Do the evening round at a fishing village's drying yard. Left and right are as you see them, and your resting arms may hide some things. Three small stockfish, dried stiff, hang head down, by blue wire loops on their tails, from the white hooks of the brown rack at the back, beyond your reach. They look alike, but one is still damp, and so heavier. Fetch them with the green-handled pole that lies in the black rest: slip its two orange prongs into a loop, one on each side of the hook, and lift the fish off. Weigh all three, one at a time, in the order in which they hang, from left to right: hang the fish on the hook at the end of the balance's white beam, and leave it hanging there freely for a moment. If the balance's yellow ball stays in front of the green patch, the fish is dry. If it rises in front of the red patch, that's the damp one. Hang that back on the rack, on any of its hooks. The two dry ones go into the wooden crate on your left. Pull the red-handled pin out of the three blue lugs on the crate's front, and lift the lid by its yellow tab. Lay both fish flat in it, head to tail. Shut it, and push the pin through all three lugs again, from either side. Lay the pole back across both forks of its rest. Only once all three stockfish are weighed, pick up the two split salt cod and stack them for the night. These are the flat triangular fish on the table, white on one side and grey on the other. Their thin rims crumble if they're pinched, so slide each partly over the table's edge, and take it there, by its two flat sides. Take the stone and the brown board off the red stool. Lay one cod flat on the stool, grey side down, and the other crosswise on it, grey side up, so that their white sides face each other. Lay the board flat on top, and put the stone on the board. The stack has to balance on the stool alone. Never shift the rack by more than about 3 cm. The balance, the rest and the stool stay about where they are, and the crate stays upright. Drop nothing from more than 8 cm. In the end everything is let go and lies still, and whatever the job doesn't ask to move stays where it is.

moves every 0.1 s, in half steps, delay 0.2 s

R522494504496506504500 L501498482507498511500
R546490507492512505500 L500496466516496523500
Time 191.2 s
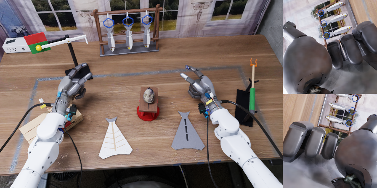C554 R546687408409490540470448420095e597661269 L451676400588484546465545582094e420660256

R579482512487520509494 L504498444524496534491
R599476513483524511494 L505498430529496540491
R613470514481528513494 L505498424531494544491
R619466514481530515500 L503498424531494544494
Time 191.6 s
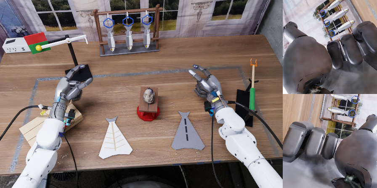C554 R557685410414489550465441427091e600660266 L451674392588495547456525586087e418660252

R621464515481530515495 L501496426531494544492
R623464515479530513500 L497494430529492542494
R623462517479532513495 L493498435523490540492
R621460517481530513500 L488500439517490539495
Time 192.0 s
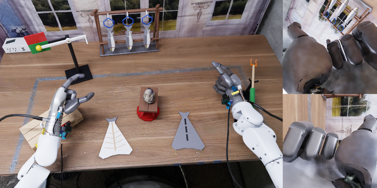C554 R581680413429489569459426446082e607657262 L452674377585513552450488586074e415658243

R610468504479526513494 L484502445507488537493
R605474495477522510500 L482504449501486536495
R586486474474516506495 L479508452494486534494
R575496459472512502500 L475510456486486529495
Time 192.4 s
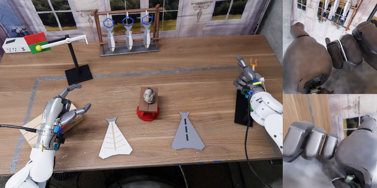C554 R604676415445496583458415469073e612653262 L450674366574531560450465579063e410654231

R557514436468504500494 L471514462478482529494
R546530417464498499495 L468518466474480526500
R535542400460492497494 L466520472466478522494
R530548392458490495500 L462524477461476519495
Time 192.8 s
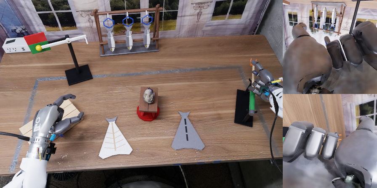C554 R616678405450514585460409491064e618647260 L444678358557553563448464578054e404646218

R526548394460488495494 L459520483459472517494
R523546399462488495500 L459520485457470517500
R524538419470492496500 L463518487459472517495
R518530439478496496500e531450484 L465516491459472517500
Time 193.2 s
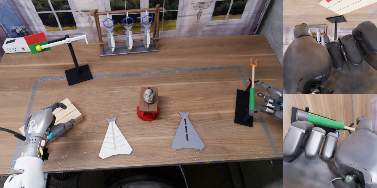C554 R620687384443538573458410514054e625640255 L434686354536578551437479575044e402640213

R510518467488498499500e527454488 L474514496467478514500
R511512485494500498500 L484508501475484508500
R502510494 L494506502488492505500
R500504498 L502496506
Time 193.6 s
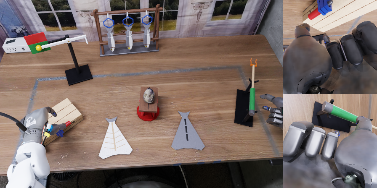C554 R623691374442547566456413524053e630633252 L426691351518593532425492566040e398640224

L504498500
hold
hold
hold
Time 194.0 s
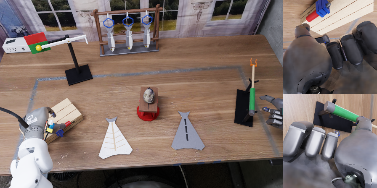C554 R623692374442548566456413524053e630632253 L425691351516594529424493565040e397640229

hold
R493510514 L502520506
R484520527 L503540510
R480522533 L507556511498498498500
R478518531e504486528 L507558513
R478514529e506482525 L509548513
R480516521 L507538513
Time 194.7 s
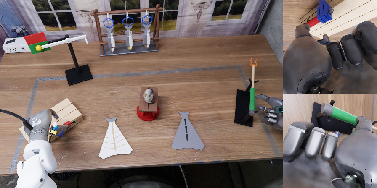C554 R620696378442548566457413525053e629633256 L426698353516594530423493564040e400644230

R483512513 L505526510
R491504509 L503520508
R498500506500498498460e506488504 L502510504500500500461e512514499
R500498504500498500460e506486502 L502504502500500500461e510510497
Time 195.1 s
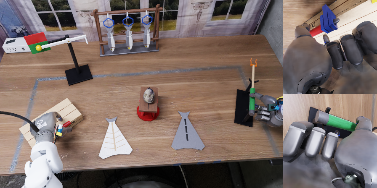C554 R617698381442548566456413525053e629631260 L427705355516594529423493564040e402647231

R500500500500500500477 L502502500500500500491
R500506496500500500485 L500502500500500500492
R500504498500500500485 L500502500500500500492
R500504498498500498485
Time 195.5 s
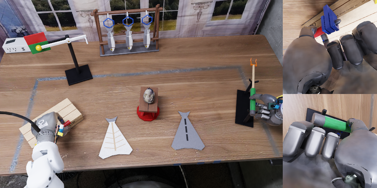C554 R617697382441547566456413524018e630630260 L427706356516594529423493564011e404649231

R500504498
R498504498
R498504498
R498504498
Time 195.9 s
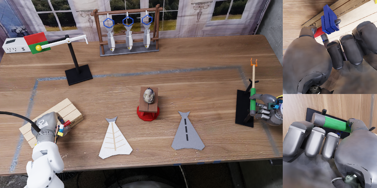C554 R617697382442548566456413524018e630630260 L427706356516594530423493564011e404649231

R498504498
R498504498
R498504498
R498504498
R498504498
R498504498
R498482498 L509500509
R498460498 L519500519
R494438504502498502490 L532500526
R491424511e520450503 L538500531
R456438523503496508490e515454519 L542500529
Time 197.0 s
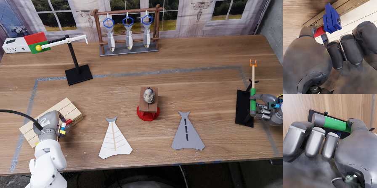C554 R616694381442549565456414526018e631628261 L429706358515594530423492563011e405650234

R426458531503494512490 L546498525
R393472537501494518490 L548494479
R380468546503494520490e486500553 L546488439e513512461
R374464549505492520490e486496557 L538502416e513508425
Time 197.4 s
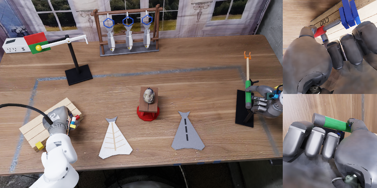C554 R606686384437545563462411525018e632623264 L436706362515594529423493563011e408653239

R378466546503490518490 L532520410500504494492
R377464541503490518490 L505540428503506492492
R373460537503488518490 L486554447503508492492
R375456531503488514490e482480559 L474550466
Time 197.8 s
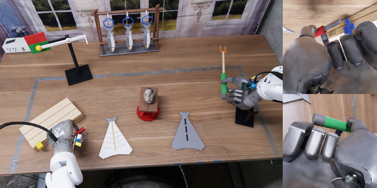C554 R581682392428536560473407523018e628625275 L443708347518594530425493565011e410654227

R378456529503488510490e484470561 L479540480502502498492
R378454523501486508490 L492526493
R374452523501486510490 L494520498
R374452521503486508490 L498506502
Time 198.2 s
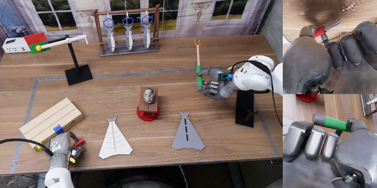C554 R557676396420529553479404521018e623625286 L441718341522593531427495568011e411652216

R376454517503486508490
R375456511502484504490 L502498504500500500520
R375458507502482502490e457458567 L502498504500500500520
R376458501504480496490 L502498502500500500513
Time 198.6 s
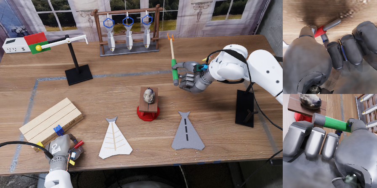C554 R531670398414525544482403519018e615621298 L440720340522593531427495568012e412652215

R376462495504480494490 L504500500
R378466491505480492490 L506500500
R386472492507480488490 L506500500
R408490495512482475490e430412559 L506500500
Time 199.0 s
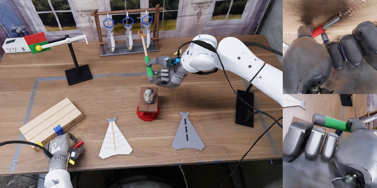C554 R506665397409527532477404516018e605613311 L439719341521593531426494568025e412652216

R428508497515482465490e420396554 L506500500
R450514521517484463490 L506500500
R463514543514490469490 L506500500
R474508556509496485490 L506500500
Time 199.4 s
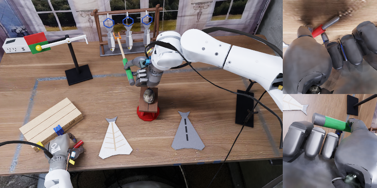C554 R488666394412542522458409505018e590600322 L439719341521593531426494568025e412652216

R482502559e435466513 L506500500
R497496542e464470505 L506500500
R504490522 L506500500
R499490508 L506500500
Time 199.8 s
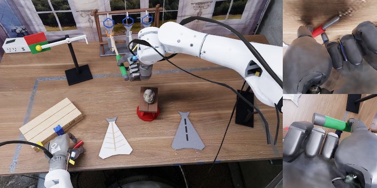C554 R483669403415549520449414499018e576594326 L439719341521593531426494568025e412652216

R496492502 L506500500
R496492502 L506500500
R496492502 L506500500
R496490502 L506500500
R496490502 L506500500
R498492504 L506500500
R498494502 L506500500
R498494502 L506500500
R498494502 L506500500
R498494502 L506500500
R498494504 L506500500
R498494504 L506500500
R498494502 L506500500
R498494502 L506500500
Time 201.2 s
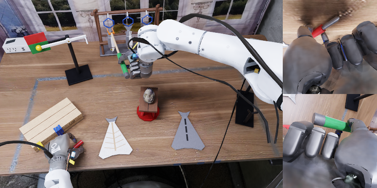C554 R483669405416550521449414499018e575592326 L439719341521593531426494567025e412652216

R498494502 L506500500
R498494502 L506500500
R498494502 L506500500
R498494502 L506500500
R500496502 L506500500
L506500500
L506500500
L506500500
L506500500
R493496518500502500490 L498474496
R488496533 L492450493
R485496539 L473440486493518491496
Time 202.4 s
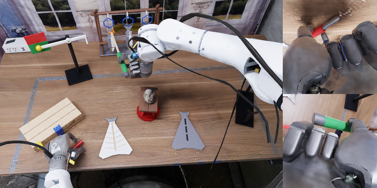C554 R483668406416549521449414499018e574592326 L440719340521593531427495568025e410650215

R491498541e444482500 L462448473481534483500
R495492536e452478499 L438448472479540484494
R502486530 L434450473479544484495
R503476516 L430462473481544491494
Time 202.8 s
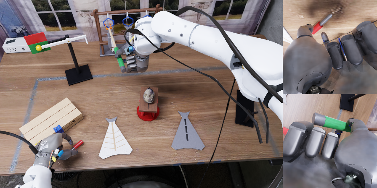C554 R480667412415548521450413500018e565591326 L437711335535592515439510579023e400637212

R502470502 L431468477484542495500
R502460498 L443480482490540501500
R500452500 L451486486495540510500
R503464490e512460497 L463496489503540518500
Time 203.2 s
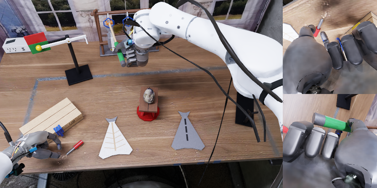C554 R480662415416549522449414499018e562587326 L426705328544589489469526591014e391621213

R507480480e526462498 L468498498510538525500
R520498469 L478504502518538531495
R521504457 L484508505524538536495
R521504433500494498490 L490510501524538534500
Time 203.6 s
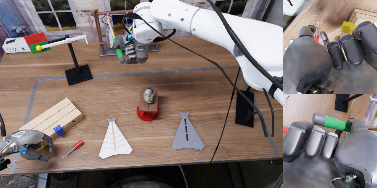C554 R480656412415549522450413499018e566581326 L419705325525595481493521598012e388617219

R524502415500490500490e573462485 L494510500522538534500
R531502402500488500490e578456479 L492510501524538536500e505510490
R536502394500486498490 L494510502524540536500e507514486
R529502396500484498490 L496508504524538534500
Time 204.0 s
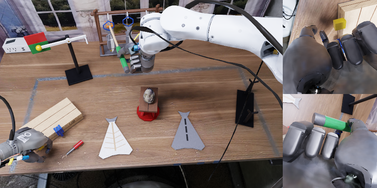C554 R484656398415548519450413497018e579577324 L415709325494600495517506598008e388615219

R521502403500482498490 L496508506524538534500
R502502420500484498490e523466484 L494512500524538534500
R486502437500486498490e499462490 L492512499524540536500
R477500456500490498490 L494512498522538534500
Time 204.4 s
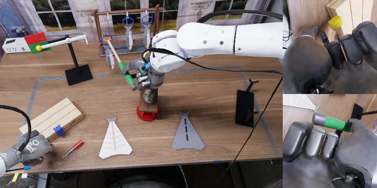C554 R489657379413549510450414492018e592572319 L411712326470594517544497590008e389616216

R472502468500492498490 L496512498522538534500
R467504482 L498514496518532527493
R462502495e459480507 L502512496515524521493e505504488
R466502504e460476505 L502506498507512511500e505508492
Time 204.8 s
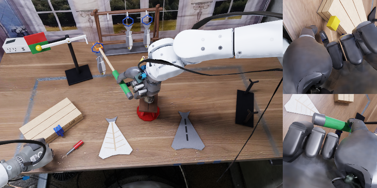C554 R484657370413550504450414489018e590567319 L408714326455579542567498574004e389615214

R475500506 L508502499
R489500507 L506494506
R498502504 L506494504
L506496504
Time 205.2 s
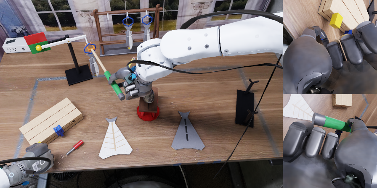C554 R478657370413549503451414488018e583564320 L408716325453573549572500569000e390616212

L506496504
L504496504
L504496504
L504496504
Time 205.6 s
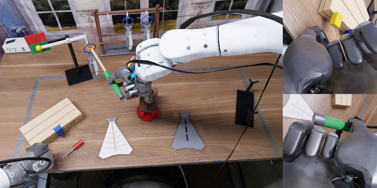C554 R478657370413550503450414488018e583564320 L408716325453574549572500569000e390616212

L504496504
L504496504
L504496504
L504496502
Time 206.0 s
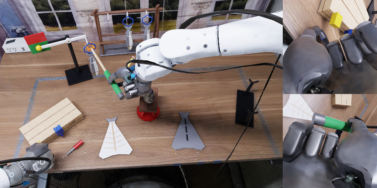C554 R478657371413550503450414488018e583564320 L408716325453573549572500569000e390616212

hold
hold
hold
hold
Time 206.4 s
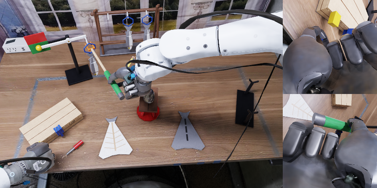C554 R478657370413550503450414488018e582564320 L409715326454573550573500569000e389616213

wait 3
R493500508 L493504514
R489500517 L488504529
R486498523 L485502541
R484496523500502502490 L485504543
R484498523 L490490529e501514514
R482498521e476494502 L495474516e504512494
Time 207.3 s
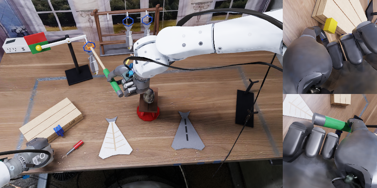C554 R476657374414550504450414488018e580565321 L406716331453573549573500569000e389616217

R485498519e478494500 L499456510502496500500
R488498521 L497440514506496500500
R495506514 L493428516510494497500
R496516502 L487422519512490497500
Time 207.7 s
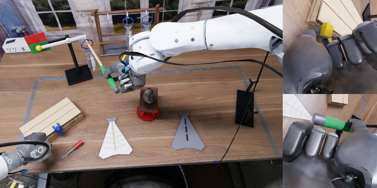C554 R473657378413550504450414489018e576565322 L405711334452573549572500570000e389618217

R498528498 L478420525512490497500
R498536498 L476424530512490497500
R498540498 L467430538512490497500
R498540498 L463436541512490497500
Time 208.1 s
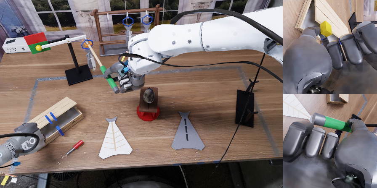C554 R473661379413550504450414489018e574567322 L402696337451571551567493574000e390617212

R501532492 L452444551512488499500
R505528488 L448452554512488499500
R510518477 L446462556512490497500
R516512469 L448472556512490497500
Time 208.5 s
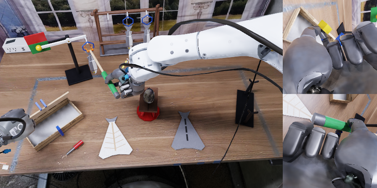C554 R473668378413550504450414489018e574571323 L395685345448568552561486578000e390617213

R521506463 L452486551510490499500
R521500461 L459494545510492497500
R514496477 L465500538508494497500
R505496492 L468502534506494498500
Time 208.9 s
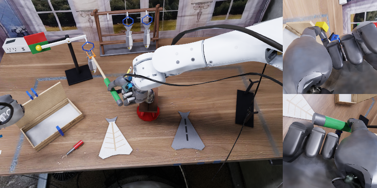C554 R476670372413550504450414489018e577571323 L385680356446564554555479581000e388617219

R500494502e494482496 L485498517
R500496502e492482495 L500494500
R500496502 L522476479e508512470
L537460463e514512451
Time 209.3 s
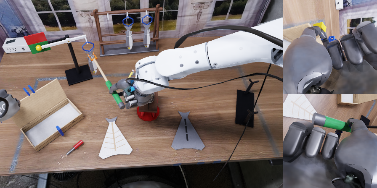C554 R477670370413550504450414489018e579569322 L380680361445563555553476581000e388618222

L572460479508506501514
R498496500 L596470499516510501511
L619494516520514499521
L628510527522518498515
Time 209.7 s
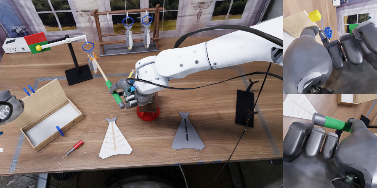C554 R477670370413550504450414489018e578568322 L389673356445561558554473580005e390621216

L634516532522520498523
L632516533522518498517
L628514533520518497520
L622514531520518499515
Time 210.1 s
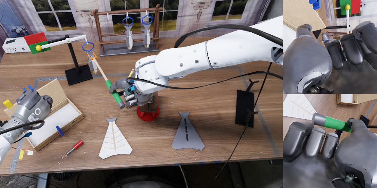C554 R477670370413550504450414489018e578568322 L413674362452549573563461568033e392627217

Re494490498 L596510525516514499514
Re494490498 L573510519512510497509
L537504513506504498500
L514502505
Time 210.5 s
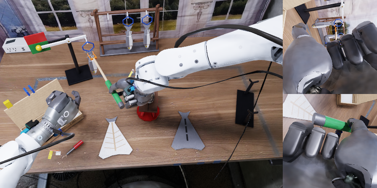C554 R477670370413549504451414489018e578568322 L434676368461539583569453555055e395635224

hold
hold
hold
hold
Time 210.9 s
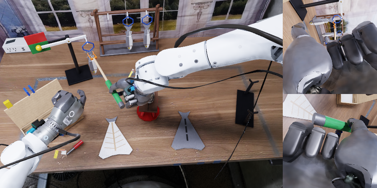C554 R477670370413549504450414489018e578567322 L437676369462538584569452553057e396638226

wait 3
R526498508 L509504519495504508500
R551496516 L519506539493510516500
R586494538502506500490 L529504568490514525500
R605492552502508500490 L538508587486518531500
R599492581500520500490 L547506606483522537500
R585490606500530500490 L550504614483522541500
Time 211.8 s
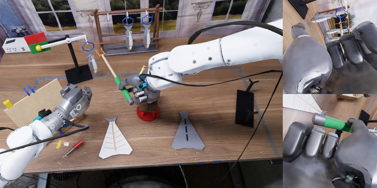C554 R488669375413549506451414489018e585566320 L442679378463539584579466551057e395638238

R558490620500530500490e499530510 L544508615486520533500
R546498622500528498490e483542519 L536516615488516527500
R513504599500516500490 L513534605491508517500
R489508575 L501544594495504508500e548490590
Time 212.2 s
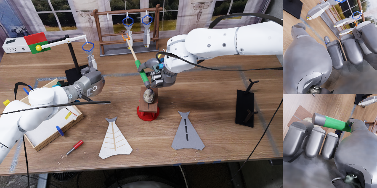C554 R504667396416549521449414498018e588568319 L451682399465540585591494541057e400639266

R487506537 L489544571
R497504512 L486538553
R500504500 L492520528
L495508510
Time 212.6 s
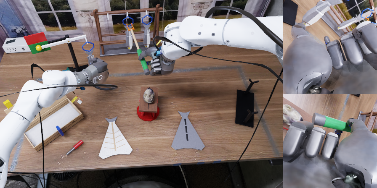C554 R503667408417549525449414500018e582573323 L451690416466541585593500538057e409637283

hold
hold
hold
hold
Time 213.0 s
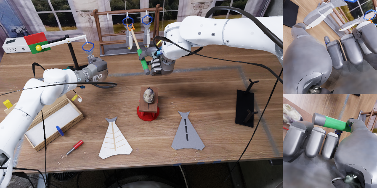C554 R503668408417549525449414500018e582573323 L451692418465541584592500538057e412637286

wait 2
L493508520
L487518537
L481522545
L477522544
R497500516 L479516537
R492500531 L482514529
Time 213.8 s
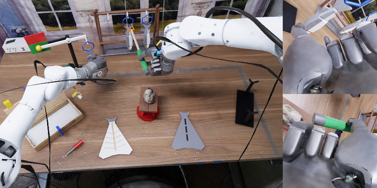C554 R503668408417549525449414500018e581574323 L449695425466541585593500537057e416636291

R491498539e471528510 L489508513500498500460
R491496539e471530510 L496504504500498500460
R494492532 L498502500500500500469
R494484524 L498502500500500500472
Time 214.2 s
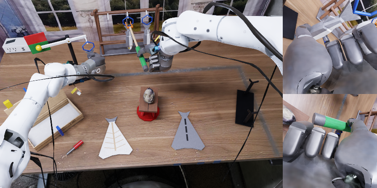C554 R502667414417549525449414500018e578576324 L447697430465541584592500538032e420635296

R499472512 L498502500500500500472
R500464504 L500500500500500500472
R502454502 L500494500
R504448502 L500490500
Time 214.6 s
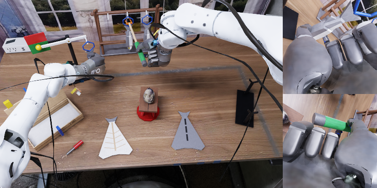C554 R500664417417549525449414501018e575577325 L446697430465541584592500538031e420634296

R507464492 L500476498
R507482480e534494494 L500464496
R511496463e547496491 L507472480
R507498452 L515488463
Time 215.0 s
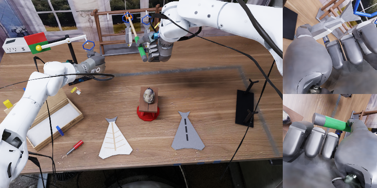C554 R501657416417550525449414500018e577573324 L447694430465541584593501538031e419634295

R499498430500492500490 L524498440498498494490
R494494415500488500490 L527494428499496488490
R491496401500486500490 L519480429498488472490
R490498393500486500490 L509470434497482458490e461520429
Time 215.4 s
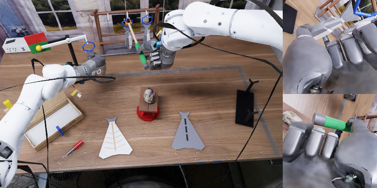C554 R501657404416549522449414499018e586571321 L449691422465542584592498540031e413636287

R475498394500484500490 L496464440497478452490e465518425
R465498399502480500490 L492466439495476452490
R452496418502482500490 L494472437493476451490
R446498436500488498490e474474502 L490472441493474451490
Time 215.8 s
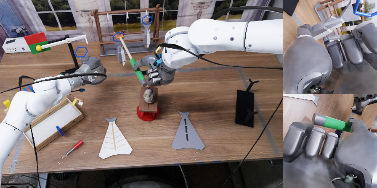C554 R497657383414549513450414494018e594568317 L452684409469554578581472552031e406641273

R441496456502490500490e459472507 L484478445491472453490
R444496464502490500490 L482486447487470457490
R457498485 L479492450483470459490
R460498497 L477496454483470459490
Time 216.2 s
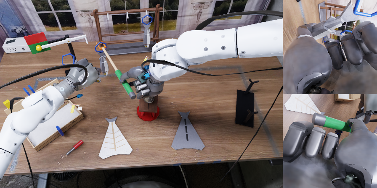C554 R487657372413549506451414490018e591565318 L451679399475567570559453565031e404646260

R467498508 L471502458481466461490
R472500506e466488504 L469510460477466462490
R486498505e476482500 L469512462474468464490
R498496506 L464512465472466464490
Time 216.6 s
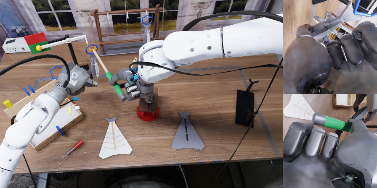C554 R479657369413549503451413489018e584564320 L446679389485584553523451584031e407652248

R505496508 L464512465472466464490
R502498504 L466510466475466462490e517514481
R502498504 L466512466475466462490
R502498504 L466514466472466464490
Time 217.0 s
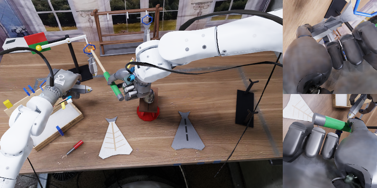C554 R477657370413549504451414489018e582562320 L439682382499595532490468594031e412657244

R502498504e492488497 L466512466472468464490
R502498504e492486495 L466510468474468464490
R502498504 L464510467474466464490
R502498504 L466510468475466462490
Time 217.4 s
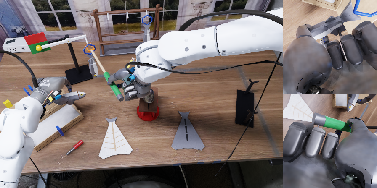C554 R477657370413549504451413489018e581562319 L433686375519597514461494592031e416660242

L466506472475466462490
L464506471474466464490
L466516478478470468490
L467526482480474473490
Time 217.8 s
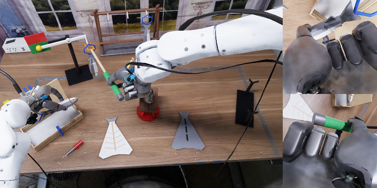C554 R477657370413549504451414489018e581561319 L426689367542590503443524578031e421662244

L472542496487484483490e492494505
L479550511496494494490e490494501
L490536505
L500514498
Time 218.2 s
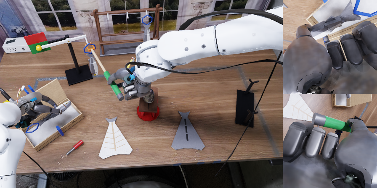C554 R477657370413549504451414489018e581561319 L421695366556583501437542566031e421662246

hold
hold
R495500510 L502522500
R491500519 L504546502
R488500521 L506570498496500502490
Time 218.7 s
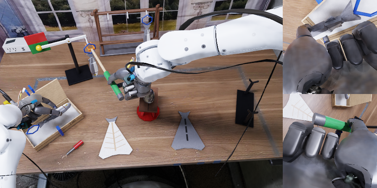C554 R477657370413549504451414489018e580561319 L420698366556583501437542565031e421662246

R487502519500500498490 L506578496494500502490
R486502521 L504562496
R486502521 L502544496
R489502519 L502528496
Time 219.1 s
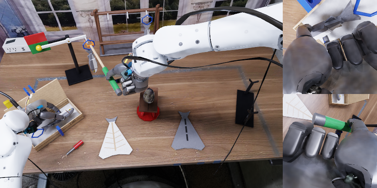C554 R475657375413550505450414488018e577561320 L420710367555583500436542565031e423663246

R489502517 L502522496
R491510507 L502514496498500500514
R496518500 L502506496498500500513
R498530496 L502502498500500500510
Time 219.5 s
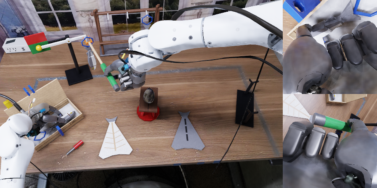C554 R473657379413550505450414488018e574563321 L420715367555583499436543564031e424664246

R500540496
R500544494
R500544494
R503538490e503530508 L498478500
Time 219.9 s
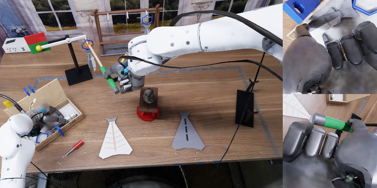C554 R473662379413550505450414488018e573566322 L421716367555583499436543564037e424664246

R505534484e510526507 L494452504
R510524475 L494416506504502496500
R515516465 L496392506509502493500
R523510462 L511390491522506477508
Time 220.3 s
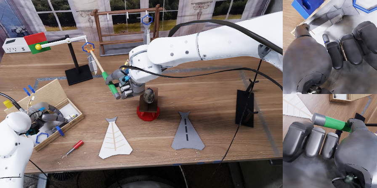C554 R473668378413550505450414488018e574570323 L421710366556583498437544564037e423663246

R525506458 L528398476533508464508e504506444
R514502473 L527414458533508460510e519512433
R505502488 L525418456533510460507
R502500500 L521420463535510458508
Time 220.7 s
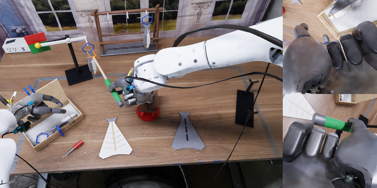C554 R477670371413550505450414489018e578569322 L427689364572570507450543575046e423663240

Re492486497 L516424471535508458506
Re492486497 L507432480533508456505
L505436488533510456500
L494438504535510456500
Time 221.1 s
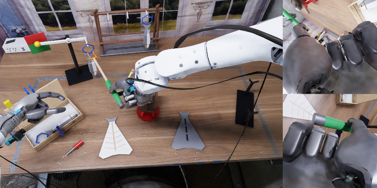C554 R477670370413549505450414489018e578568322 L433671357590541514470534589055e430666234

L491438511535510456500e502500550
L487440519535510456500e494496560
L488448521533512458500
L492458522527510464500
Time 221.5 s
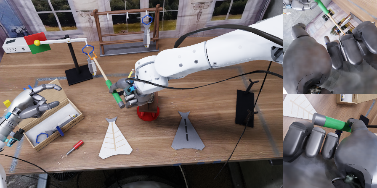C554 R477670370413550505450414489018e578567322 L433657357599506513486516598056e434668242

L495464520522508471500
L497480510513504485500e490492527
L498492506504502496500e486494503
hold
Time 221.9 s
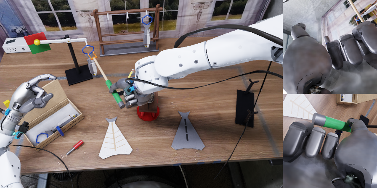C554 R477670370413550505450414489018e578567322 L431649360598482505495500600056e435667254

hold
hold
hold
R491506511
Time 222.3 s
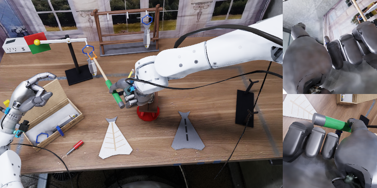C554 R477670370413550505450414489018e577568322 L431648360598481505495499600056e433666254

R480514523
R478510533
R480504535
R484492533
R488484525
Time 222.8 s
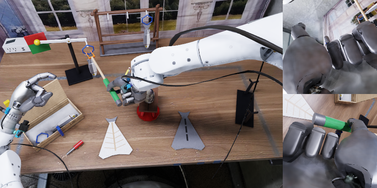C554 R474671375414550504450414489018e574569323 L431648360598481504495499600056e433666254

R493474512
R498466504
R502454504
R504448506
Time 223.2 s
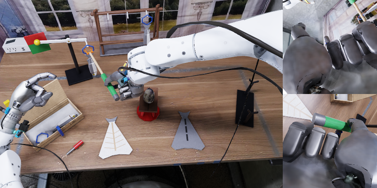C554 R472668378413550504450414489018e571569323 L431648360598481504495499600056e433666254

R504446506
R504446504e517484493
R509464493e523490494
R511482481
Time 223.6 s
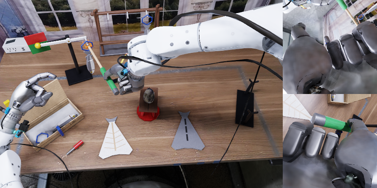C554 R473660378414550504450414489018e573564322 L431648360598481504495499600056e433666254

R520496471
R528498470
R547498481
R563498492
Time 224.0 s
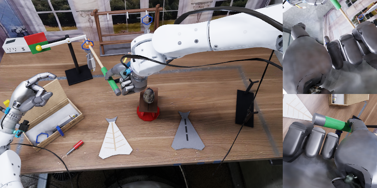C554 R476656374413550504450414489018e579562320 L431648360598481504495499600056e433666254

R562498508
R551500512500504498490
R535498539500510498490
R525498566502514500490
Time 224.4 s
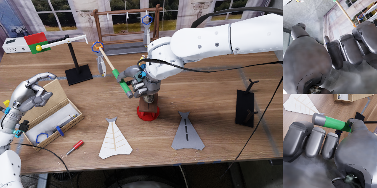C554 R486657372413550505450414489018e587561318 L431648360598481504495499600056e433666254

R510498587502516500490
R496504590500516500490
R478502589500516500490
R470500586500514500490
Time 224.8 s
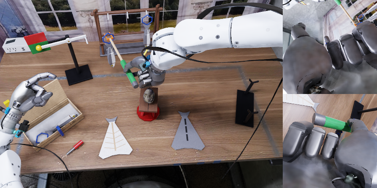C554 R490656385415550513449414493018e585563319 L431648360598481504495499600056e433666254

R469500570500512500490
R474500558500512500490
R481502541500508500490e469532512
R488502531e481528509
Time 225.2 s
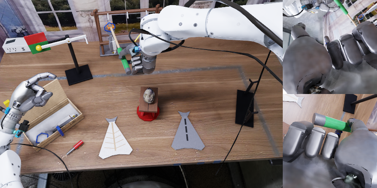C554 R485656400416550521448414498018e573567323 L431648360598481504495499600056e433666254

R495502516
R498502506
hold
hold
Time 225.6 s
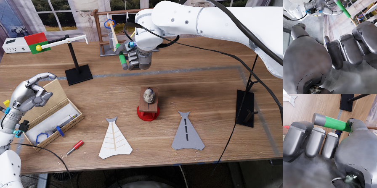C554 R483657405417550523448414500018e569571324 L431648360598481504495499600056e433666254

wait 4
R497500512
R494500522
R494498528
R494500528
R492500528
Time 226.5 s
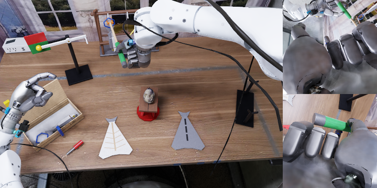C554 R482657408417550523448415500018e566573324 L431648360598481504495499600056e433666254

R492500528
R494500524e478526502
R496500522e482526503
R495514510
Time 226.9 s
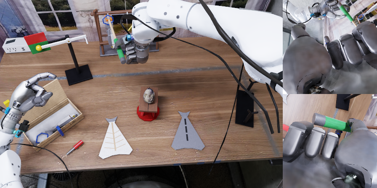C554 R480656413417551523448415499018e561576325 L431648360598481504495499600056e433666254

R496526502
R500536498
R502540500
R504540496
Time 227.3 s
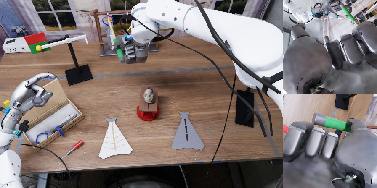C554 R479659415417550523448414500018e559580325 L431648360598481504495499600056e433666254

R505538490
R507528480
R512520473
R515510457
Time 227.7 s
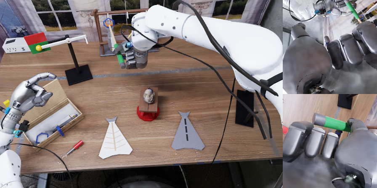C554 R480666414416550523448414499018e560582325 L431648360598481504495499600056e433666254

R518502445
R543498461498502502490
R567498483498504502490
R603496511500508500490
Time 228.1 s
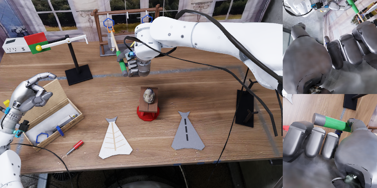C554 R483668405416550523449414500018e570580325 L431648360598481504495499600056e433666254

R621496521500508500490
R627496525500510500490
R623498523500510498490
R595498515500506498490
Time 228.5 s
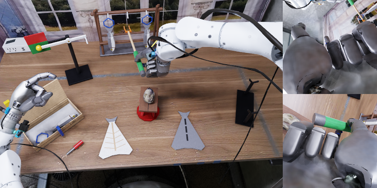C554 R503668407417550526449414503018e584577323 L431648360598481504495499600056e433666254

R573498511500506500490
R538498505
R514500501
hold
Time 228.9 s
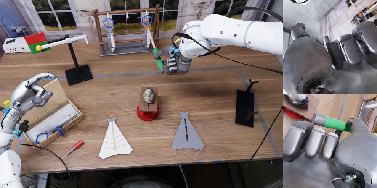C554 R520667410419550530449414505018e593576320 L431648360598481504495499600056e433666254

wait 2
R497500514
R494498532502498500490
R493498542
R493498540
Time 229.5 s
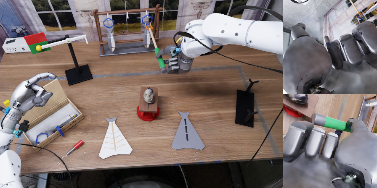C554 R520667412419550530449414505018e593576320 L431648360598481504495499600056e433666254

R496492530
R498486522
R499476512
R498466504
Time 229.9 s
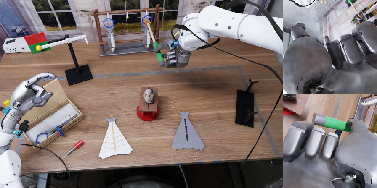C554 R519666419419550530449414504018e587577322 L431648360598481504495499600056e433666254

R500454502
R500448504
R503464492
R505480482
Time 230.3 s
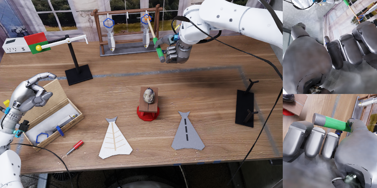C554 R519660419419550530449414504018e587575322 L431648360598481504495499600056e433666254

R506494466
R507498456
R492500439500494500490
R479498428500490500490
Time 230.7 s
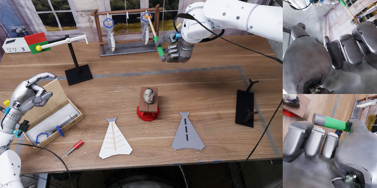C554 R519656414419550530449414504018e591572320 L431648360598481504495499600056e433666254

R468498416500488500490
R466498407500488500490
R451500400500482500490
R437500399500478500490
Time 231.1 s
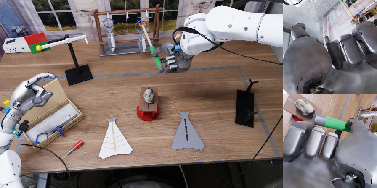C554 R515656399417550525449414501018e598569316 L431648360598481504495499600056e433666254

R428498409500478500490
R424496418500480500490e476474504
R420496436502484500490e459474511
R421498448502486500490
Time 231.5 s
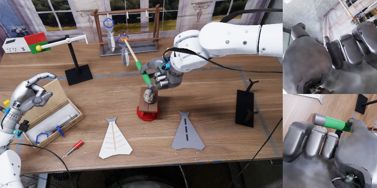C554 R502657380414550513449414494018e599567315 L431648360598481504495499600056e433666254

R428500463500490500490
R430500471500492500490
R445500488
R458500501e455486509
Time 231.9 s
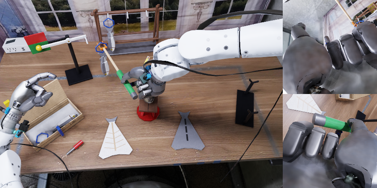C554 R487657370413550505450414489018e591564317 L431648360598481504495499600056e433666254

R468500506e462484505
R475498508
R487498507
R496498506
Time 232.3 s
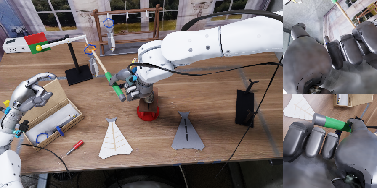C554 R479657369413550503450414488018e583562319 L431648360598481504495499600056e433666254

hold
hold
hold
hold
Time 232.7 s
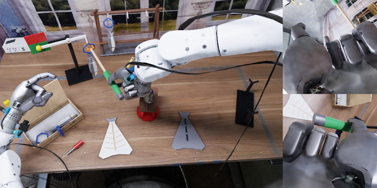C554 R478657370413550504450414488018e581562320 L431648360598481504495499600056e433666254

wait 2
R495500510
R491500519
R488500521
R486500521498502500490
R486500521
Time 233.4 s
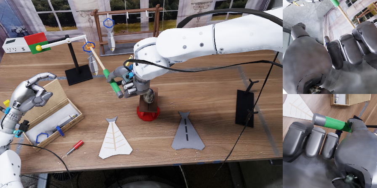C554 R476656373413550504450414488018e580563320 L431648360598481504495499600056e433666254

R486500523
R488502521
R489502519
R493510512
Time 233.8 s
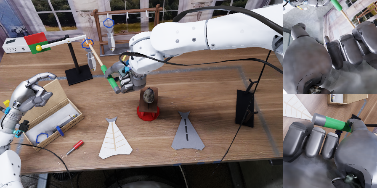C554 R474656377414550505450414489018e576564321 L431648360598481504495499600056e433666254

R498516504
R500530498
R500538498
R500544496
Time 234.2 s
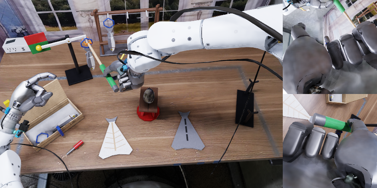C554 R473658379413550505450414489018e574566322 L431648360598481504495499600056e433666254

R500542496
R505536492
R509532489
R514524477
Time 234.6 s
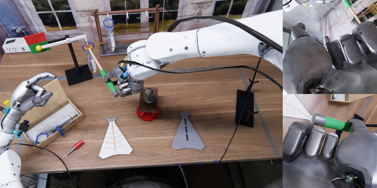C554 R472665379413550505450414489018e573569323 L431648360598481504495499600056e433666254

R518516469
R523508462
R525502460
R516500475
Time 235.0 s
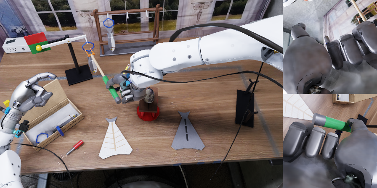C554 R475670374413550505450414489018e576571323 L431648360598481504495499600056e433666254

R507500492
R504498502
R504498502
hold
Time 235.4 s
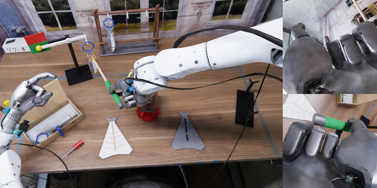C554 R477670370413550504450414490018e579570323 L431648360598481504495499600056e433666254

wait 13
R493490514
R488482525500502498490
R480482535
R477488536 Le483496485
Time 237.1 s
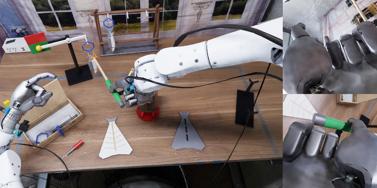C554 R477669371414550505449414490018e578569323 L431648360598481504495499600056e433666254

R482492529 Le479496482
R484490521 L506508498
R489480507 L506508498
R494472500
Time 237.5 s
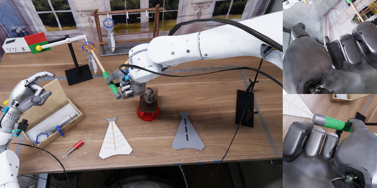C554 R474666378414551506449415489018e574569323 L431648360598481504495499600056e430665253

R496460498
R496452500 Le485496487
R500460494 Le481496487
R505472486 L506506500
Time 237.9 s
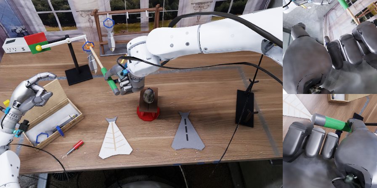C554 R473661379414551505449415490018e574567322 L431648360598481504495499600056e430665253

R512488473 L506504500
R517496465
R527490462500492500490
R537480464500484500490
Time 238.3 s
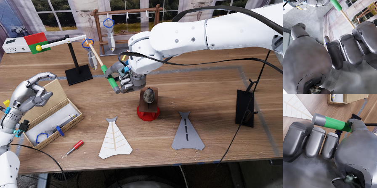C554 R475656375414551506449415489018e577563321 L431648360598481504495499600056e428665251

R546466469500478500490 Le487496489
R552462470500476500490 Le485496489
R560450478500468500490 L504504498
R563442484500462500490 L504504500
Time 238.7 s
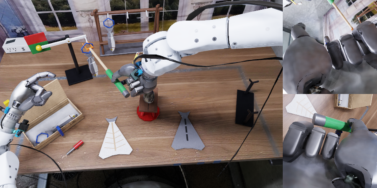C554 R482652368414551495451415483018e587559317 L431648360598481505495499600056e427664251

R568428501500458500490
R568422507500456500490
R567416511500456502490
R564416509500454502490
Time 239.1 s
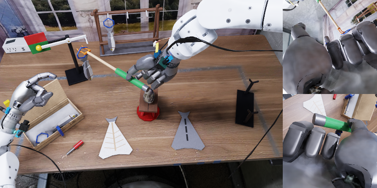C554 R496641365420551469458415469018e596556311 L431649360598481504496499600056e426664250

R562418506500454502490 Le490496493
R560420504498454502490 Le488496493
R558426502498458502490 L502504498
R554432504500462502490 L502506498
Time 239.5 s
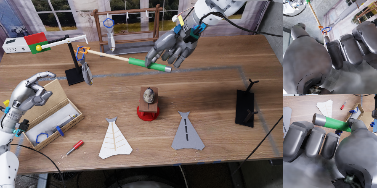C554 R509626366436552444471415456018e599554309 L431648360598481504495499600056e425664250

R542450505500470500490
R532462506500478500490
R522472504500484500490 L520502501
R520478505500488500490 L540504505
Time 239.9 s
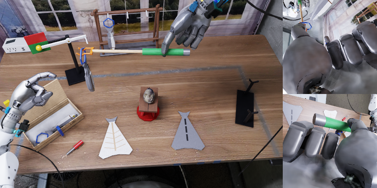C554 R519614366452551428484415450018e598551308 L431648360598481504495499600056e425663250

R510488503500492500490 L562506508
R502496502 L569504511
L566504509
L558504506
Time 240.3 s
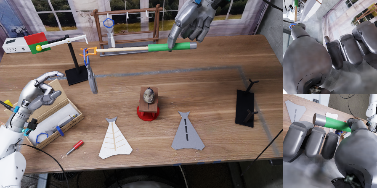C554 R523610366458551425488415449018e597550308 L439649362598481505495499600056e427665249

L532502502
L512500499
hold
hold
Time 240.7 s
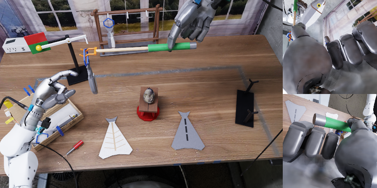C554 R522611366458551425488415449018e597550308 L448649363598481504496499600056e431666247

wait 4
L518494497
L538488497
L555486492
L561484490
L551488494
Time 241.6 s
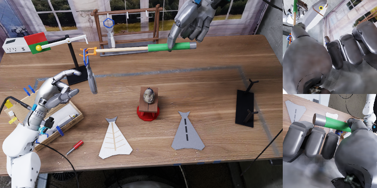C554 R522610366458551425488415449018e597550308 L453648363598481505495499600057e433667245

L540490497
L524494500
L516498499
L506500500498500498460
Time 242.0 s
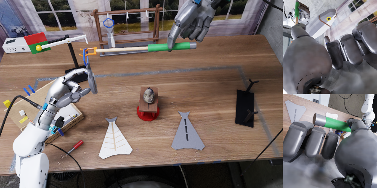C554 R522610366458551425488415449018e597550308 L462646362598481505495499600057e436668242

L504500500498500498460
L502500498500500500470
L502500498500500500472
L502500500500500500472
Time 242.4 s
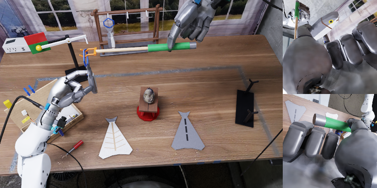C554 R522610366458551425488415449018e597550308 L463645362598481505495500600031e436668242

L502500500500500500472
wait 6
R500508500 L502496500
R500514500 L500492500
R506516498 L494492500
R514516499 L488494499
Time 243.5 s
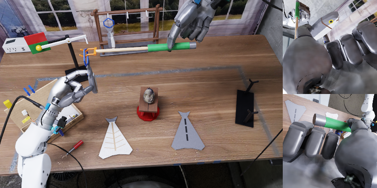C554 R522611366458551425488415449018e597550308 L463645362598481505495500600031e436668241

R528512502 L478496498
R540510503 L472498498
R548512507500506500490 L466504502499494510490
R549512512500512502490 L464508503499490520490
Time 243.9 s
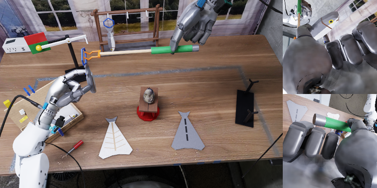C554 R526613367458551425488415449018e599552307 L461644362598481505495500600031e435668241

R562522530504528502490 L460516503498482534490
R575532547506544502490 L460524503495478544490
R586538554506552504490 L458522501495476548490
R588540554506552504490 L458520501494474550490
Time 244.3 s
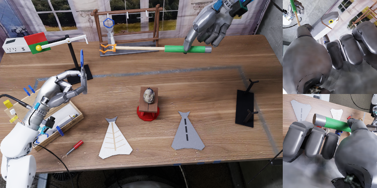C554 R537617372447551433482415450018e606554304 L455648363599499514486501599031e430666237

R585550550504554504490 L458520499494474550490
R579556546502554506490 L460520499495476548490
R574572537498552506490 L458524499495476548490
R572584533496552506490 L456526499492474550490e471474458
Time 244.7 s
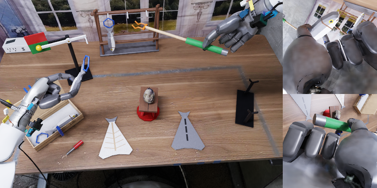C554 R554626384424551461466417457018e617560297 L446654364589535531468497595031e423663228

R564596525494552506490 L450532494491474547490e471474458
R563604520494552506490 L449538490491476547490
R559614516491552507490e527566480 L439548488487474545490
R557618516491552507490e523564482 L433554487485472543490
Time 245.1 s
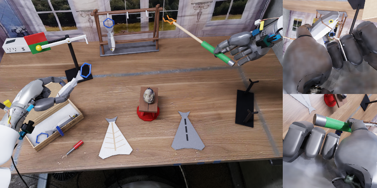C554 R568642392412547492456414474018e625570292 L436661364563565542453489588031e418658220

R553616514491548507490 L427564483485472543490
R549608512491546507490 L425570481483472541490
R540588507492536505490 L421576478481470541490
R532572502494526502490 L421578478481470541490
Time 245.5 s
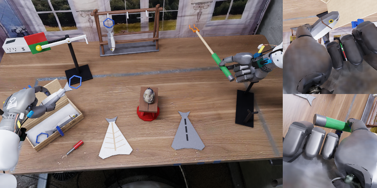C554 R579663396412542523456411495017e629580289 L420673361528585544440479578031e416655215

R518538503498514502490 L437588488484478531490
R506514498 L450596496486484521490
L468582506493492510490
L485568511
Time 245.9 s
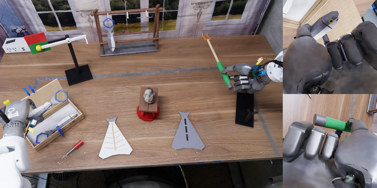C554 R584674397416542535457410505017e629585289 L404689358496593536433471568031e415655216

L493536508
L498512504
L500498504
hold
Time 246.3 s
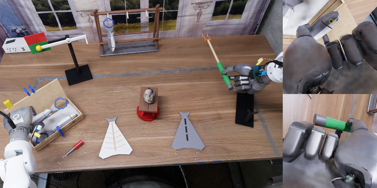C554 R584675397416541535457410505017e629585288 L401701359493594534432471567031e417657218

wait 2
Re504528494
Re509556489
R500504498e507570488
R498508496e503572490
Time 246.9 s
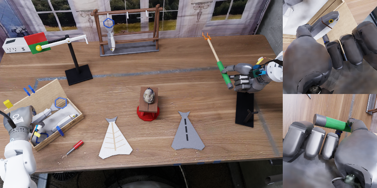C554 R584674398416541536457410504017e630588288 L400700359493594534432470567031e417657219

R500510496e499578490
R502512494e493584491
R502512494e486590493
R502510494e482594495
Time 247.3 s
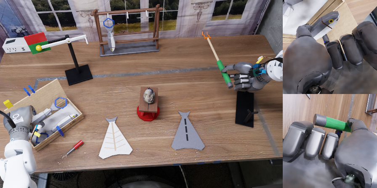C554 R584673398416541535457410504017e630600286 L401700359493594534432470567031e417657219

R504510494e476592496
R504508494e472586500
R502504496e470572504
hold
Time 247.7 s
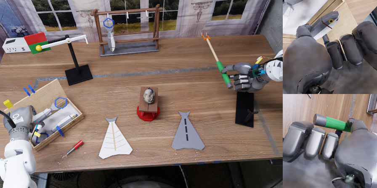C554 R584674398416542535456410504017e627615286 L401700359493594534432471567031e417657219

hold
R504502500
R502506498
R500504498
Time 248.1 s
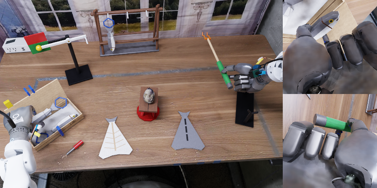C554 R584674397416541536458409504017e624623286 L401700359493594534432471567031e417657219

hold
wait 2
R519506489498508498490 L498520500
R538508479498514496490 L498542500500500502490
R569514465499524492490 L500562498500502502490
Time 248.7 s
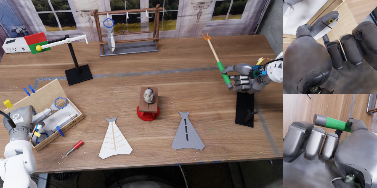C554 R584674397416541536458410505017e624622285 L400701359493594535432470567031e417657219

R585518456499532490490e548460419 L502564498
R600524445499538488490e551446409 L500552498
R611532436495540486490 L500536498
R595548437495534488490 L500520500
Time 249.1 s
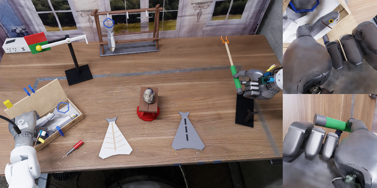C554 R598675391426544552456411513017e630619274 L400711359492593535433469568031e419659220

R578554447497530490490 L502514500
R541562465496516496490 L502506500500500502514
R511562483 L502502500500500502513
R498536496 L500500500500500500510
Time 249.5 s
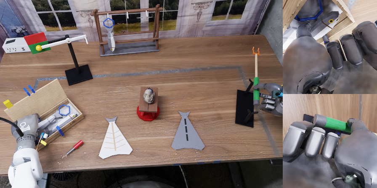C554 R615683382443550566454415525017e635615261 L400715359492593535433469568031e420659220

R500512500e496514500
R502496504e498510500
R502496502
R504498502 L502480494
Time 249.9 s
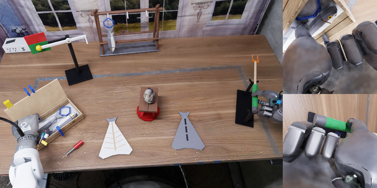C554 R615689380444550566455415526017e634618260 L400715359492593535433469568038e420659220

L505458492
L507422488500500500500
L507400484500500496500
L497380480499502484509
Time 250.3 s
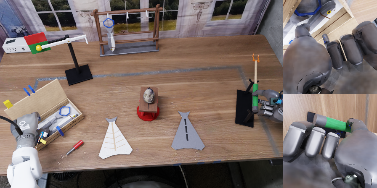C554 R616688381444550566455415526017e634618260 L402710358493594534433470568038e419658219

L488374475496504474509
L473370478496504472512e455458483
L469374480496504472509e460464493
L469400484497502480508
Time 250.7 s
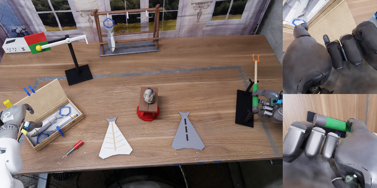C554 R616689380444550566455415526017e634618260 L402688354509595531431484570047e413653214

L473422488501500486506
L486458495501500492500
L490480501
hold
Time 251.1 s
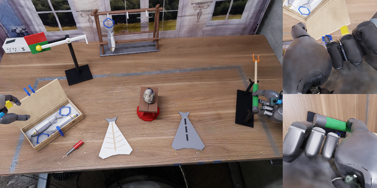C554 R616689380444550566455415526017e634618260 L398672351524593528431496572057e408648214

hold
hold
R500518500 L476496504504500496500
R500538500 L451496511509500491500
R498542498 L416502526509498491500
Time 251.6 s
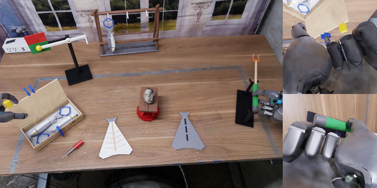C554 R616689381444550566454415526017e634619260 L398670351525592529431496572057e408648215

R498532500 L401508543509498491500
R500518502 L410518554506498494500
R500510502 L428530555
R500504502500502500531 L472552528
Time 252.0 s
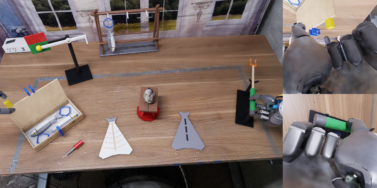C554 R616696380444550566454415526017e633621260 L383671357531589534431496572057e406649219

R500502500500502500531 L500564498
R498502500500502500522 L524558476
L530542466
R498500498 L543512455
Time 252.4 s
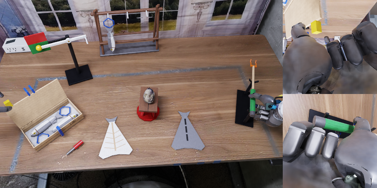C554 R616697381445550566454415526042e633622260 L378679362531588536431496572057e406649224

R500498496 L552492446
R516484479 L556490440
R531470462 L557498438
R533434462 L557512438
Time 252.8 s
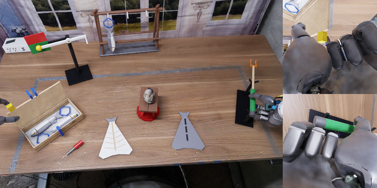C554 R616696380445550567455415526043e633622259 L386681353532588535431496572057e411651214

R522408467e511478465 L556520440
R483408481502490504500 L554532442
R447424488503484510500 L554542444e534484440
R405460479503476516500 L552554448e532484446
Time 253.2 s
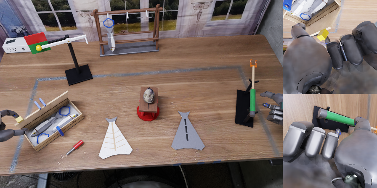C554 R620683373444550566455415526043e635617253 L397683341531588536430496572057e418650202

R384484474503468520500 L548562451
R370498469500466522500e500504498 L541566459
R374498471500466522500 L535566464
R372502471503466520496 L526564474
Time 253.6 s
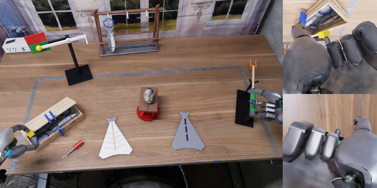C554 R601675369427540555462409517043e636617251 L406692332531588536431495572057e425648192

R376506471503468520500 L520562479
R378522471501470518500 L513550485
R388538474501474516500e480554523 L511540487
R395560477501478514500e473574520 L507522492
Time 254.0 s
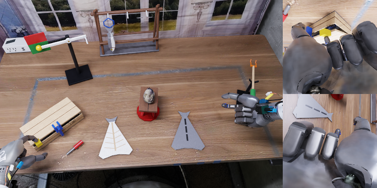C554 R575676364411527536474404508042e635619253 L410703328531588536431496572057e428648190

R391570478501480516500 L504510494
R401578479499484512500 L515482485
R411584480499486510500 L526462476
R431570485499490508500 L552470498494492506493
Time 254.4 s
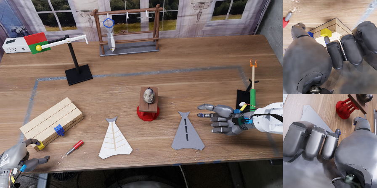C554 R556688360404519523482402503042e630630257 L411706327532588535431496572057e430648189

R447552488498494506500 L573490521489486509493
R472524496 L607504552490484503487
R490506499 L612516566488482505489
L600516559492486501492e528562584
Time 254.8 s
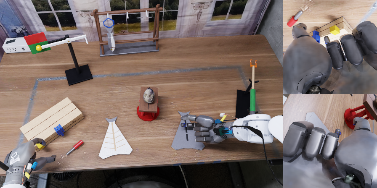C554 R543701357402515516486401503042e625639259 L420703327523592531425496566050e435650189

L587512550496492500500e525546572
L544510523
L525502510
hold
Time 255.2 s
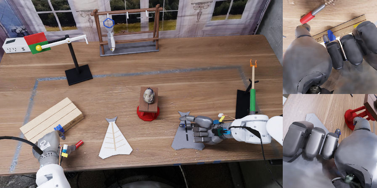C554 R543701357402514516486401503042e625639259 L435706337517595528419497559037e441661203

hold
hold
R500522500 L504524504
R500542498 L509546509
R498548496 L513556509
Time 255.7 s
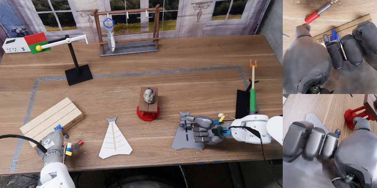C554 R543702357402514516486401502042e624640259 L437707338517595528419497559037e442662204

R496540496 L511550511
R498524498 L507540511
R500518496 L507532509
R503518486 L506518504500500500464
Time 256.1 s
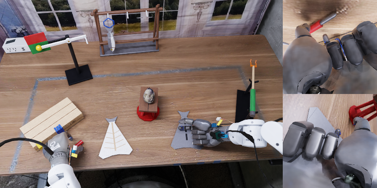C554 R543708358402513517487401502042e623642259 L438717340517595528419497559037e444663206

R503518480 L504506502498500498464
R507518456 L502500500500500498490
R509518434 L500500500500500500490
R509518422 L500500498500500500490
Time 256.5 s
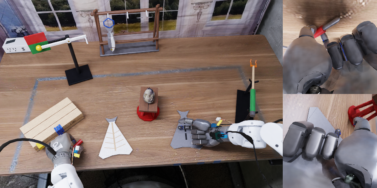C554 R542708357402512517488401501042e623641258 L439720341517595527419498559012e445664208

R510518418 L500502498
R510518418
R510518418
R509518422
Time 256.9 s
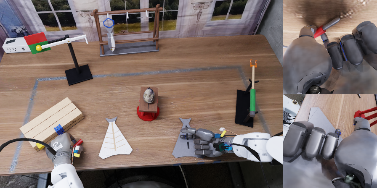C554 R544708346402513517487401500042e627638249 L439719341518595527419498559012e445664208

R509518426
R508518448
R504518468
R503518480
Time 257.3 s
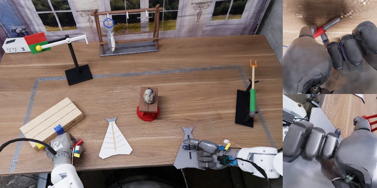C554 R545708335402512517487401500042e630633240 L439720341518595527419498559012e445664208

R503516482
R503516482
R503518482
R503518484
R503516484
R504516474 L498476500
R504518466 L498452500
R504516470 L501424516496500500490
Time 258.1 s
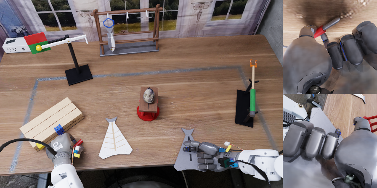C554 R545708334402512517488401501042e630633239 L439719341518595527419499559012e444664208

R502514478 L506412526492502495490
R501486482 L513424569481506485490
R501458482 L515448597467506478490
R468450500500496500500 L498456612471504482490
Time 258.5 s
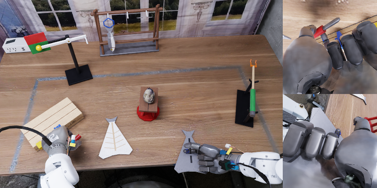C554 R546708332402513517487401501042e630632237 L440708342522596518420508559012e441665216

R437456514 L486466607477504484490
R396476521500492500500 L470484580488502493490
R372490525502490500500 L458490559e470484556
R358494530502490502500 L474500526e474488522
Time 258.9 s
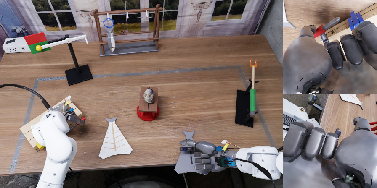C554 R538701332402515516486401503042e630633241 L441703360536593497425531558012e434668246

R354492530502490504500 L487496511
R355492532502490504500 L502496504
R357494532502490502500 L500496504
R360494530502490502500 L500496504
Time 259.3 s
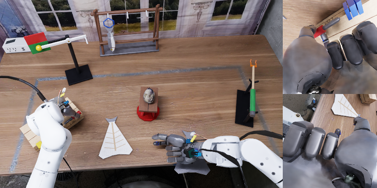C554 R513701338402515511486401502042e618647256 L437703365535594497424531558012e431666251

R360494530500490502500 L500496504
R368498527500492500500 L500496504e482492505
R374498527502492500500 L500496504e480492505
R398498519500494500500 L500496502
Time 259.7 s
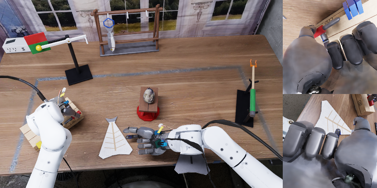C554 R489702343401514507486401502042e602658269 L437703365535594497424531558012e431666251

R423498515500494500500e446496548 L504496502
R461500509e478492531 L502498502
R488500505
hold
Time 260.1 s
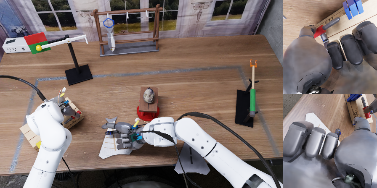C554 R468701348401513503487401501042e586660280 L437703365535594497424531558012e428665252

hold
hold
R500520498 L500508502500506498490
R500540498 L498516500502510498490
R502546494 L488518493500506500490
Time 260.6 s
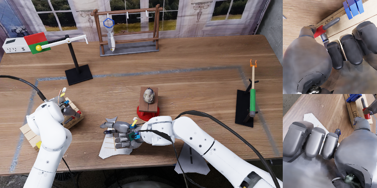C554 R467702348401513502486401500041e585660281 L437703366536593497425531559012e428665252

R502542494 L489516489500504500490
R502528496 L487508491
R502520496 L485504487e483494489
R503516492 L485500487e481492489
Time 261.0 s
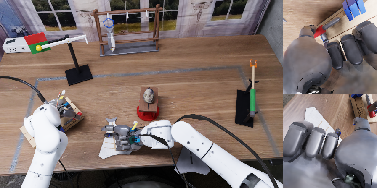C554 R467708349401513502487401500041e585660280 L437705365536593496428531563012e427665249

R505516490 L485500487
R508516469 L485502483
R510516447 L479500482
R511516431 L479500480
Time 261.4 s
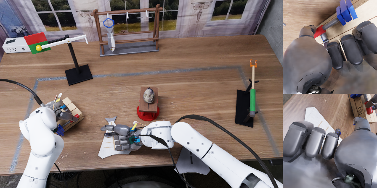C554 R466708348401512503488401499041e585661279 L434706363536593496428531563012e424664246

R513516429 L477500480
R513516427 L477500480
R513518427 L477500480
R511518431 L485500487
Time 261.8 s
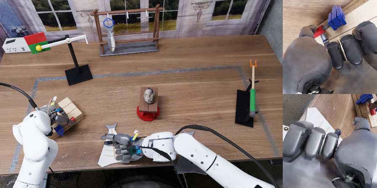C554 R468708338401512503488401499041e589663272 L430706359536593496429531563012e423663242

R511516433 L492500495e488494497
R507516452 Le490494501
R506516472
R505516486
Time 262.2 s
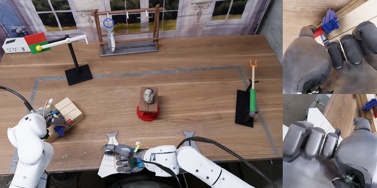C554 R469708328401512503488401499041e592664266 L428706357536593496428531563012e421662240

R505516486
R505516486
R505516486
R505516486
R505516486
R505516480 L500498500500500500514
R506516474 L500498500500500500514
R506510476 L500496500500500500511
R505504482 L498492500
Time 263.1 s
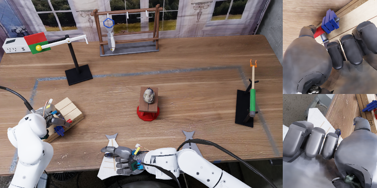C554 R469708327401512503488401499041e593664264 L428706357536593496428531563016e420662240

R518484475496502498500 L490466501
R528462468496508500500 L484440503
R558470442492518505494 L497430510506514506500
R586490418489528509494 L521436512511528511500e458472501
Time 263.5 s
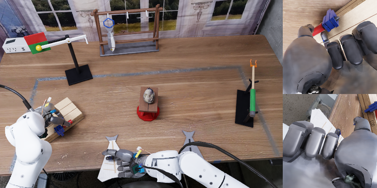C554 R472706323401514504486401501041e596663260 L428702357536593495429531563021e419661241

R602514397485530507494 L545454509515540515500e461472489
R600514393483530509500 L558470508517548519500
R569546427488520505500 L568480505515552517500
R539584457490510501500 L566480505515552519500
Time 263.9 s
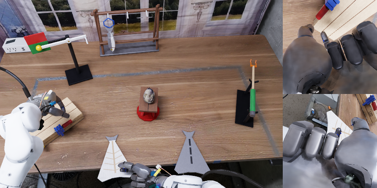C554 R488704310403508523493401509032e608658241 L433689360527596497442519579021e411656241

R519588487494506500500 L562478506515550519500
R508578497 L564478507515550517500
R500542498 L563476511517550517500
R500514500 L561478512517550519500
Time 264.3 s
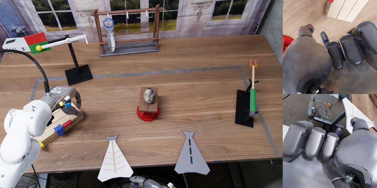C554 R495717304405508529496401513031e613653230 L447685361513599501474503597021e406652241

L561482510515550519505
L561484510515550519505
L559486512517550519506
L559488514517550517505
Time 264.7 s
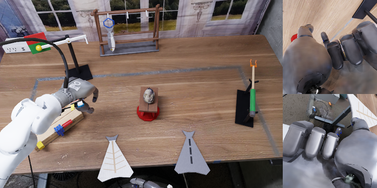C554 R495721303405508530496401514031e612654230 L460680364501599510511489599024e401646247

L559492514515550519508
L559492514517550519506
L559494514517550519509
L559496514517550519507
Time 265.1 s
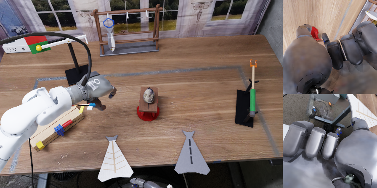C554 R495721303405508530496401514031e612654230 L473677366495597524548482586032e400641257

L561498514517550517511
L561500514515550517509
L559502514515550519513
L559500516517550519510
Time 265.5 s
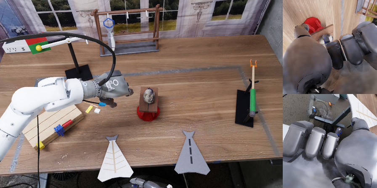C554 R495721303405508530496401514031e612654230 L485677368493592538578481560044e403638272

L559502514517550519513
L561502512515550519510
L561502512515550517513
L559502512515550517509e535440573
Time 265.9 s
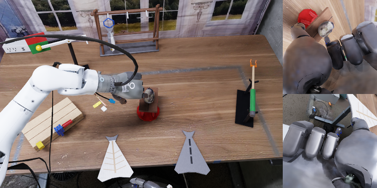C554 R495721303405508530496401514031e612654230 L497677371497586551596488526061e410633287

L550502508513540515509e526440560
L538502507511532515506
L520506503505518508500
L506502500
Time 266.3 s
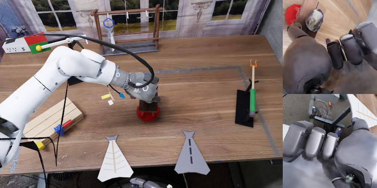C554 R495721303405508530496401514031e612654230 L508677374506580560600497493074e416624300

L498504502
hold
hold
hold
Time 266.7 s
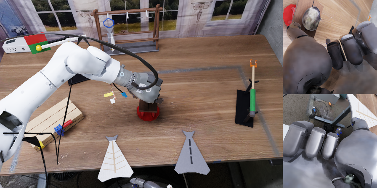C554 R495721303405508530496401514031e611654231 L510678374507579561599500488075e419622303

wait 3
R489502515 L501516512500506500500
R476504530 L502534522500514500500
R475502538 L502548528500516500500
R481502539 L504552530500514500500
R488502533 L502548528500506502500
R490502527 L502540524
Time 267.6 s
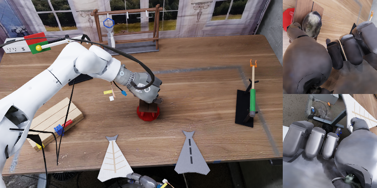C554 R491721309405508530496401514031e608657234 L511684379514578560598499479075e422620305

R495502514500498500471 L501522514500500500460
R500502504500498500471 L500510506500500500460
L498502502500500500460
L500502500500500500466
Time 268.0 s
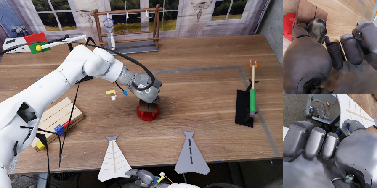C554 R490721313405508530496401514004e605659237 L511691383514578560597500477043e427620308

L500502500500500500469
L500500500500500500469e500492504
L500500500500500500469e500492504
hold
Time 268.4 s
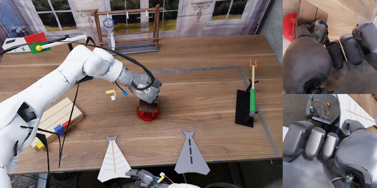C554 R490721313405508529496401514004e605659237 L511691383515578560597500477034e427620308

hold
hold
L496478500
L494454500500496500490
L456460495500476500490
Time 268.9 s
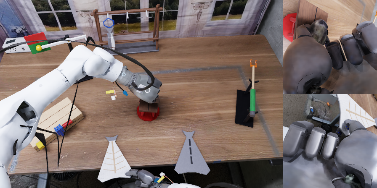C554 R490721313405508529496401514004e606659237 L511690383514579560597500477034e425619307

L419478488502458498490
L389506476500450500490
L392512470500448498490
L396512475502448498490
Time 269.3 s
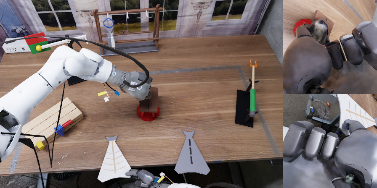C554 R490721313405508529496401514004e606659237 L501685382503579562600501494034e417621302

L395514477502448498490
L411524478500456498490e450510420
L425534481500462498490e463504433
L451548484500474498490
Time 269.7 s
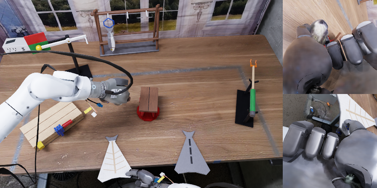C554 R490721313405508529496401514004e606659237 L476689377477579558593500536034e402628282

L469558486500484500490
L487568491500492500490
L494576494
L503578492
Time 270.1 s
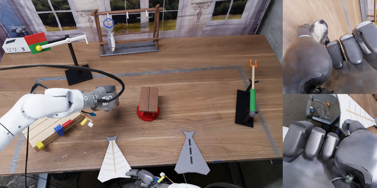C554 R490721313405508529496401514004e606659237 L465699375468578554586500552034e398630272

L502572494
L502552496
L502536496
L504520498
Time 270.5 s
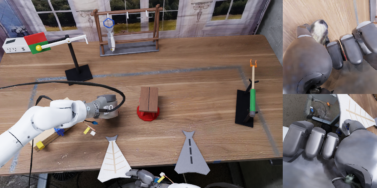C554 R490721313405508529496401514004e606659237 L465713375467578553585500552034e400635271

L504512498
L504506498500500500537
L504502500500500500537
L504500500500500498529
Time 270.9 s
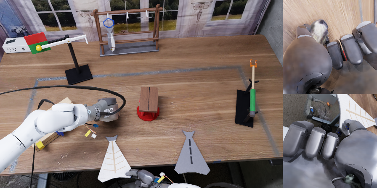C554 R490721313405508529496401514004e606659237 L465716375467578553585500552034e401637271

L502500498500500500505
hold
hold
hold
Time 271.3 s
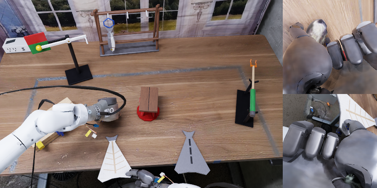C554 R490721313405508529496401514004e606659237 L465716375467578553585500553065e401637271

hold
hold
hold
hold
L500472500
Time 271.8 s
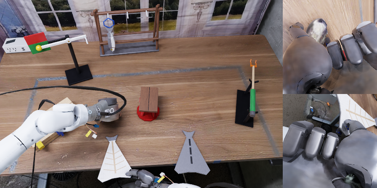C554 R490721313405508529496401514004e606659237 L465717375467578553585500553065e401637271

L500446500
L513410509502500498507
L527388514502500498507
L549380519504504500516
L561382520504504500514
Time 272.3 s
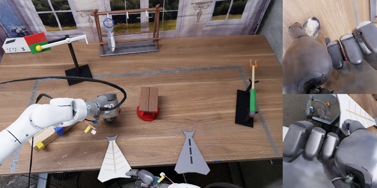C554 R490721313405508529496401514004e606659237 L467705374467579551585501553069e400634272

L577404517502514498513
L581426516502524500508
L587460510500538500505
L594484507500548500500
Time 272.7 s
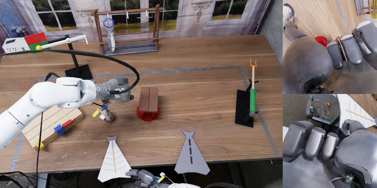C554 R490721313405508529496401514004e606659237 L480685376471579554588500547088e403630281

L590500506498552500500
L592504505498554500500
L574504505498544502500
L560504502498534502500
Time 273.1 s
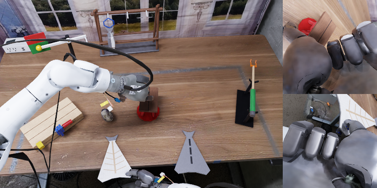C554 R490721313405508529496401514004e606659237 L500682377493579560599499513091e412626294

L528504504500518502500
L506502502
L496502504
hold
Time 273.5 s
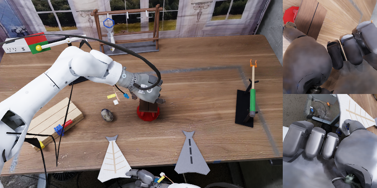C554 R490721313405508529496401514004e606659237 L510683377504580560600500493091e420622303

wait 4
L503516510
L505532518
L507542521
L506544523
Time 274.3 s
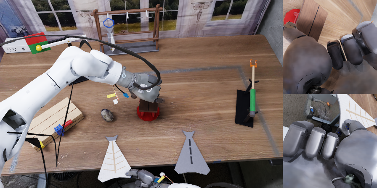C554 R490721313405508529496401514004e606659237 L510685379504579561600500493091e421622304

L505538520
L503530518
L501520514
L501514508
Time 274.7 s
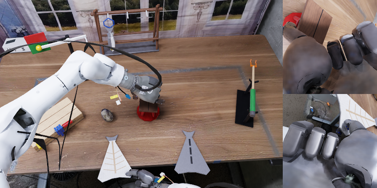C554 R490721313405508529496401514004e606659237 L510693383504580560600500493091e425623305

L502506504500498500460
L502502500500498500460
L504500498498500498460
L504500496498500498460
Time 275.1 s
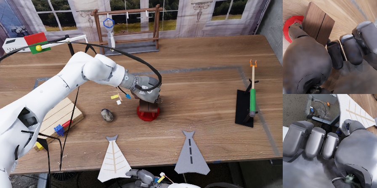C554 R490721313405508529496401514004e606659237 L510695385503580561600501494070e426623306

L502500498500500500460
L504500496500500500460
L504500496
L504500496
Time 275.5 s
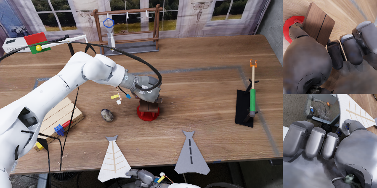C554 R490721313405508529496401514004e606659237 L510695385503580560600501494069e426623306

L504500498
L504500498
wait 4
L500478498
L500456498
R500480496 L464446501502494500490
R501460492 L432450503502488498490
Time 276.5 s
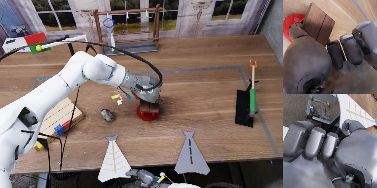C554 R490721313405508529496401514004e606659237 L511693384504580559600500494069e425623306

R506428496501500512499 L396470499502484500490
R516410503502498524499 L384486490502482500490
R536404527502504524499 L378492489500480502490
R549406546500510522499 L380490490500480500490
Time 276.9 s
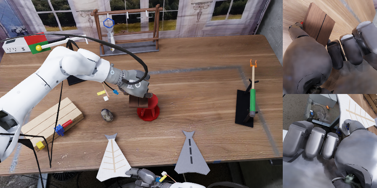C554 R490711312404503528502401515004e609656236 L496685384499580560600500502069e415621300

R561426576502522506499 L380488492502482500490
R571452601501532492499 L378490491502480500490
R570460611499538488499 L388490490500482500490
R568458615501538488499 L394492491500482500490
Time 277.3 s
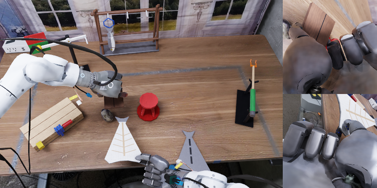C554 R499697320407493535513402515004e617650236 L474684382491580559599500515069e402619290

R566456617501538488499 L418492494502486500490
R566456619499538488499 L436494495502490502490
R536468619501530492499e566404705 L470496496
R525492622503520486499e540404705 L490498499
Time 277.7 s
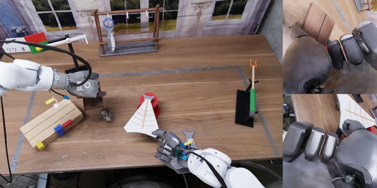C554 R515691344421504562507401515004e614652244 L452683380483580558596500527069e394615279

R506504607503510490499e498448642
R493506594502504494499
R488498553
R489496517
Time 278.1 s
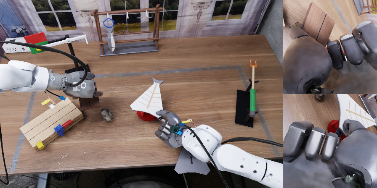C554 R518690363430509571503401515004e620641272 L449682379483580558596500529069e393615277

R494498500
R496500498
hold
hold
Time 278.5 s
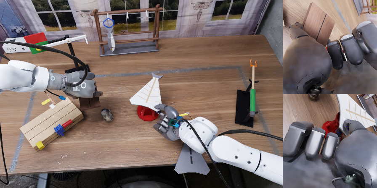C554 R517690368430508571503401514004e617641276 L449682379483580558596500529069e393615277

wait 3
R496516504
R495534508498498498499
R500538504
R502528502
R500518502e501490512
R500514500e505486514
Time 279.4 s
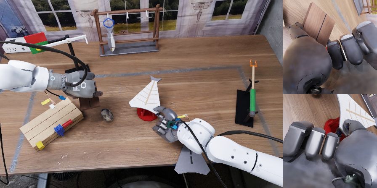C554 R516696368429509570502401515004e616642277 L449682379483580558596500529069e393615277

R504504502500500500527
R506500504502502500527
R506500502500502500516
hold
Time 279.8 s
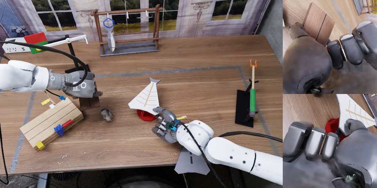C554 R516698368429509570503401515018e616641278 L449682379483580558596500529069e393615277

hold
hold
hold
hold
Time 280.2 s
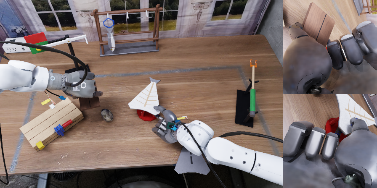C554 R516698368429509570503401516026e617641278 L449682379483580558596500529069e393615277

hold
R500500498
R502500496
R516498475
R529494454
R543494435e548452469
R551492425498500500500e555438464
R568500411490500499500
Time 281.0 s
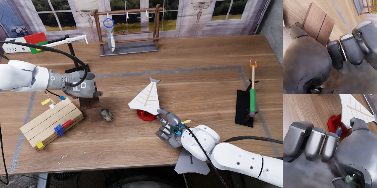C554 R521696363430509570503401515026e621637274 L449682379483580558596500529069e393615277

R581504401484502501500
R589508400484502499500
R563510430490502499500
R555506438492502499500
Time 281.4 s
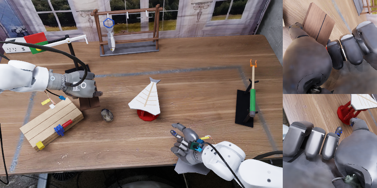C554 R535696345430513570504403522026e632621266 L449682379483580558596500529069e393615277

R562506420496502500500e512472357
R588512386498504500500e506492268
R625524352504508498500e496478211
R671536328511516493500e487446174
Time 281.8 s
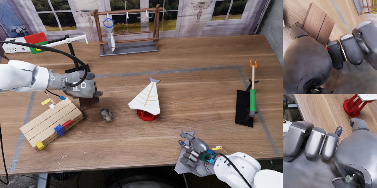C554 R539697337429514569505403525026e636614257 L449682379483580558596500529069e393615277

R714554305513522487500e474410161
R750574283516524479500e461376168
R747616303510524473500e463396233
R723654323504520470500e462428305
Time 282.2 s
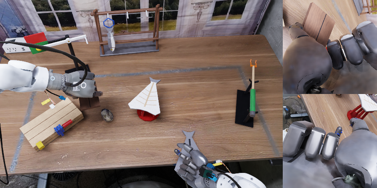C554 R537695326428501569515403517026e634620235 L449682379483580558596500529069e393615277

R666658357494512475500e468466383
R572624421485508489500
R504538498
R499510508
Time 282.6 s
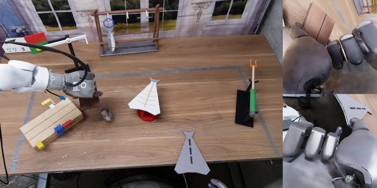C554 R567718303435508576504401514026e629613207 L449682379483580558596500529069e393615277

hold
hold
hold
hold
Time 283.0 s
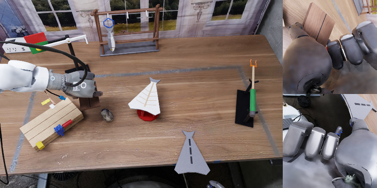C554 R566721303435508576504401514026e628617207 L449682379483580558596500529069e393615277

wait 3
R493500518
R487502535
R485500545
R485500543
R487500539
R487500537
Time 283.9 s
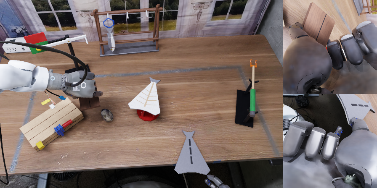C554 R565721310436507576504401513026e628621209 L449682379483580558596500529069e393615277

R490500529
R493500520
R495502508500498500473
R498502502498498500473
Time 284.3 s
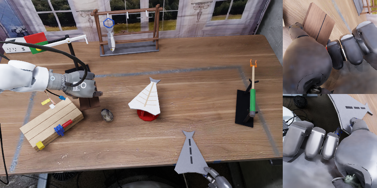C554 R563721316436507576504401513026e628624213 L449682379483580558596500529069e393615277

hold
hold
hold
hold
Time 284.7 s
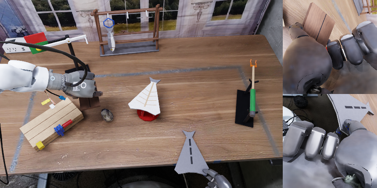C554 R563721317435508576504401513004e628625213 L449682379483580558596500529069e393615277

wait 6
R500482494
R501462490502498502499
R501452492505488512499
R502454496506478523499
R510460499510468531499
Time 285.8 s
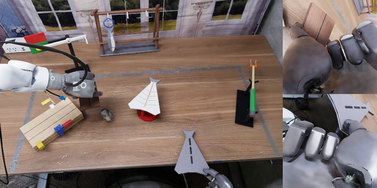C554 R562716316433505574507401513004e630621214 L449682379483580558596500529069e393615277

R516464503512462535499
R520468505512462535499
R519468509512462535499
R510468525512462531499
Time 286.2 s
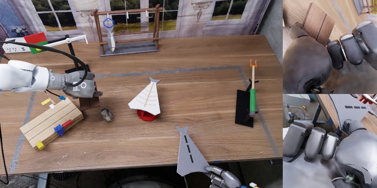C554 R560706315419481556529405510004e634614221 L449682379483580558596500529069e393615277

R503470536510462523499e497546576
R490470559511464509499e491552570
R482464587512468501499
R468458614515466487499
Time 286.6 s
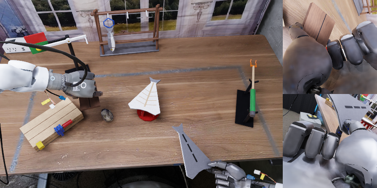C554 R560700317413461530545412516004e635618238 L449682379483580558596500529069e393615277

R461462628516466477499e476548609
R454456641516466471499e463552622
R447450653518468469499
R443446660518466467499
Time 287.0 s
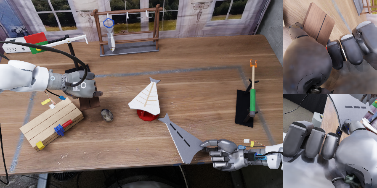C554 R555696334405470505530407520004e632626256 L449682379483580558596500529069e393615277

R440444662519464465499
R430444663518464467499e406458702
R424444665516464467499e387428703
R413464646512474473499e373430675
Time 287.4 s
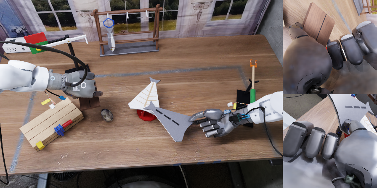C554 R546692358402492483506401516004e620630283 L449682379483580558596500529069e393615277

R405478630509482483499e362436643
R420490589504492494499
R448508554
R478510527
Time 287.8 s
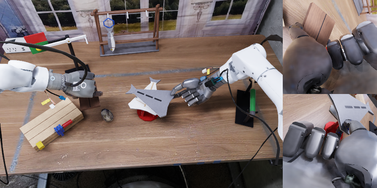C554 R530687383405506468491401509004e599621311 L449682379483580558596500529069e393615277

R491500509
R502500504
hold
hold
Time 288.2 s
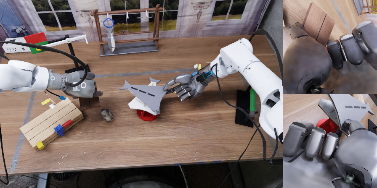C554 R525689388405507468490401509004e589619317 L449682379483580558596500529069e393615277

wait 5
R502516500502500498499
R502534500
R502540498
R500534496
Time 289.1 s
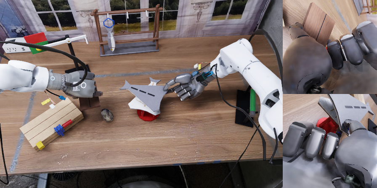C554 R525690389406508468489401508004e589619317 L449682379483580558596500529069e393615277

R500522498
R502516498
R502510498498500498527
R500506498498500498527
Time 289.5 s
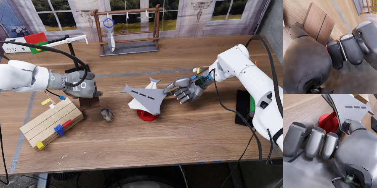C554 R525695388406508468489401508004e586621317 L449682379483580558596500529069e393615277

R498500498500500500516
hold
hold
hold
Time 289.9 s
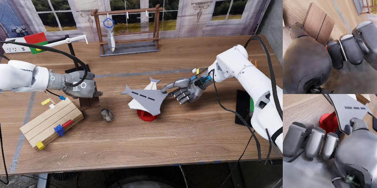C554 R525696388406509468488401508026e585621318 L449682379483580558596500529069e393615277

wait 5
R522498504
R542496507
R569494515
R581490518
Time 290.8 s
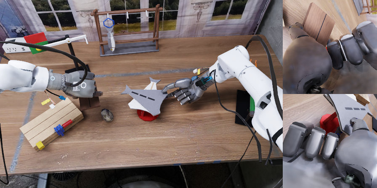C554 R527696388406508468489401509026e586620318 L449682379483580558596500529069e393615277

R592472503500514498500
R597454485500524498500
R609442464500528498500e673494404
R603444459502528498500
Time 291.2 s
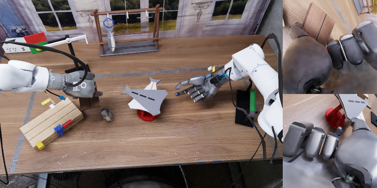C554 R542692390404508474490401510026e592618316 L449682379483580558596500529069e393615277

R571458465502520498500
R556470474500514500500
R527486486500506500500
R510498495
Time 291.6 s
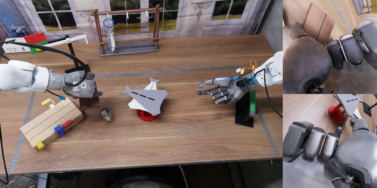C554 R561682384401509492491401511026e617617300 L449682379483580558596500529069e393615277

R496500498
hold
hold
hold
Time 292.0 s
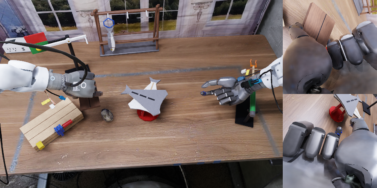C554 R563681383401509494491401511026e619616297 L449682379483580558596500529069e393615278

L524500502
L546500503
L586498504
L604498505
L624498505
L628498507
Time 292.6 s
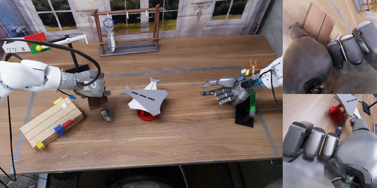C554 R563681383401509494491401511026e619616297 L460683380482580558596501530069e396618281

L630498507
L630498507
L620504508
L614508508
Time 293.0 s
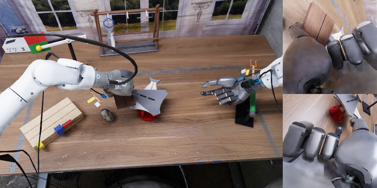C554 R563681383401509494491401511026e619616297 L486682382482580558596500529069e407624291

L588514506
L566516505
L530512506
L510504503
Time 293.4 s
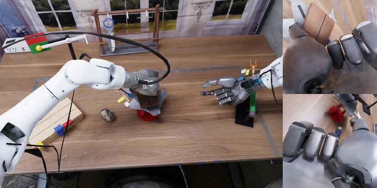C554 R563681383401509494491401511026e619616297 L507684383483580558596500529069e419629299

L498498504
hold
hold
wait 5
L496516502498498498490
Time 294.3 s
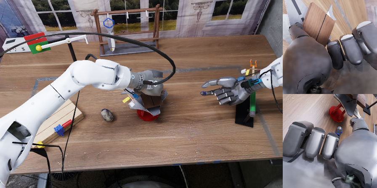C554 R563681383401509494491401511026e619616297 L509685384483580558596500529069e421629300

L494530502496498496490
L494538498
L498534496
L502520496
L504510496
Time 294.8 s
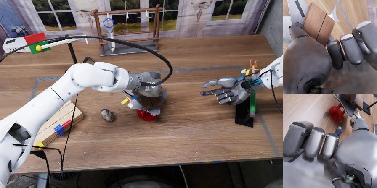C554 R563681383401509494491401511026e619616297 L508689385483581557596499530069e421630299

L504504496498500498526
L504504496498500498526
L504504496500500500520
L504504496
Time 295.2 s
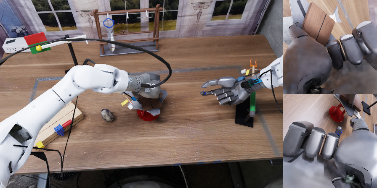C554 R563681383401509494491401511026e619616297 L508691385483581556595499530078e421631299

L504502494
L504504494
L502504496
L502504496
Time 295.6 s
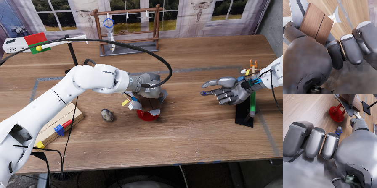C554 R563681383401509494491401511026e619616297 L508691385483581557595499530089e421631299

L502504496
L502496496
L502490496
L498458496
L492430497498498498500
L451438488496488496500
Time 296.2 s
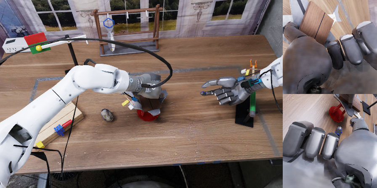C554 R563681383401509494491401511026e619616297 L508690384483581556595499530089e420631298

L412466474492480495500
L385496460490476495500
L387504454488476493500
L397528459488476495500
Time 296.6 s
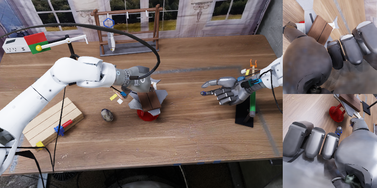C554 R563681383401509494491401511026e619616297 L495680380480584550592499539089e412628293

L412548466490478495500
L436580469490482495491
L454600475490484497491
L469592478492488497493
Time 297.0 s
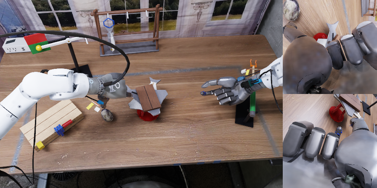C554 R563681383401509494491401511026e619616297 L475686374475588541584498554088e400628280

L477574482494490498500
L489540489496496498500
L499518492
L500504496
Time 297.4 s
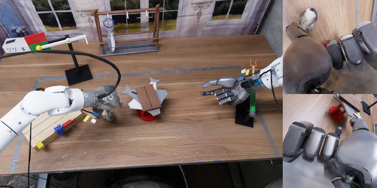C554 R563681383401509494491401511026e619616297 L469701371474590536579499561079e399632274

L500504496
L502504496
L502504496
L502504496
L502504496
L502504496
L502502496
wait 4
L496520506500506500500
L491540513500512500500
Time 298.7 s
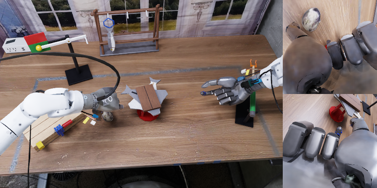C554 R563681383401509494491401511026e619616297 L468703370474590535580499561079e400632274

L485552517498514502500
L482550521498514500500
L484544521500506500500
L485538519
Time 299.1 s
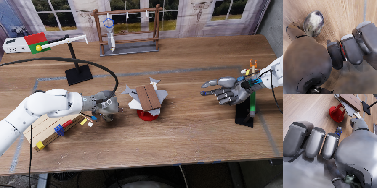C554 R563681383401509494491401511026e619616297 L467711372477590537585499553079e402633276

L493522510500500500460
L496508506500500500460
L500498506500500500460
L500498506500500500465
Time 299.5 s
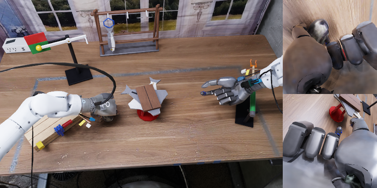C554 R563681383401509494491401511027e619616297 L465717374478590537586500552044e404635279

L500496504502500500469
L500496504502500500469
L500498502500500500469
hold
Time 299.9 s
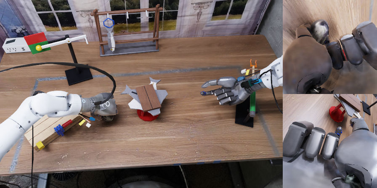C554 R563681383401509494491401511027e619616297 L465717375478590537586500552034e404634279

L500498504
L500496504
L500496504
L500496504
L500496504
L500496504
L502498502
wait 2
L502476500
L502452500
L500416504
L498394506
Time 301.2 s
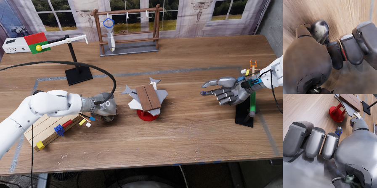C554 R563681383401509494491401511027e619616297 L465715374478590536586501552034e404633279

L502380506
L504376506
L523392510
L539410515
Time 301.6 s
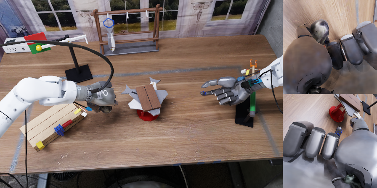C554 R563681383401509494491401511027e619616297 L466696373478591536585501552034e400628280

L571442517
L593464523
L613486520
L619498522
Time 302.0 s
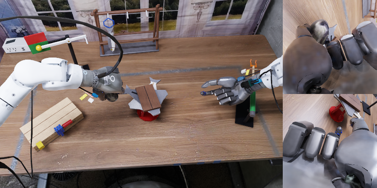C554 R563681383401509494491401511027e619616297 L476680376477590537585500552034e403625285

L615504522
L605506521
L579508518
L559512512
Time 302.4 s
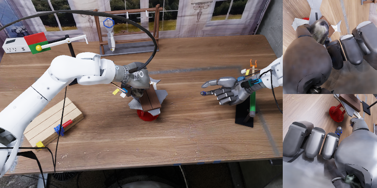C554 R563681383401509494491401511027e619616297 L499680381478590537586500552034e415629296

L528510508
L508504503
L496498504
L498498504
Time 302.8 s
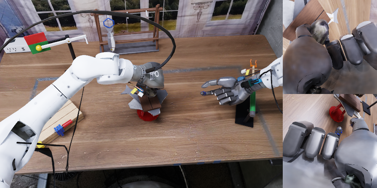C554 R563681383401509494491401511027e619616297 L510682382478590537586500551034e423631300

L498498504
L498498504
L498498504
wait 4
L500512498494494496490
L500524496488490493490
L500532494490492495490
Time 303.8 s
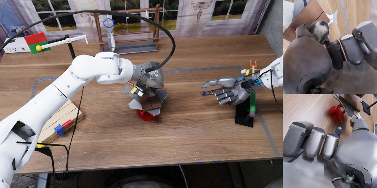C554 R563681383401509494491401511027e619616297 L509682383478590537585500552034e423631300

L500530496
L502520496
L502514494
L502508496500500500540
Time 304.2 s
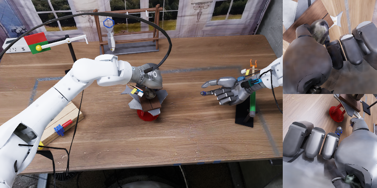C554 R563681383401509494491401511027e619616297 L509686383479592532583500556034e424632299

L502506496500500500540
L502504494498502500532
L500506494498502500506
L500504496
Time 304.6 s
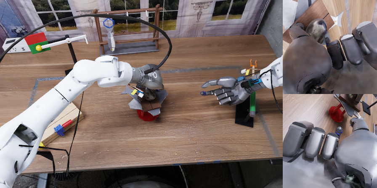C554 R563681383401509494491401511027e619616297 L509687383479592532583500556066e424633299

L500504496
L500504496
L500504496
L500504498
L500502498
L500498498
L502470496
L504444496
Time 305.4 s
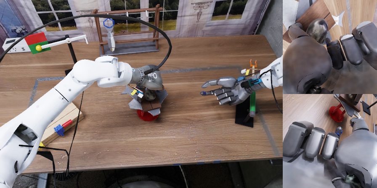C554 R563681383401509494491401511027e619616297 L509687382479592532583500555069e424632299

L488416495
L473408488
L436426475
L406448463
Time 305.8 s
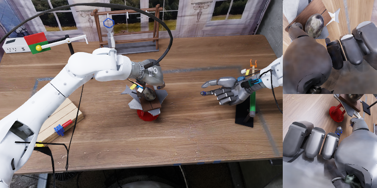C554 R563681383401509494491401511027e619616297 L508676380479593530583501555069e421630299

L387468458
L387470454
L389470452
L387470454
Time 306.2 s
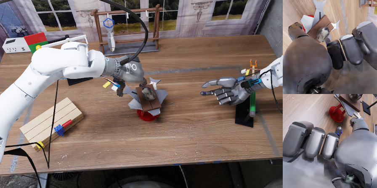C554 R563681383401509494491401511027e619616297 L489666372479593531583500555069e407625291

L393470456
L399472459
L420478468
L438486476
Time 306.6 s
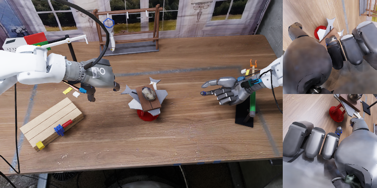C554 R563681383401509494491401511027e619616297 L467660363479593532583500555069e393617276

L469492486
L490498495
hold
hold
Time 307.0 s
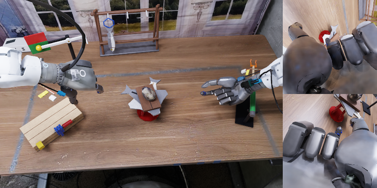C554 R563681383401509494491401511027e619616297 L457657359479592532583500556069e388611268

hold
hold
hold
hold
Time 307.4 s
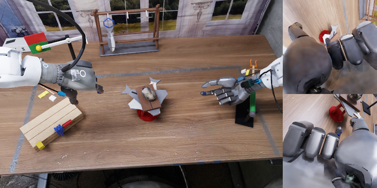C554 R563681383401509494490401511027e619616297 L457657359479592532583500555069e388611268

hold
hold
hold
hold
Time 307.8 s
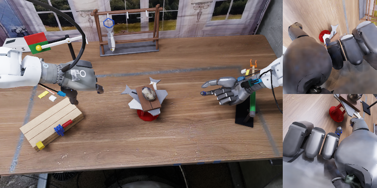C554 R563681383401509494490401511027e619616297 L457657359479592532583500555069e388611268

hold
hold
hold
hold
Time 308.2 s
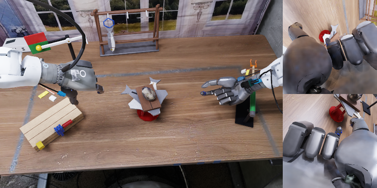C554 R563681383401509494490401511027e619616297 L457657359479592532583500555069e388611268

done
